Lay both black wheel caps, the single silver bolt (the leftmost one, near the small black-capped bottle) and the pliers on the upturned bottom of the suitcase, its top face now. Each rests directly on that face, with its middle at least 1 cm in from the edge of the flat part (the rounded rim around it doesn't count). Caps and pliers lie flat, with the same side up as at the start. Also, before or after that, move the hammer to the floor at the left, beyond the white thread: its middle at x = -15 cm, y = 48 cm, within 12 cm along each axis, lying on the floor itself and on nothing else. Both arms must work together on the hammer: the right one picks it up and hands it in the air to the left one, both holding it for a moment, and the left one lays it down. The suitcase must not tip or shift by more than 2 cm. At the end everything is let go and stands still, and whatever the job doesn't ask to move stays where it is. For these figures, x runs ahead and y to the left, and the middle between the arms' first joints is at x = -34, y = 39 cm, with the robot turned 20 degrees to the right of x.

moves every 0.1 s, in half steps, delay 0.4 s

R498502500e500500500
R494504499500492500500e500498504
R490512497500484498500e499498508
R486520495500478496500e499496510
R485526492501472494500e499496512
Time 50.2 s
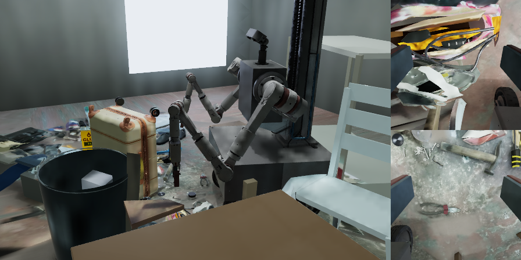C520 R476691780477597497492501600078e536683810 L478684575500600497487503599078e531671578

R481532490499466494500e501496514
R479540488497462492500e502494518
R481546490497460492500e502494520
R479550490495458493500e504494522
R479556490491456493500e504494524
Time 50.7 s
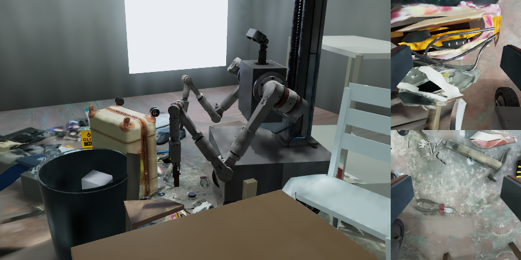C520 R472697778483598491469503595078e536683812 L478684575500600498487502599078e531671578

R483560492489456493500e506492525
R484564494486456495500e505492527
R484568498484458496500e507492527
R485570505482462498500e507490527
R485570509482464500500e507490529
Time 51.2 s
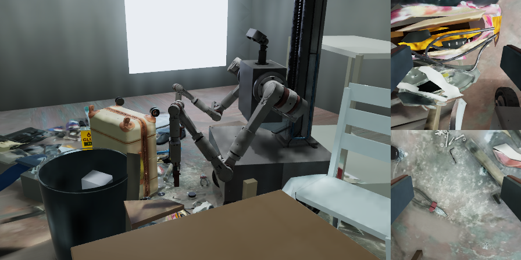C520 R467712774496598479435513574078e537681817 L478684575500600498487502599078e531671578

R486572515482466502500e507490529
R486572521481470506500e509490529
R487572529483476508500e509490529
R488572539483480508500e509488527
R487570547485484511500e507488527
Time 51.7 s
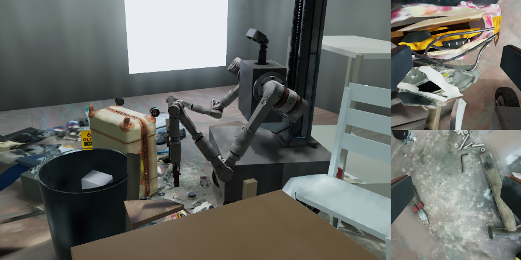C520 R462732774507592461411524539078e539679825 L478684575500600498487502599078e531671578

R487568553489488513500e508488525
R488566559491490513500e508488525
R489564565495492514500e506488523
R491558569497494514500e506490521
R493552570499496514500e506490519
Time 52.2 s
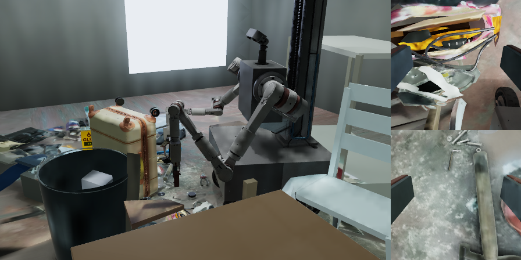C520 R458748783505586449404519521078e541676830 L478684575500600498487502599078e531671578

R495548568501498512500e508490519
R497540564503498512500e506492517
R498532558503498510500e507494513
R499526548503500508500e503494510
R500518536503500506500e501496508
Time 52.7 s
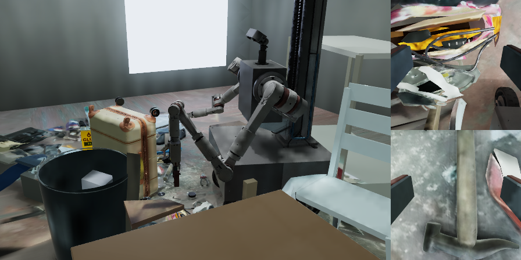C520 R457764800498584446402507516078e542674835 L478684575500600498487502599078e531671578

R502510522e499496506
R499502508e496498502
R498500504
hold
hold
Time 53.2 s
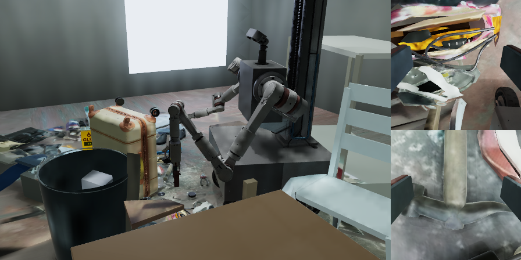C520 R457771811492585448401501516078e543673838 L478684575500600498487502599078e531671578

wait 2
R498502496500500500465
R495506489500500500465
R495514487500498500473
R497522486500498500492
R498524484
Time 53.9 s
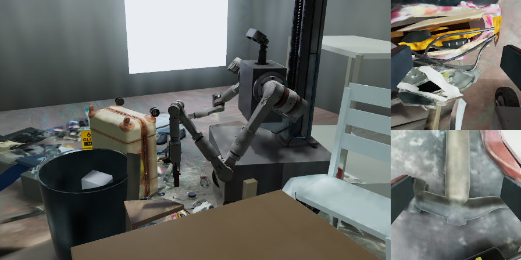C520 R457771811492585448401501515070e543673837 L478684575500600498487502599078e531671578

R498524484
R497518488
R499508494500500500460
R500502498500500500460
R500500500500500500471
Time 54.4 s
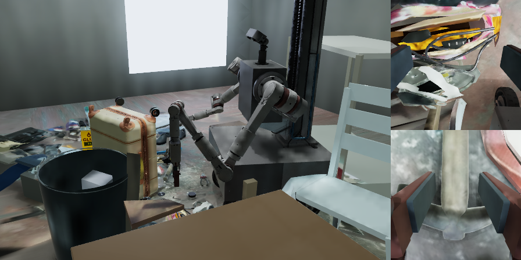C520 R455776807492585448401500515042e541674835 L478684575500600498487502599078e531671578

R500500500500500502472
R500500500500500502472
R500500500500500500472
R500488500
R498476500
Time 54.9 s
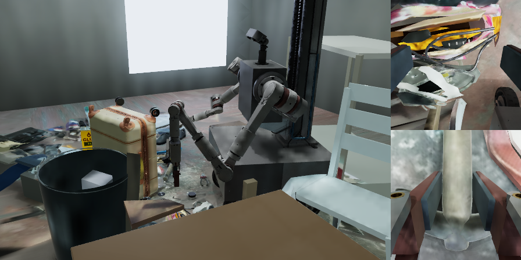C520 R456777807493585448401501515029e541674834 L478684575500600498487502599078e531671578

R500472500
R500472502
R500482502
R500480500
R500474500
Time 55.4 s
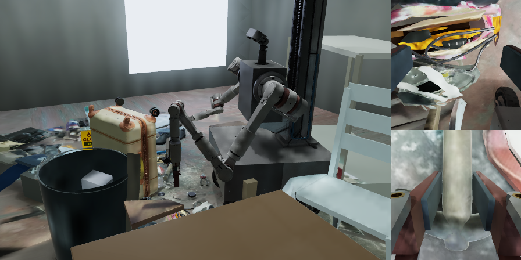C520 R456774806493585448401501515030e542674835 L478684575500600498487502599078e531671578

R500470502
R500470502
R500480500
R500494500
hold
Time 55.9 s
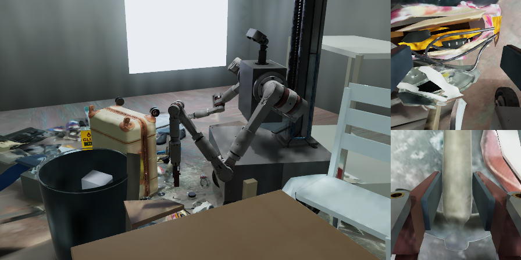C520 R456768806493585448401501515030e544673838 L478684575500600498487502599078e531671578

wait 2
R496492483498498500490e496500498
R491474435496494498490e485504486
R485450376494486497490e473508473
R486426320492478497490e458510460
R500406285492474495490e447510448
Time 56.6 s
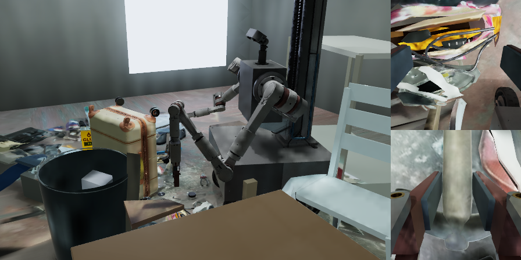C520 R456765806493585448401501514030e543673838 L478684575500600498487502599078e531671578

R520388267494468497490e440508440
R546376265500466500490e434504433
R571370276504464500490e431498429
R593374300508464503490e429492426
R603386334511466507490e433488429
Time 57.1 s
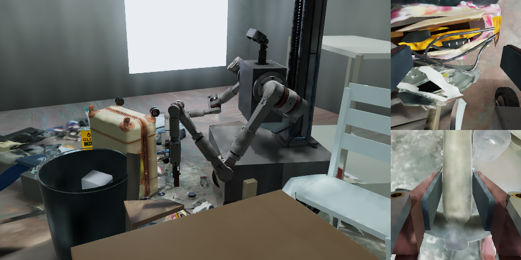C520 R458742753509582444400506492030e532674826 L478684575500600498487502599078e531671578

R610402369513470511490e440484434
R603420402515476514490e448482440
R587440435513480513490e457482449
R565458456509484511490e470486463
R538478478505492507490e482490478
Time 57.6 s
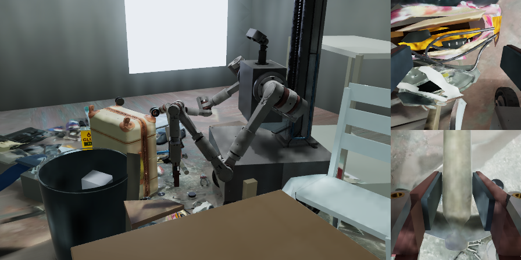C520 R480714711520587455406505467030e518673811 L478684575500600498487502599078e531671578

R513492491e493496493
hold
hold
hold
hold
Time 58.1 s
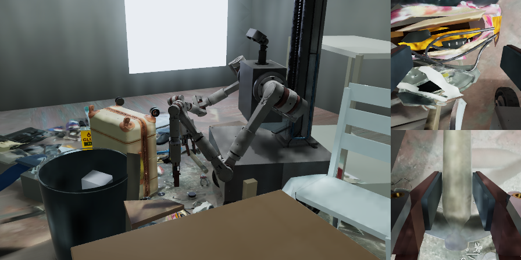C520 R495705701518592464410501457030e510670802 L478684575500600498487502599078e531671578

L491500509500504502500e498498500
L468502537504518504500e492494499
L442504576507538509500e484488498
L427504619509552513500e478482500
L431508660513562511500e474478501
L448516694517570510500e468472501
L480524719521574506500e468470501
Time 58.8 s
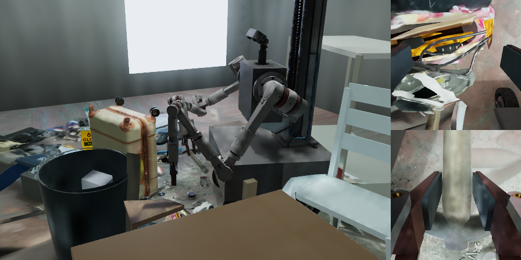C520 R495705701518592464410501457030e510670802 L472684584497600501501499600078e529670578

L519532727524572498500e466466503
L558540721525568491500e465464504
L588544702526560487500e467464507
L609546674522550482500e471468505
L616546641518540480500e473468507
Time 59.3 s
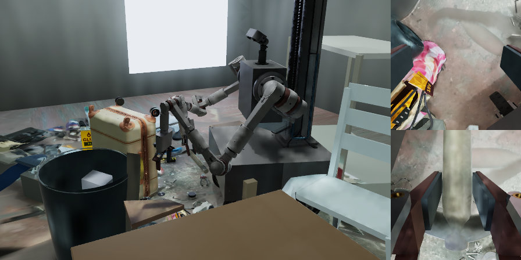C520 R495705701518592464410501457030e510670802 L462690638497597524561483577078e522663578

L610544608516530480500e477474506
L595538576512522481500e483478504
L569528549508514485500e487484505
L540516524503508492500e492490501
L515506508e498496500
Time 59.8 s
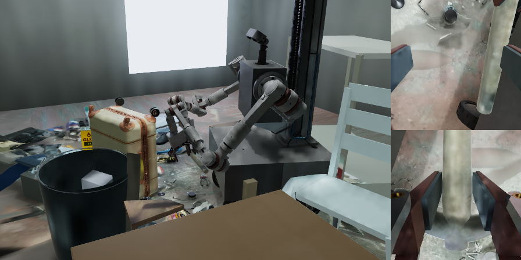C520 R495705701518592464410501457030e510670802 L490701682527588540582457538078e515655580

hold
hold
hold
hold
L502508504e504506502
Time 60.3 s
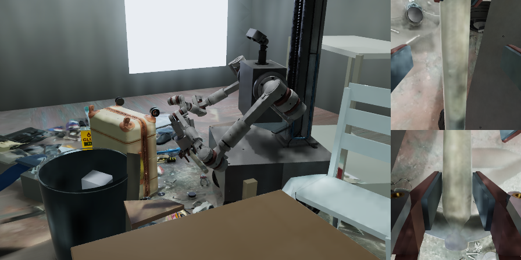C520 R495705701518592464410501457030e510670802 L500705689536584541581450531078e513653581

L505522511e511518509
L507522511e511518509
L508512505e508510503
hold
hold
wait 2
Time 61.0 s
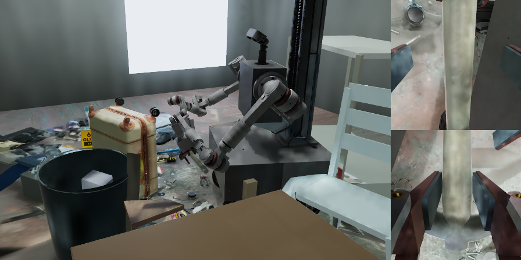C520 R495705701518592464410501457030e510670802 L500708690535584541581451532078e514655582

L500500500500498500460
L500500500500498500460
L500500500500500498460
L500500500500500500460
L498500500500500500466
L498500500500500500472
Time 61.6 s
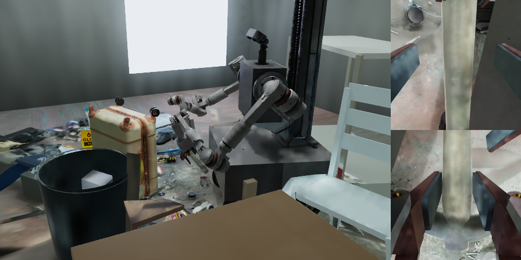C520 R495705701518592464410501457030e510670802 L500708690535584541581451532050e514655582

L500500500500498500472
L502500500500500500472
hold
hold
hold
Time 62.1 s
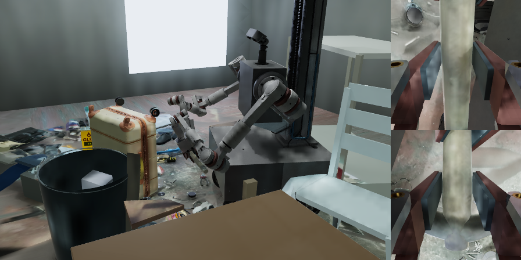C520 R495705701518592464410501457030e510670802 L500708690535584541581451531029e514655582

hold
R500500500500500500514
R500500500500500500514
R500500500500500500513
hold
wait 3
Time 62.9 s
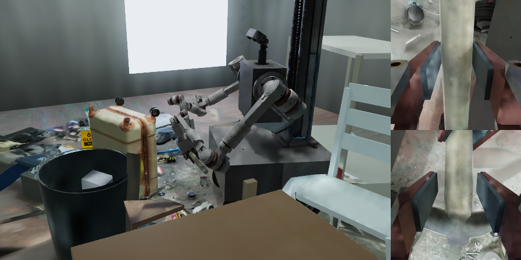C520 R495705701518592464410501457041e509670802 L501709689535584540581451532029e514655582

R498488504500500500519
R497478510500500500519
R495474510500500502513
R493474509
R493472509
R493474511
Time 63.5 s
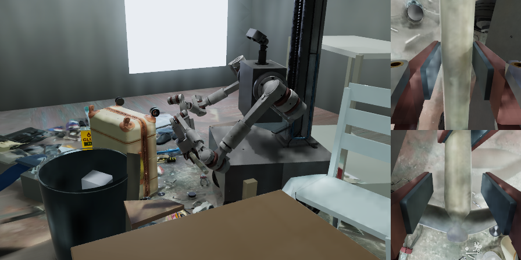C520 R495702701518591464410501457057e509669802 L501709689535584540581451532029e514656582

R495474510e499502492
R497484506e505508486
R500494498
hold
hold
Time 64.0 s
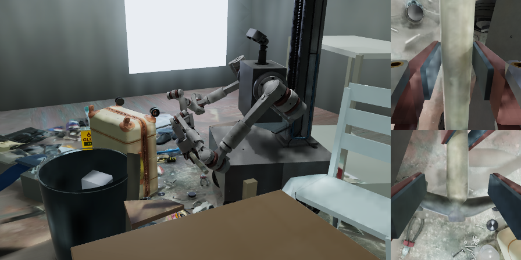C520 R493695705517592464410501457059e507667802 L501709689535584540581451532029e514656582

hold
L497538488496500500490e512516501
L501632450488502497490e542552502
L528730402477508492490e578590506
L578774363467514487490e600602508
L615746361470518483490e600590508
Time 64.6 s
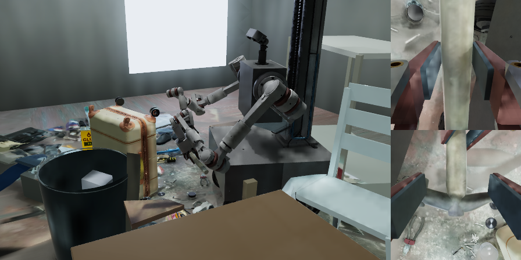C520 R493694705517591463410500457059e507667801 L500711689535585540581451532029e518659582

L599658402479514486490e572558505
L550564459491506493490e532524503
L511512495
hold
hold
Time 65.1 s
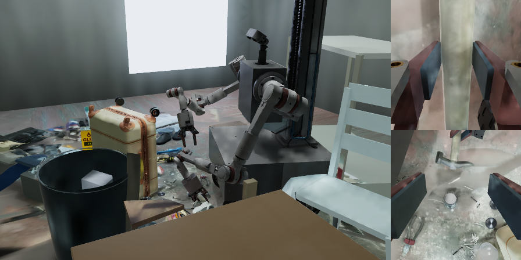C520 R493694704517591463410500457059e507667801 L519769658547587514581451533029e534676583

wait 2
L500512500
L500522500
L500522500e528522525
L502520500502498498490e526520523
L505516507
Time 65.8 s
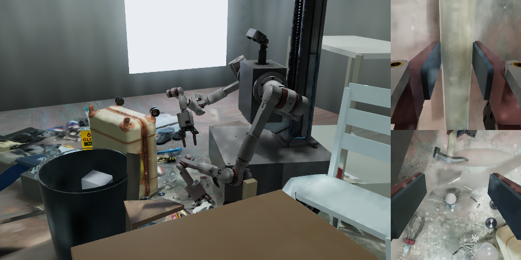C520 R493694704517591463410500457059e507667801 L518772658547587514581451533029e538679585

L502508500500500500516
L500502500498500500516
L500500500500500500515
hold
hold
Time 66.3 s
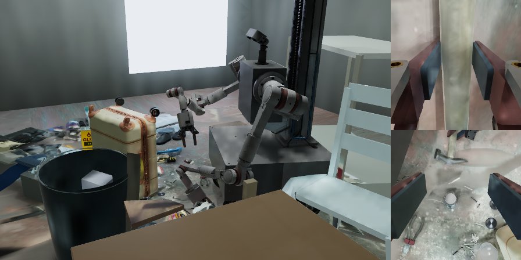C520 R493694704517591463410500457059e507667801 L519775658548587515581450532029e540681588

hold
hold
L494490497500500500513
L488480497500500500513
L486476497500500500509
L486474495
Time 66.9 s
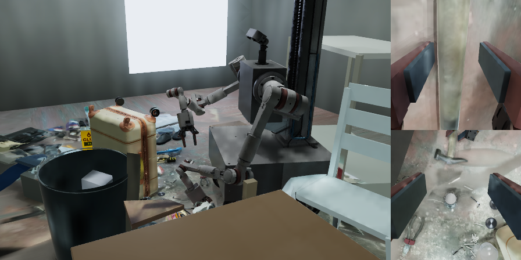C520 R493694704517591463410500457059e507667801 L519775659547587515581450532043e540681588

L484476494
L486480497
L492488497
L498496500e507506507
Le509506507
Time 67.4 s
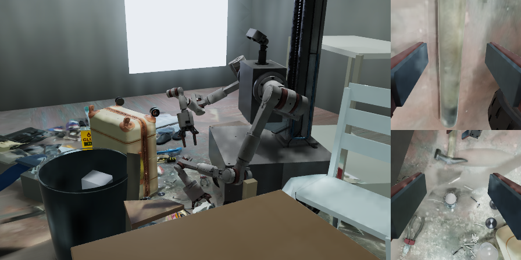C520 R493694704517591463410500457059e507667801 L516769658548587515581450532055e538680587

hold
hold
hold
L471462485e479484488
L416370453500498500500e434442457
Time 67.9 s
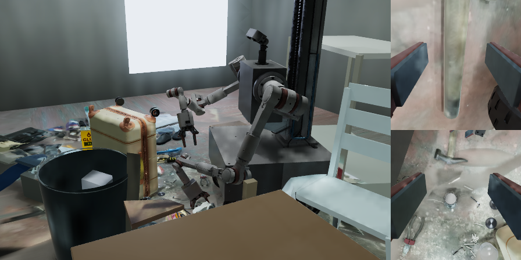C520 R493694704517591463410500457059e507667801 L514768657547587515581451533055e536677585

L379298429e402406436
L400326437500500504500e421414446
L455422471e464458476
L491484493
hold
hold
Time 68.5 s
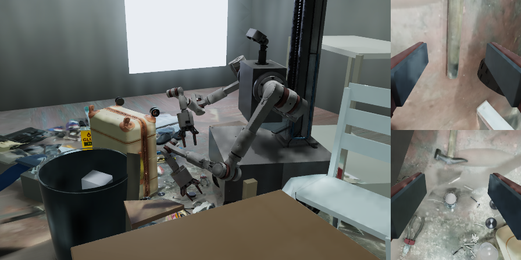C520 R493694704517591463410500457059e507667801 L496735646547587515581450532055e526668579

hold
R498504500498500498500e506506503
R498520502492502495500e525520511
R497538506485504492500e552538523
R496560516481508488500e579552534
R495582530479512486500e602560541
R497604548479516488500e624560549
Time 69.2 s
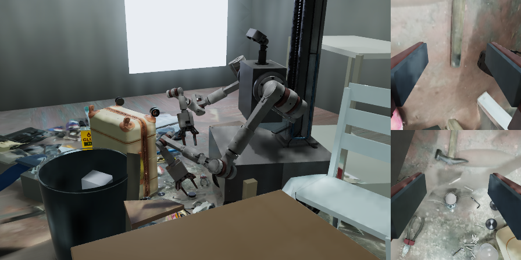C520 R493696704519590461410500457059e512670803 L495733645547587515581451532055e522664576

R503624573483520490500e641554555
R510640600489524493500e653542558
R524652623492524495500e659526560
R541658647500522498500e657508560
R558654663508522499500e649494557
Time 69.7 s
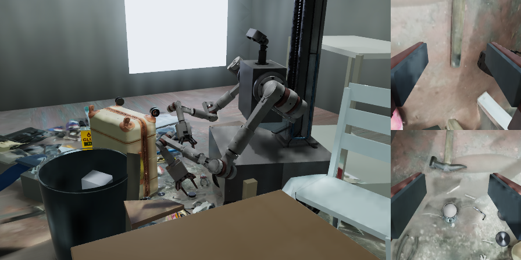C520 R491722716519579441405500469059e541683814 L495733645547587515581451532055e522664576

R569638666512518499500e635482552
R578620661514514499500e616474544
R574594640514510499500e593472538
R563566609512506499500e568474527
R539538566508502499500e539484516
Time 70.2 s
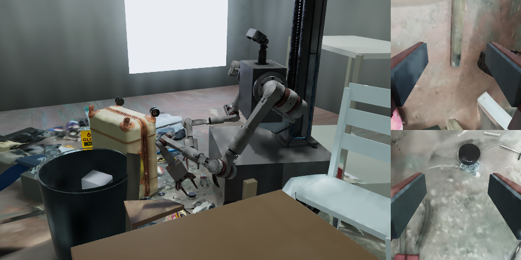C520 R502760755508581441401499486059e576684827 L495733645547587515581451532055e522664576

R515514526e514494505
R502502504
hold
hold
hold
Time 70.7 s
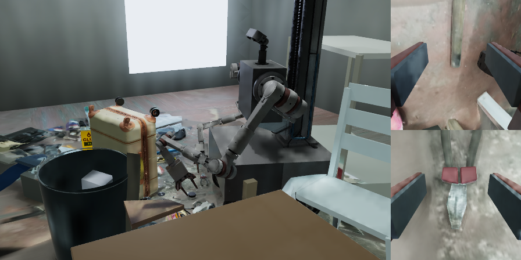C520 R514773775507585448401501490059e591680833 L495733645547587515581451532055e522664576

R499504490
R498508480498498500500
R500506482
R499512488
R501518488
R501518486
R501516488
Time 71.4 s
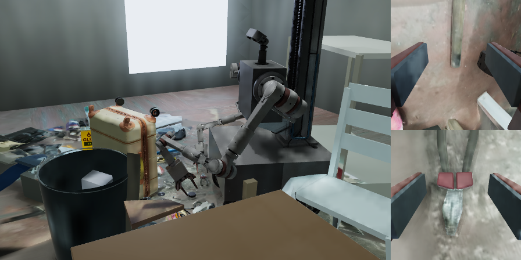C520 R513773772506584447401501489059e590681832 L495733645547587515581451532055e522664576

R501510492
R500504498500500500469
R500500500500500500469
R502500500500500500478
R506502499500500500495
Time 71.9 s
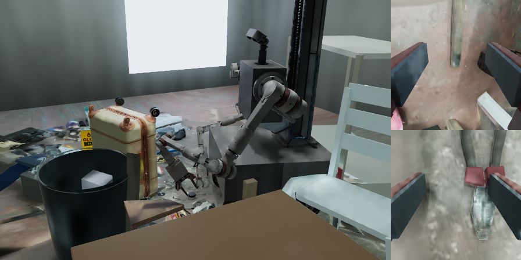C520 R513777770506584447401501489059e589683830 L495733645547587515581451532055e522664576

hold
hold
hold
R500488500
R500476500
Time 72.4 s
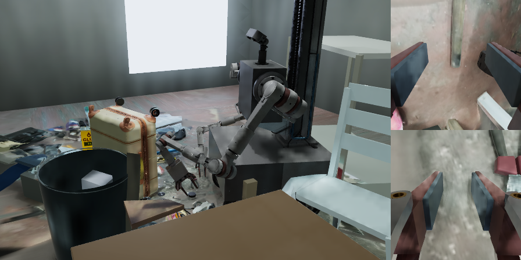C520 R513777770506584447401500489028e590682830 L495733645547587515581451532055e522664576

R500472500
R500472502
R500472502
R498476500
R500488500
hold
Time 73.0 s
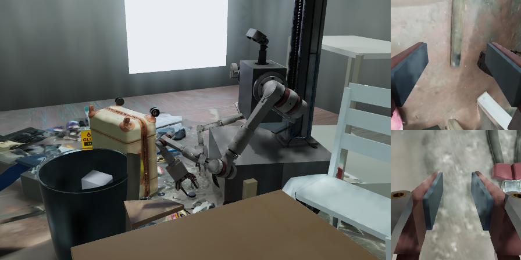C520 R513771769506585447401500489028e590682831 L495733645547587515581451532055e522664576

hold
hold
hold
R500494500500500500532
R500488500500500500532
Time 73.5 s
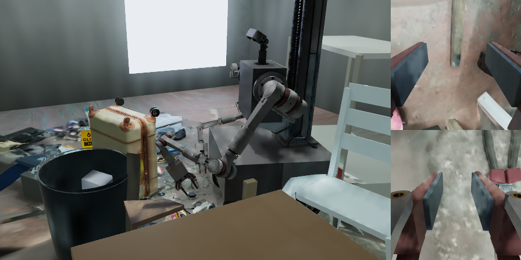C520 R513769769506585447401500489028e591681832 L495733645547587515581451532055e522664576

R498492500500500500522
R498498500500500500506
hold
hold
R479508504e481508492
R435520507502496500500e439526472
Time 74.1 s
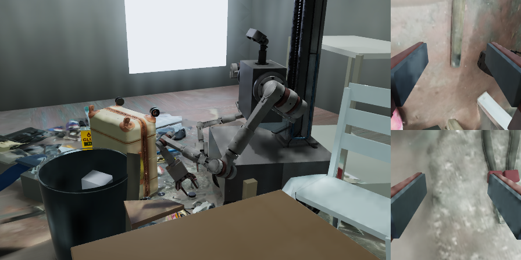C520 R513768769506585447401500489059e588682831 L495733645547587515581451532055e522664576

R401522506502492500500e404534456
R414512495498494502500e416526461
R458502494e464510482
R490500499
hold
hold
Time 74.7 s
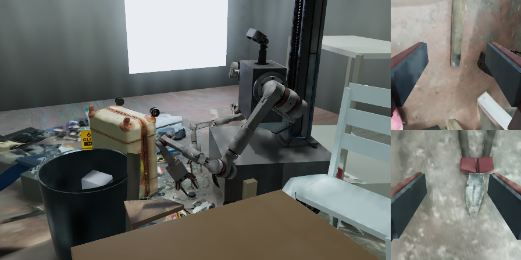C520 R498771771508585448401500485059e579685827 L495733645547587515581451532055e522664576

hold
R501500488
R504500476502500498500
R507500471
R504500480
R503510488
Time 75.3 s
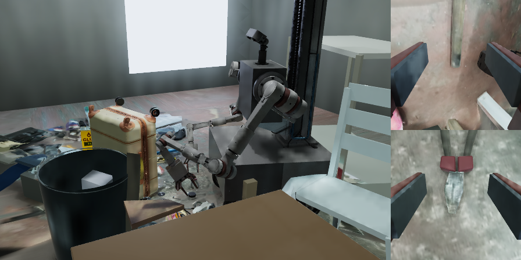C520 R497771769508585448401500485059e575686825 L495733645547587515581451532055e522664576

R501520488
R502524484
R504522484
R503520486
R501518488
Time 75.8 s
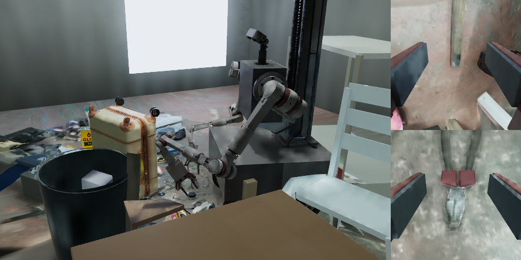C520 R498773765509585448401501485059e575687823 L495733645547587515581451532055e522664576

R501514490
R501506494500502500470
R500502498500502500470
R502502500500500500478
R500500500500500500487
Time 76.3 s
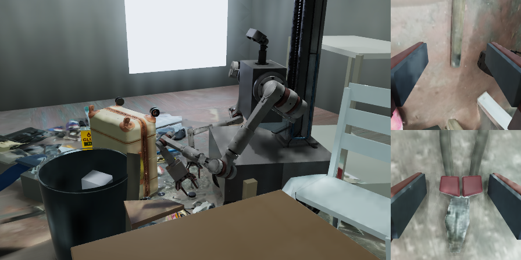C520 R499778762509585448401501485059e575688820 L495733645547587515581451532055e522664576

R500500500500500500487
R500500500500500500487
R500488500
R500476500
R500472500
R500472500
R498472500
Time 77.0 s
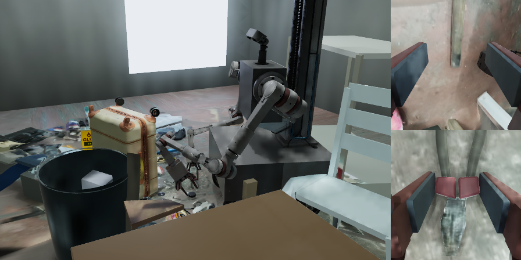C520 R498778762508585448401501486042e575689820 L495733645547587515581451532055e522664576

R498476500
R500486502
R500496502
hold
hold
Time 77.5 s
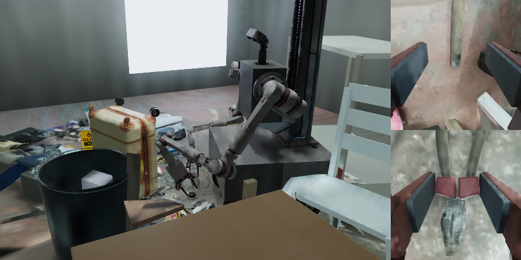C520 R498771761508585448401501485042e576688821 L495733645547587515581451532055e522664576

hold
R484486498e490500499
R436442497500504504490e462502494
R380384498501512508490e425500488
R335328501503518512490e389494485
R320280510502520516490e361482482
R325242520504526519490e345466478
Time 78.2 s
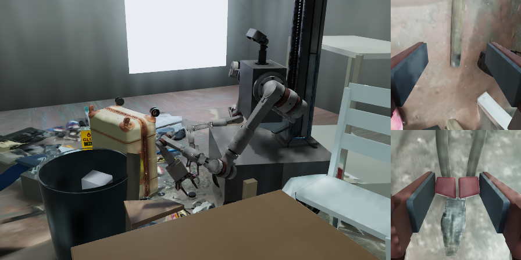C520 R495766761508585449401502486042e569687821 L495733645547587515581451532055e522664576

R346220530504532519490e337450477
R380214538502534520490e341432478
R417226544500536520490e353420479
R449256545498536518490e373416481
R476298540497532514490e397418485
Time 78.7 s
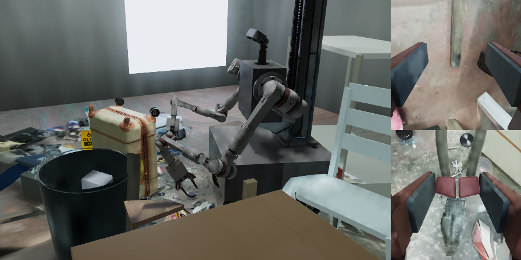C520 R453708766487587453401491509042e539680817 L495733645547587515581451532055e522664576

R491350533497526512490e425434490
R496410520497516508490e456458494
R499466506498504504490e484484496
R500492500
hold
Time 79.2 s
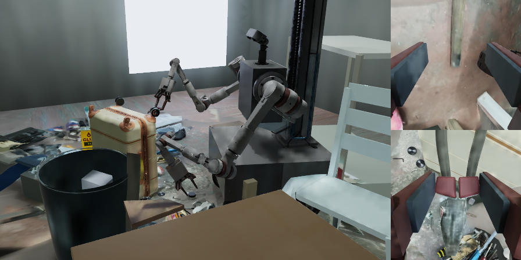C520 R441651776463584459410479539042e510664813 L495733645547587515581451532055e522664576

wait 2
R480500480496506498490e490496483
R433498429487520489490e466488436
R389496362480532480490e442470381
R372492312482538478490e435454347
R388490294490536481490e444442339
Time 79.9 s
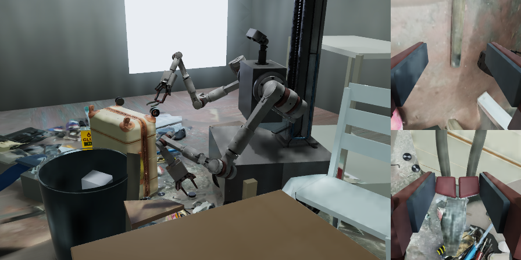C520 R440647776460582459412479543042e503658806 L495733645547587515581451532055e522664576

R420488315497528486490e462442359
R457490375501516492490e479458407
R488492444e494482461
R499496490
hold
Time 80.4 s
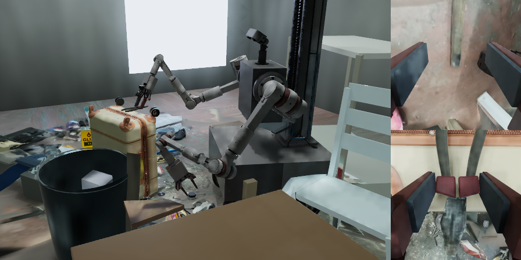C520 R411647733462585463430500571042e492650780 L495733645547587515581451532055e522664576

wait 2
R498512498
R497522494
R497522494
R497522494
R497520494
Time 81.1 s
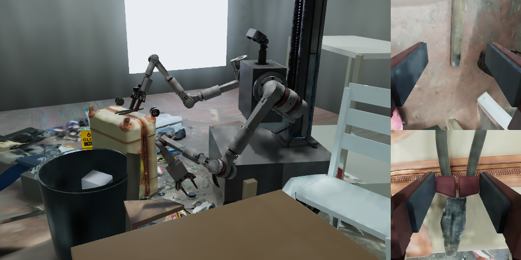C520 R409646727462585464432500573042e490647770 L495733645547587515581451532055e522664576

R498518496
R500510498500500502516e509510487
R500502500500500502516e505506488
R500500496498500500514
hold
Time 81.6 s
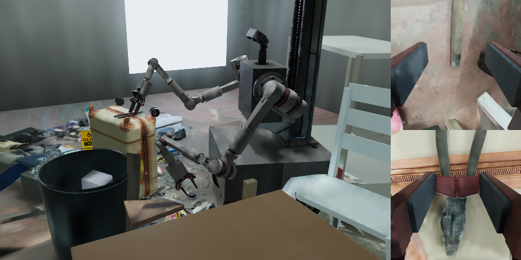C520 R408652726462585464432501574042e492649770 L495733645547587515581451532055e522664576

hold
hold
hold
R506490505
R511480509
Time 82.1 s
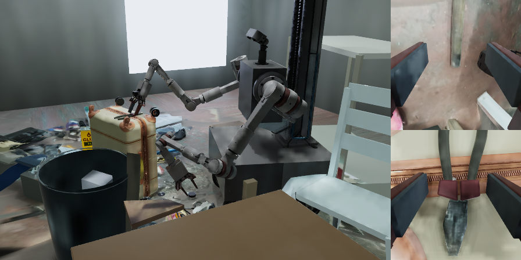C520 R408651725461585464432500574056e493650769 L495733645547587515581451532055e522664576

R511476511
R505484507
R505482507
R509478509
R505484507
R502494502e501496488
Re501498488
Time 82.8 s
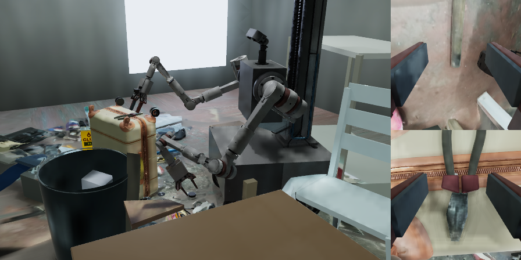C520 R411647727461585464432500573056e492648769 L495733645547587515581451532055e522664576

hold
hold
hold
hold
hold
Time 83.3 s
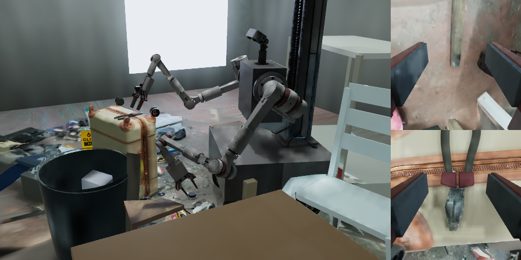C520 R411645728461585464432500574056e492648769 L495733645547587515581451532055e522664576

R484506535496508504500e506512519
R451516626481532512500e523546569
R429524740470558521500e550578624
R443518818473570527500e571586650
R479510701488542517500e547548591
R500498675494534516500e546536577
R502486661494532517500e545530571
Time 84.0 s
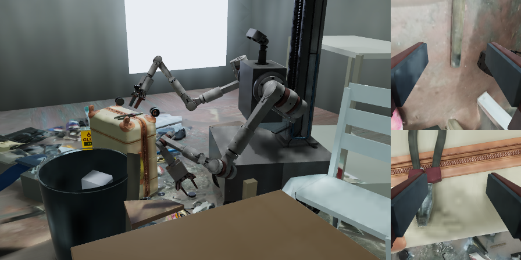C520 R402646752445575463449505586056e496654779 L495733645547587515581451532055e522664576

R508498597497518508500e528516541
R505502515
hold
hold
hold
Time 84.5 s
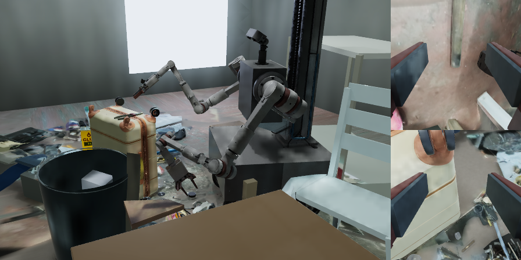C520 R399646799425563479479507598056e508666801 L495733645547587515581451532055e522664576

R501516488502498498500e508508501
R509562455507488495500e532528505
R525626412509478489500e563552512
R553690373510468483500e594570520
R594742343507462475500e620576524
R646774326501458468500e638572528
R603668398500476478500e585540517
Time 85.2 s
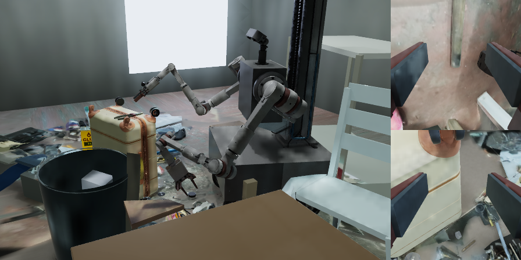C520 R401657789429565475471504596056e516672803 L495733645547587515581451532055e522664576

R633666401496476476500e589532519
R703712360489468467500e626536527
R658658410495478473500e589524517
R656626428492484475500e581514518
R705640406487482469500e598510522
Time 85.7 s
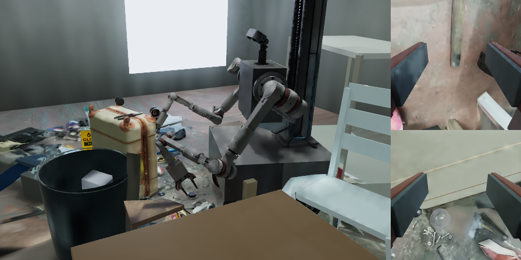C520 R428709753453577457446513583056e543686808 L495733645547587515581451532055e522664576

R718634416489482467500e598506520
R633572455494490479500e557502512
R552526485499496492500e522500504
R508504497
hold
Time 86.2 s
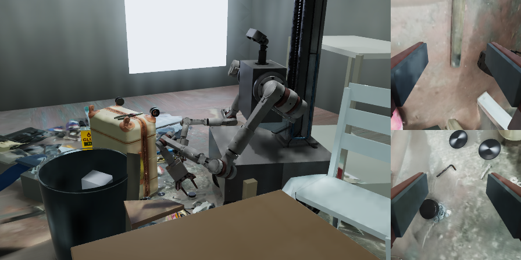C520 R481751727486582444438537569056e565691813 L495733645547587515581451532055e522664576

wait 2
R483512488502500502500e489502491
R446544460509498511500e458510461
R403574426516492522500e421512430
R379582401523486531500e395508407
R371570400528482537500e389498402
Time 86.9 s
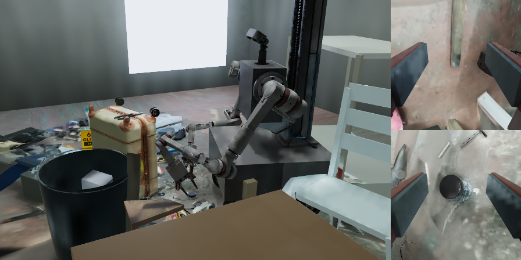C520 R483757723488582445437537568056e565691809 L495733645547587515581451532055e522664576

R388544416525480535500e404488416
R427520444516484522500e435488445
R470506477507494509500e472494475
R492500495
hold
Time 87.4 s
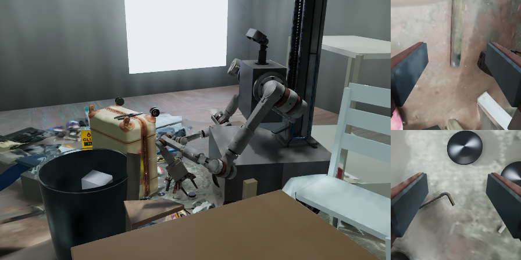C520 R456774704471586459424505564056e549692796 L495733645547587515581451532055e522664576

hold
hold
R501510494
R501518488
R501512490
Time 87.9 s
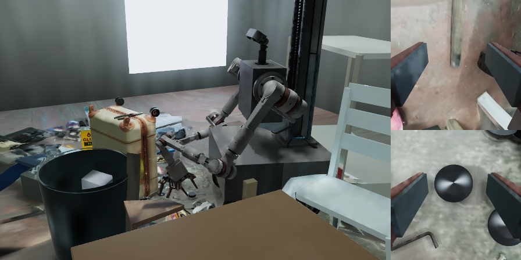C520 R451774701469586461422500562056e542691789 L495733645547587515581451532055e522664576

R499510494
R495516493
R495518491
R495512491
R496506496500498500482
R498502500500498500482
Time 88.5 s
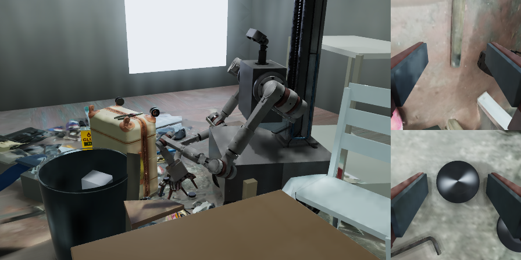C520 R452778699469587461422500563056e542691788 L495733645547587515581451532055e522664576

R500500500500500500486
R500500502
hold
hold
R500488500500500500506
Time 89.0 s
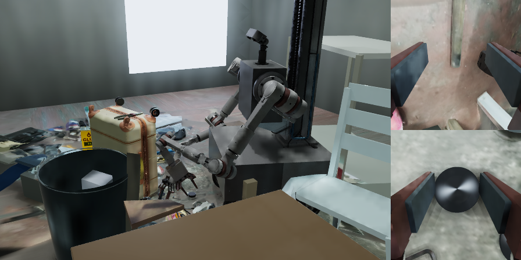C520 R451779698469586460421500562043e541691786 L495733645547587515581451532055e522664576

R500476500
R500472500
R500472500
R498472500
R498480500
R498490500
hold
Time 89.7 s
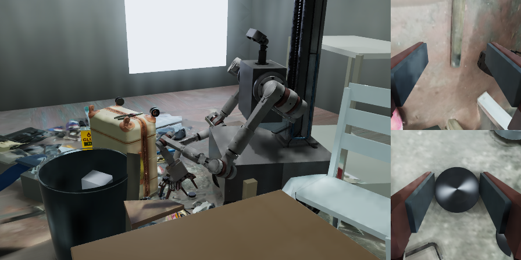C520 R451774698469587461421500561043e541691787 L495733645547587515581451532055e522664576

hold
hold
R507494513500502496500e503500508
R528476541501506490500e513502533
R551458576504512484500e524500561
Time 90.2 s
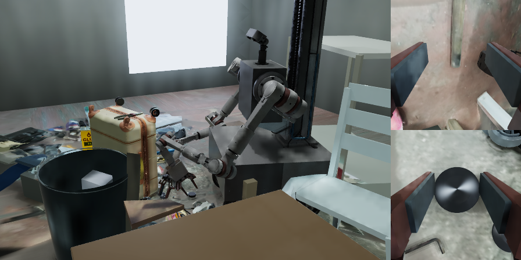C520 R451771698470587461421500562043e542690791 L495733645547587515581451532055e522664576

R568446599508516483500e530498577
R575440608510516483500e534494582
R570448598511512487500e531492570
R546466565509508493500e520494544
R518486524e508498519
R502498504
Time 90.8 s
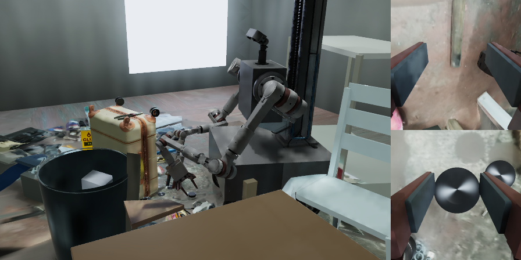C520 R467759720479593469430507571043e546690802 L495733645547587515581451532055e522664576

hold
hold
hold
R475476511498502502500e485494507
R407408545497510508500e445474525
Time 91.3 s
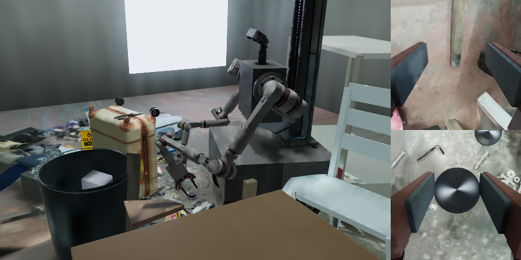C520 R471756725480594472432507573043e546687811 L495733645547587515581451532055e522664576

R336316588494520516500e399446544
R299230616489526525500e371418561
R376320576494516517500e420444540
R395294582492514519500e421430542
R398206610487518525500e403396560
R421284580492514523500e433424541
R461316566492510519500e452430535
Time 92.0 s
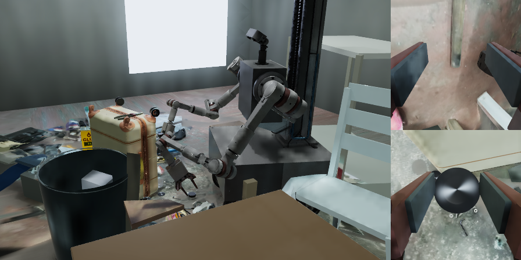C520 R437713745464589471443503582043e528676819 L495733645547587515581451532055e522664576

R480294576492510519500e452418541
R481328564494508519500e462432534
R498434524497502508500e487474513
R499488506
hold
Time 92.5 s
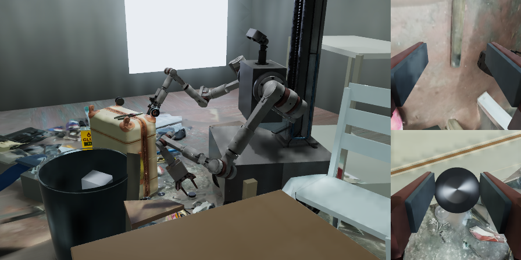C520 R423651767445577469453502588043e513658829 L495733645547587515581451532055e522664576

hold
hold
hold
R464498474498504502500e480494478
R390492416495512510500e440482434
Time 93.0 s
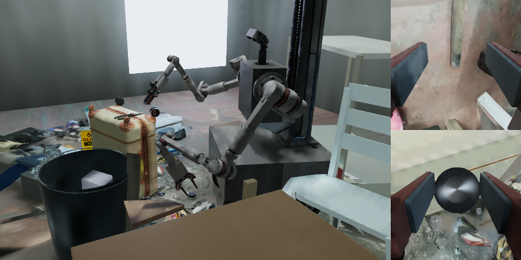C520 R423647769443576468453502588043e507651829 L495733645547587515581451532055e522664576

R344484371496516516500e416470401
R379484387499512514500e432468415
R451490445499504506500e470484461
R493498487
R500500500
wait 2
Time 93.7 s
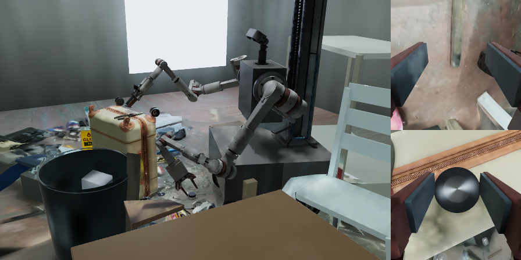C520 R397645747434570472462500592043e497648816 L495733645547587515581451532055e522664576

R496510500
R494520495
R494522495e508526477
R496524496502500500500e509532471
R497520492
R496516496
R498508498500500500514
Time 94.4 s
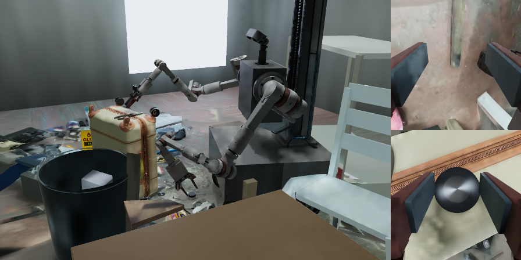C520 R395648747433569473462500593043e497649814 L495733645547587515581451532055e522664576

R500504500500500500514e505512488
R500500500500500502510e503510488
hold
hold
hold
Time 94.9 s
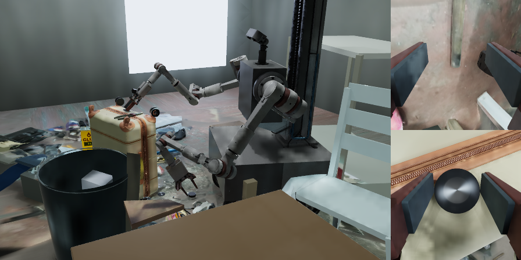C520 R395651747433569473463500593055e498652811 L495733645547587515581451532055e522664576

hold
R510492503
R517484506
R510488503
R510488505e500508482
R515484508e500510478
R520480504
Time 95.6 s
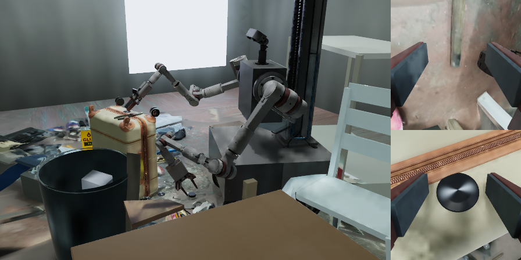C520 R397650747433569473462499593055e498654810 L495733645547587515581451532055e522664576

R514484503
R504494502
Re499504490
Re499504490
hold
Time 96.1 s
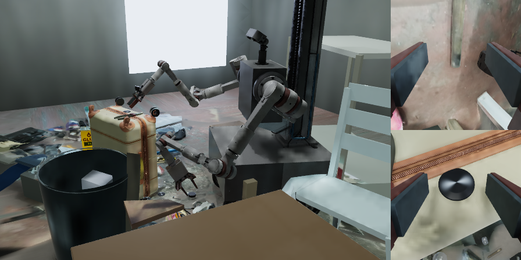C520 R400646748433569473462499593055e499654808 L495733645547587515581451532055e522664576

hold
hold
hold
R513498529503504494500e498486524
R543498595510518485500e500456580
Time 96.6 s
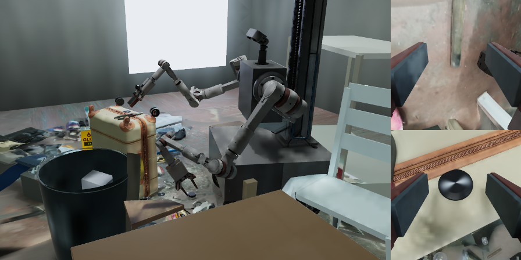C520 R400645749433569473463500593055e499653812 L495733645547587515581451532055e522664576

R565498649516532482500e510436622
R557500634514528485500e516446602
R526500565507512493500e509476545
R505498515
hold
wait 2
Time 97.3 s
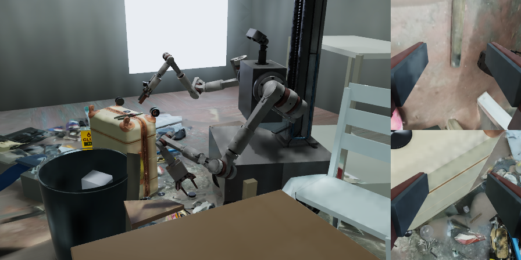C520 R412646774440579491480496598055e501646827 L495733645547587515581451532055e522664576

R503528492502502498500e504512496
R513602475505508492500e521540490
R537694452508514485500e544574484
R577762432510514481500e566598481
R621792418510510479500e587608479
R585676450505502486500e556564488
R604662448503500488500e562558488
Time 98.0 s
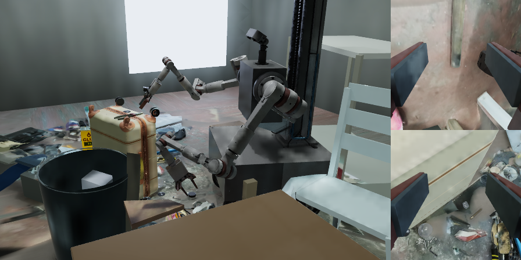C520 R416674767444583499488493599055e507654826 L495733645547587515581451532055e522664576

R640694432501504488500e582572484
R666694427502498484500e586568485
R609610455499498492500e557538492
R546542483e524514498
R508508497
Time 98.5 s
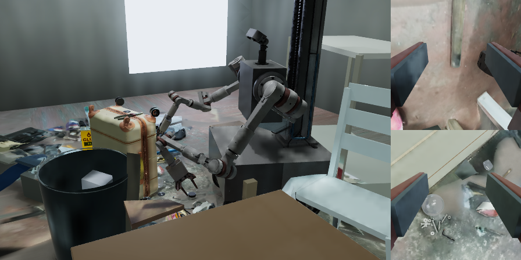C520 R444724752455589504490490599055e521670822 L495733645547587515581451532055e522664576

hold
hold
hold
R493518487498502502500e497504492
R477562453493506505500e493512467
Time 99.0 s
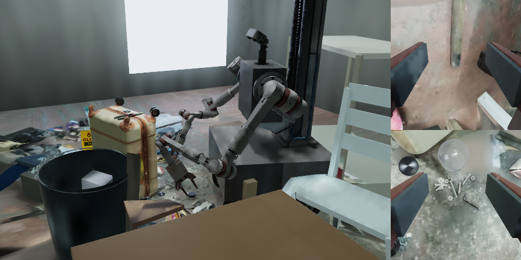C520 R458738746458591503489491599055e531679818 L495733645547587515581451532055e522664576

R466614416491508509500e488520436
R468642396491506513500e486524416
R477642395492502515500e487522412
R485618412495496514500e490516423
R494572443497494508500e495508449
R500528478e498504478
R500506496
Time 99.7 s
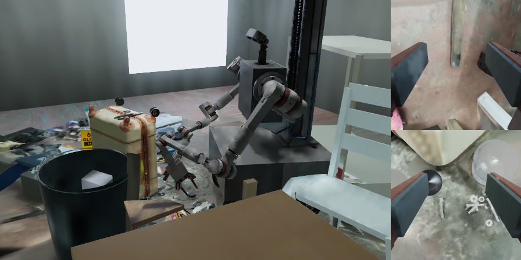C520 R449766726448585499496499600055e529682807 L495733645547587515581451532055e522664576

hold
hold
hold
R489506505
R481512506500502502500
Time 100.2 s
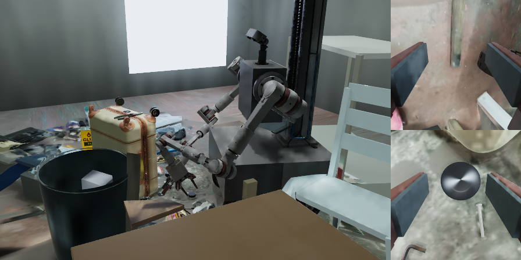C520 R449775718445583496493500600055e529684798 L495733645547587515581451532055e522664576

R487508507e528518485
R492510501e538522482
R496518500
R494518499
R494508499e526514481
R498502498502498500483e528514485
R506504497500500498483
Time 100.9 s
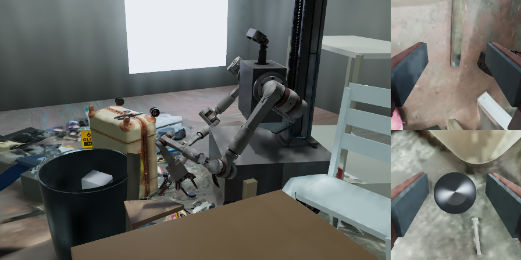C520 R445778719444583497494500600055e532686796 L495733645547587515581451532055e522664576

R502500500500500500488
hold
hold
hold
R504490498500500500506
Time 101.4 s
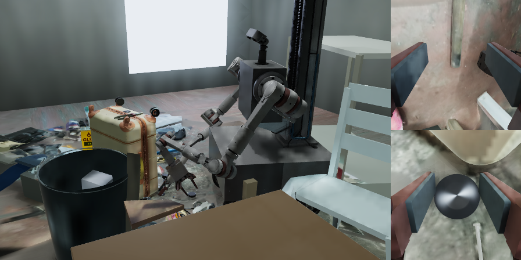C520 R444778719443582497494499600043e535688793 L495733645547587515581451532055e522664576

R510480501
R512474501
R512474501e528510503
R512474501e530512499
R514482501
R504490498
hold
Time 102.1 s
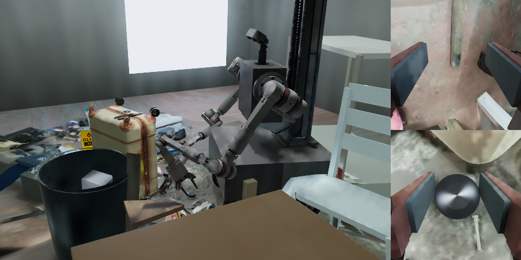C520 R446774719443582497493499600043e536688794 L495733645547587515581451532055e522664576

hold
hold
R507494509500500498500e507502507
R525474527499502492500e522504520
R545446551498504484500e541508534
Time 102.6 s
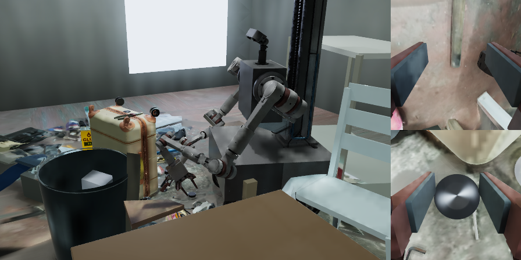C520 R447771719443582497494499600043e541690796 L495733645547587515581451532055e522664576

R559420576498502480500e558508546
R566404597500500480500e565506555
R571398610502498484500e567502557
R567400607501494488500e563498555
R557418590503494492500e550494543
R534450558502496496500e530496525
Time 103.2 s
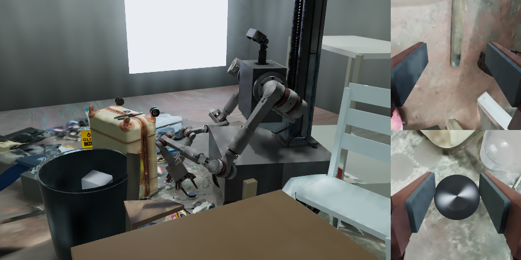C520 R460755734456590497494500600043e550691803 L495733645547587515581451532055e522664576

R514482522e511498509
R504496504
hold
hold
hold
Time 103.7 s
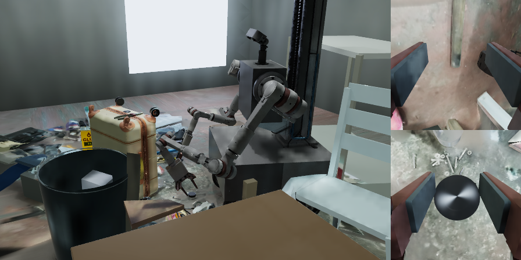C520 R472738753463593497490499599043e560690813 L495733645547587515581451532055e522664576

R479486504502502502500e487500491
R424444514503506510500e453500469
R362388528504510519500e413496445
R325334540504516522500e375484421
R318294546500520524500e349466402
R337272542494520521500e338442393
R370268533488518515500e338418389
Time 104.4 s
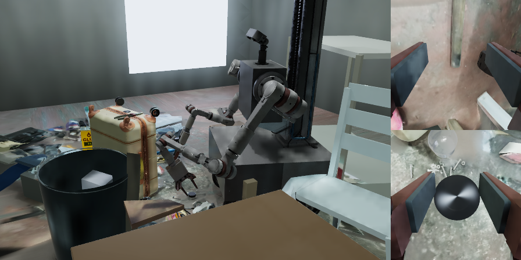C520 R458727757457590501493495600043e550688806 L495733645547587515581451532055e522664576

R406280517483512508500e350398390
R440306500479506504500e375390401
R465340488480502502500e404396416
R484382482482498500500e434416437
R494430483488496501500e464446462
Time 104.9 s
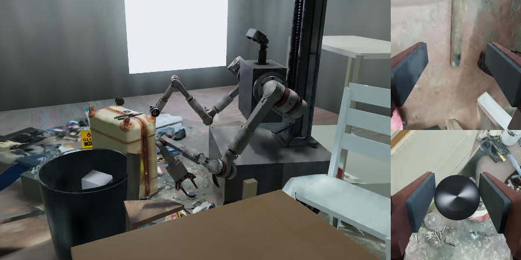C520 R420666768446584504510502599043e513672781 L495733645547587515581451532055e522664576

R497472492e487480487
R498494498
hold
hold
hold
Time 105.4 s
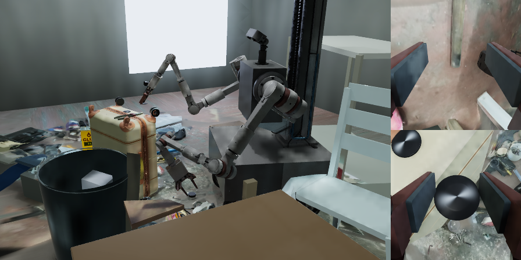C520 R416645765445583495509512599043e497656767 L495733645547587515581451532055e522664576

R484498496502498500500e496494502
R447498491508490501500e483480504
R406496480512482503500e473464507
R384500474514476503500e467452511
R386504474512476501500e465448512
R406506480510482501500e471454511
R441504488506490501500e481470506
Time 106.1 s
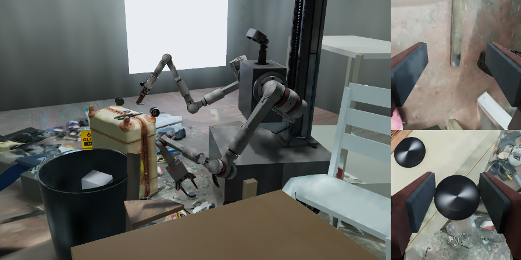C520 R402645762445583494499506600043e494651768 L495733645547587515581451532055e522664576

R479502494e492488503
R496500498
hold
hold
hold
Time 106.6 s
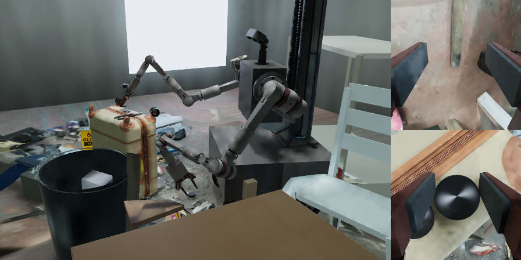C520 R385647758445583493488500599043e489644770 L495733645547587515581451532055e522664576

R496510498
R494520495
R496524496
R496522496
R496520496
R496518496
R498510498502500500514
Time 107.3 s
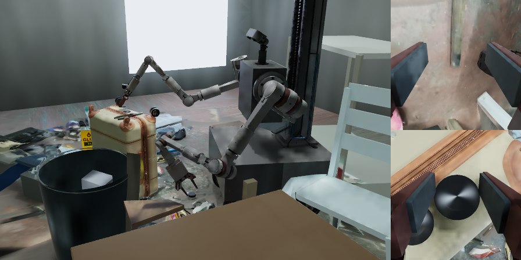C520 R384649758444583493488500599043e489644770 L495733645547587515581451532055e522664576

R500502500502500500514
R500500500500500500511
hold
hold
hold
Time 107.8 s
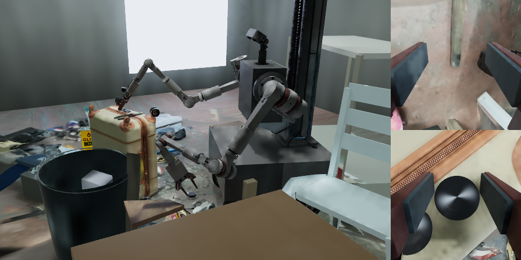C520 R383652758444583494488499599053e490646770 L495733645547587515581451532055e522664576

hold
R508490501
R514480501
R514476501500500502472
R514476501500500502472
R516476502500500500480
R510482501e497492488
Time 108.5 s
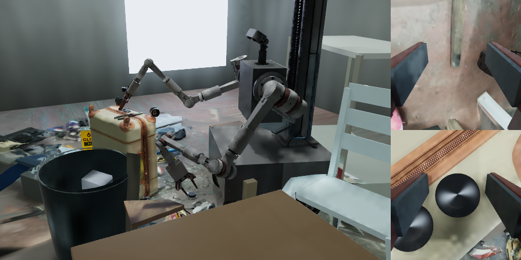C520 R385651758445583494488500599051e490646769 L495733645547587515581451532055e522664576

R504492500e499496488
hold
hold
hold
hold
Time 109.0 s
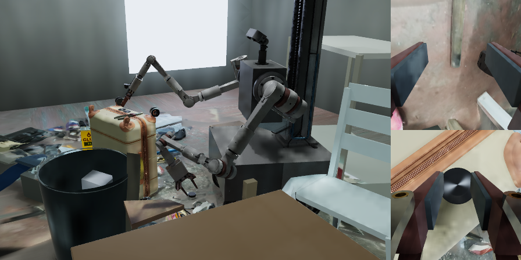C520 R388647758445583494488499599027e490645770 L495733645547587515581451532055e522664576

R513496511500502498500e498502518
R550490537505508494500e498510562
R596498566511514489500e501518611
R629522579520514484500e508518634
R631542580524514480500e515514626
R593536558520510484500e513506586
R537516528511504493500e506500537
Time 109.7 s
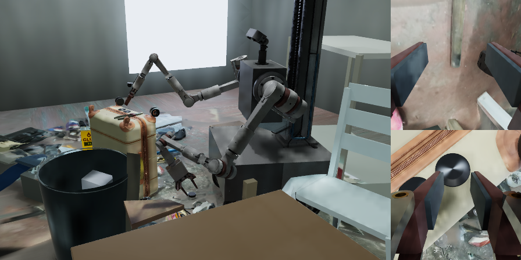C520 R399645763448586498493498600027e490646778 L495733645547587515581451532055e522664576

R505504507
hold
hold
hold
R503534492500500498500e511516507
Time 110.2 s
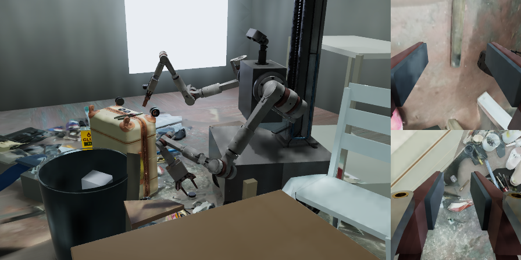C520 R419652775459590513499485599027e493650799 L495733645547587515581451532055e522664576

R520624466503498492500e540554520
R559736438506494481500e579594536
R619816422505490468500e608612547
R591700457502494478500e571566531
R620692464500496476500e573556532
R662726448495498469500e591562537
R658688468499498470500e577550530
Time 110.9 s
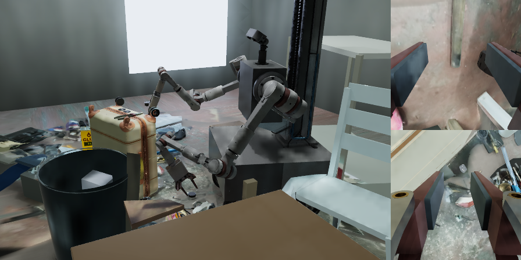C520 R433699761471595513493484598027e506664805 L495733645547587515581451532055e522664576

R569572493499500488500e533518513
R512512501
R500500500
hold
hold
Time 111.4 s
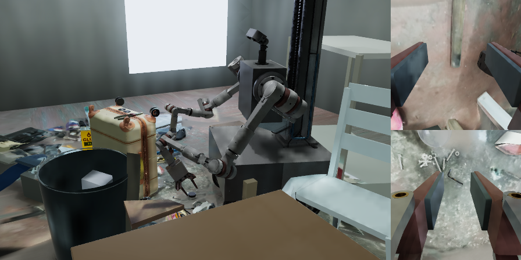C520 R460736754488599511489488599027e522676810 L495733645547587515581451532055e522664576

R504512480498500498500e497502490
R517546427495500493500e490506463
R538584367489502489500e483510432
R560608327487504487500e478510405
R575616317491506487500e477508389
R580610327495508489500e480502383
R573596353497508492500e485496394
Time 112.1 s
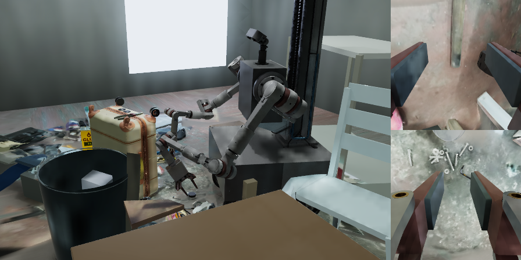C520 R465748735493600505491495599027e520677801 L495733645547587515581451532055e522664576

R555572393498508496500e491494415
R530542439e497496447
R512514477e500498480
R502502496
hold
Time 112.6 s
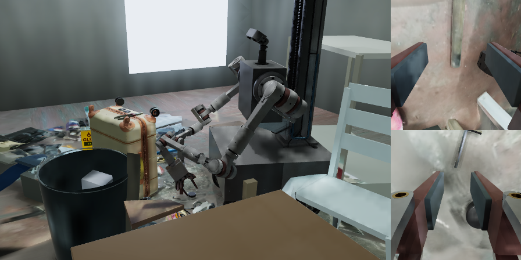C520 R481771699500600500499500600027e517678781 L495733645547587515581451532055e522664576

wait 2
R498510502
R498520504
R497518506e529520491
R500516502e529518489
R506512497e504502498 Le500500502
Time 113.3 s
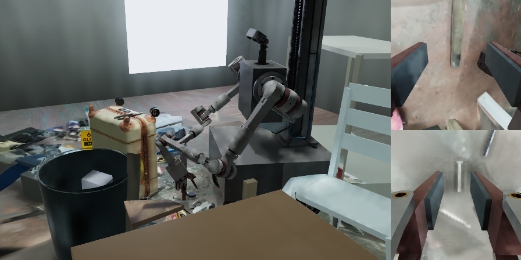C520 R482774696500600500500500600027e517678775 L495733645547587515581451532055e522664576

R502512498
R498514502
R500514502
R500508500500500500474
R502502500500500500474
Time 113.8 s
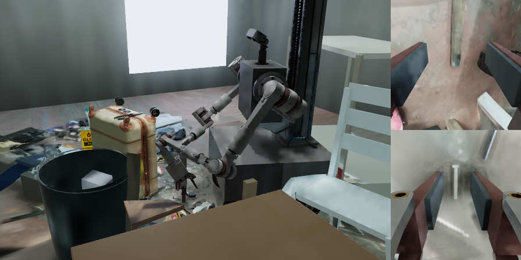C520 R482778697500600500500500600027e520680774 L495733645547587515581451532055e522664576

R500500500500500500485
hold
hold
hold
R500488500
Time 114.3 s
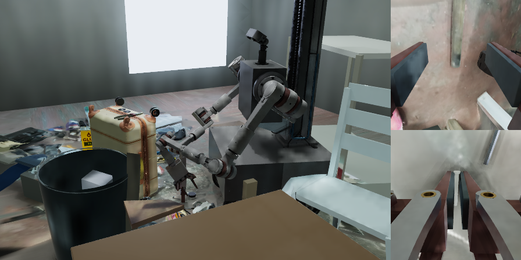C520 R481779697500600500500500600005e519680774 L495734645547587515581450532055e522664576

R502476500
R500472498
R498472500e510506501
R498476500e510508499
R502488498
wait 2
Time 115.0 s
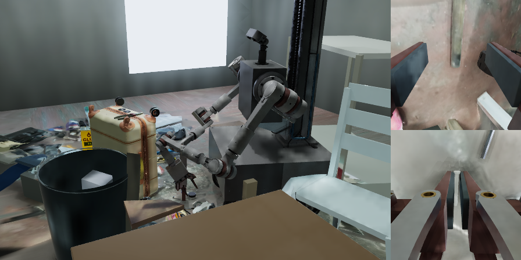C520 R481774697499600501500499600005e519680774 L495734645547587515581450532055e522664576

hold
R493490513500498500496e501502512
R474464554498494500496e506506543
R451430604498490500496e512510578
R432406650502488504496e518508600
R428396670503490508496e521502605
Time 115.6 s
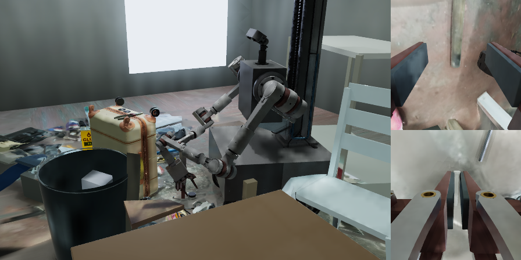C520 R481772698500600501499499600005e521680778 L495734645547587515581450532055e522664576

R439406661503494508496e523498593
R463438611503498506496e516498562
R485474547e508498525
R497494508
hold
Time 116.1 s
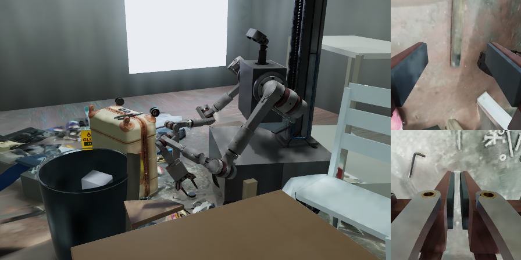C520 R465747736495600502488497599005e524681796 L495734645547587515581450532055e522664576

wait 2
R467458509497498506496e485488511
R390346537490492521496e444454533
R322208572484486543496e405412561
R380294554491492531496e435436542
R400254570492488539496e435420548
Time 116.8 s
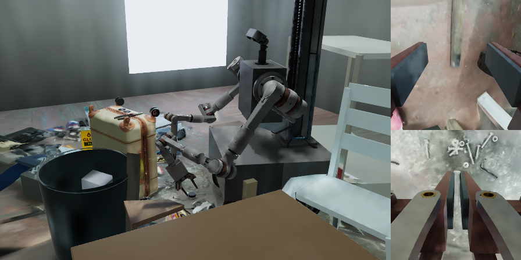C520 R460738741492600501486498599005e520676805 L495734645547587515581450532055e522664576

R407152603494476556496e422382570
R434254578496490542496e447414549
R479314564499492532496e468432537
R496336556501490528496e474440534
R493404533500498518496e486464519
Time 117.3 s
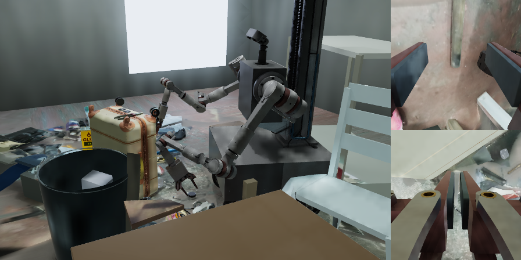C520 R429670759458590489472499596005e507662814 L495734645547587515581450532055e522664576

R499484506
hold
hold
hold
R485496488498498500496e493502485
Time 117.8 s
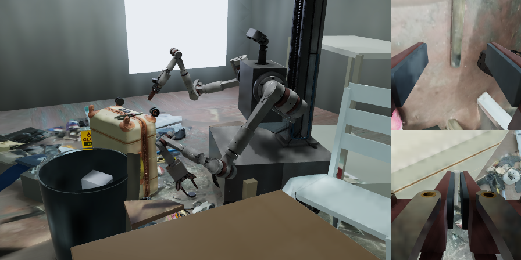C520 R427641769443581487468493595005e498647820 L495734645547587515581450532055e522664576

R454490461496492500496e478506443
R423490426492484497496e461506393
R412504395493478493496e458504359
R424524378495474489496e465498350
R450532382497474488496e477494369
R477526415499482490496e489494412
R494510463500494496496e496498463
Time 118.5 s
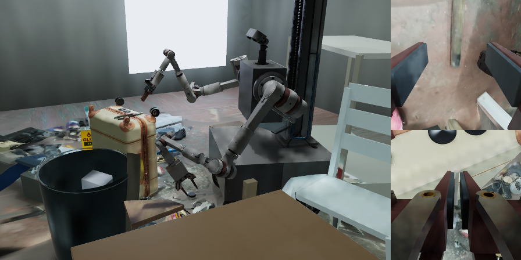C520 R413641756447582479458497591005e494647805 L495734645547587515581450532055e522664576

R499502492
hold
hold
hold
R498510498
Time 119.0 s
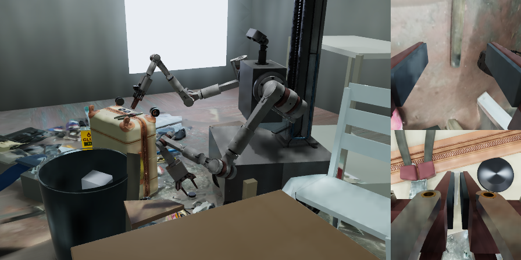C520 R406646739456585472447500585005e490647784 L495734645547587515581450532055e522664576

R494520495
R494524495
R496524496
R498520496e510516483
R498516496e510514481
R499508494498498500514
R500504498498498500512
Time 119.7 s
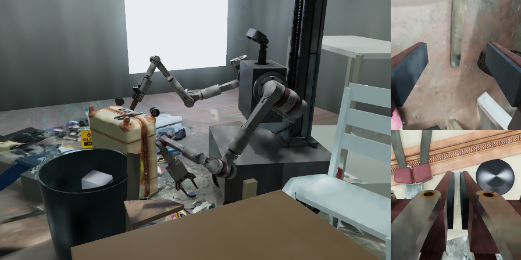C520 R405649739455585472447500585005e491649783 L495734645547587515581450532055e522664576

R500502500500500500510
hold
hold
hold
hold
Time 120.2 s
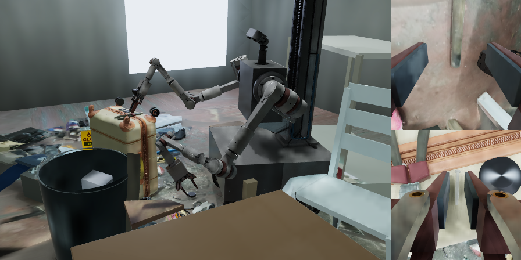C520 R404652738455585472447500585015e492650782 L495734645547587515581450532055e522664576

R506490505
R511480507
R508486505
R506486505500500500540
R509480507500500500540e497494488
R511474507500500500533e495492485
R510480501498500500515
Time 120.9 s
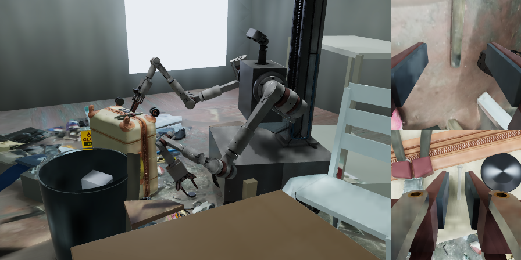C520 R406650739456585472446500584021e491650781 L495734645547587515581450532055e522664576

R504492502500500502505
R500498500
hold
hold
hold
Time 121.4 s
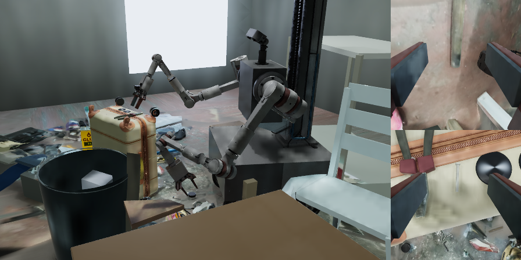C520 R408646741455585472447500585059e491649781 L495734645547587515581450532055e522664576

R521488526e500500516
R570460582498500500500e503502553
R606444621e506502577
R590460604e507502565
R537484548e505500531
R505498511
hold
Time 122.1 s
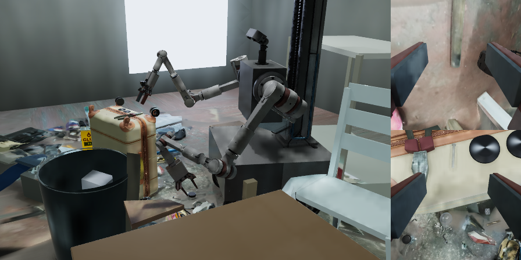C520 R422638754456585471446501584059e491649786 L495734645547587515581450532055e522664576

hold
hold
hold
hold
hold
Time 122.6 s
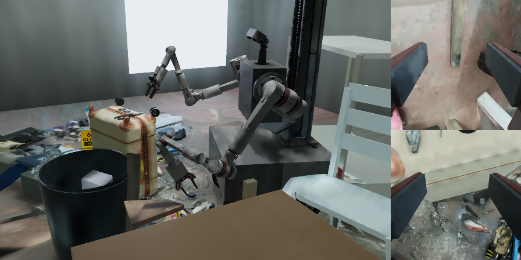C520 R427636761455584471447500585059e492649793 L495734645547587515581450532055e522664576

hold
hold
hold
hold
hold
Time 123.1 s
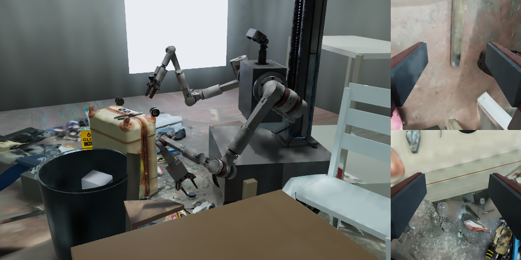C520 R427636761455584471447500585059e492649793 L495734645547587515581450532055e522664576

hold
hold
hold
hold
hold
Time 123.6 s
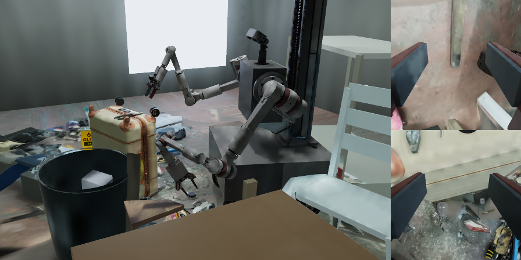C520 R427636761455584471447500585059e492649793 L495734645547587515581450532055e522664576

done
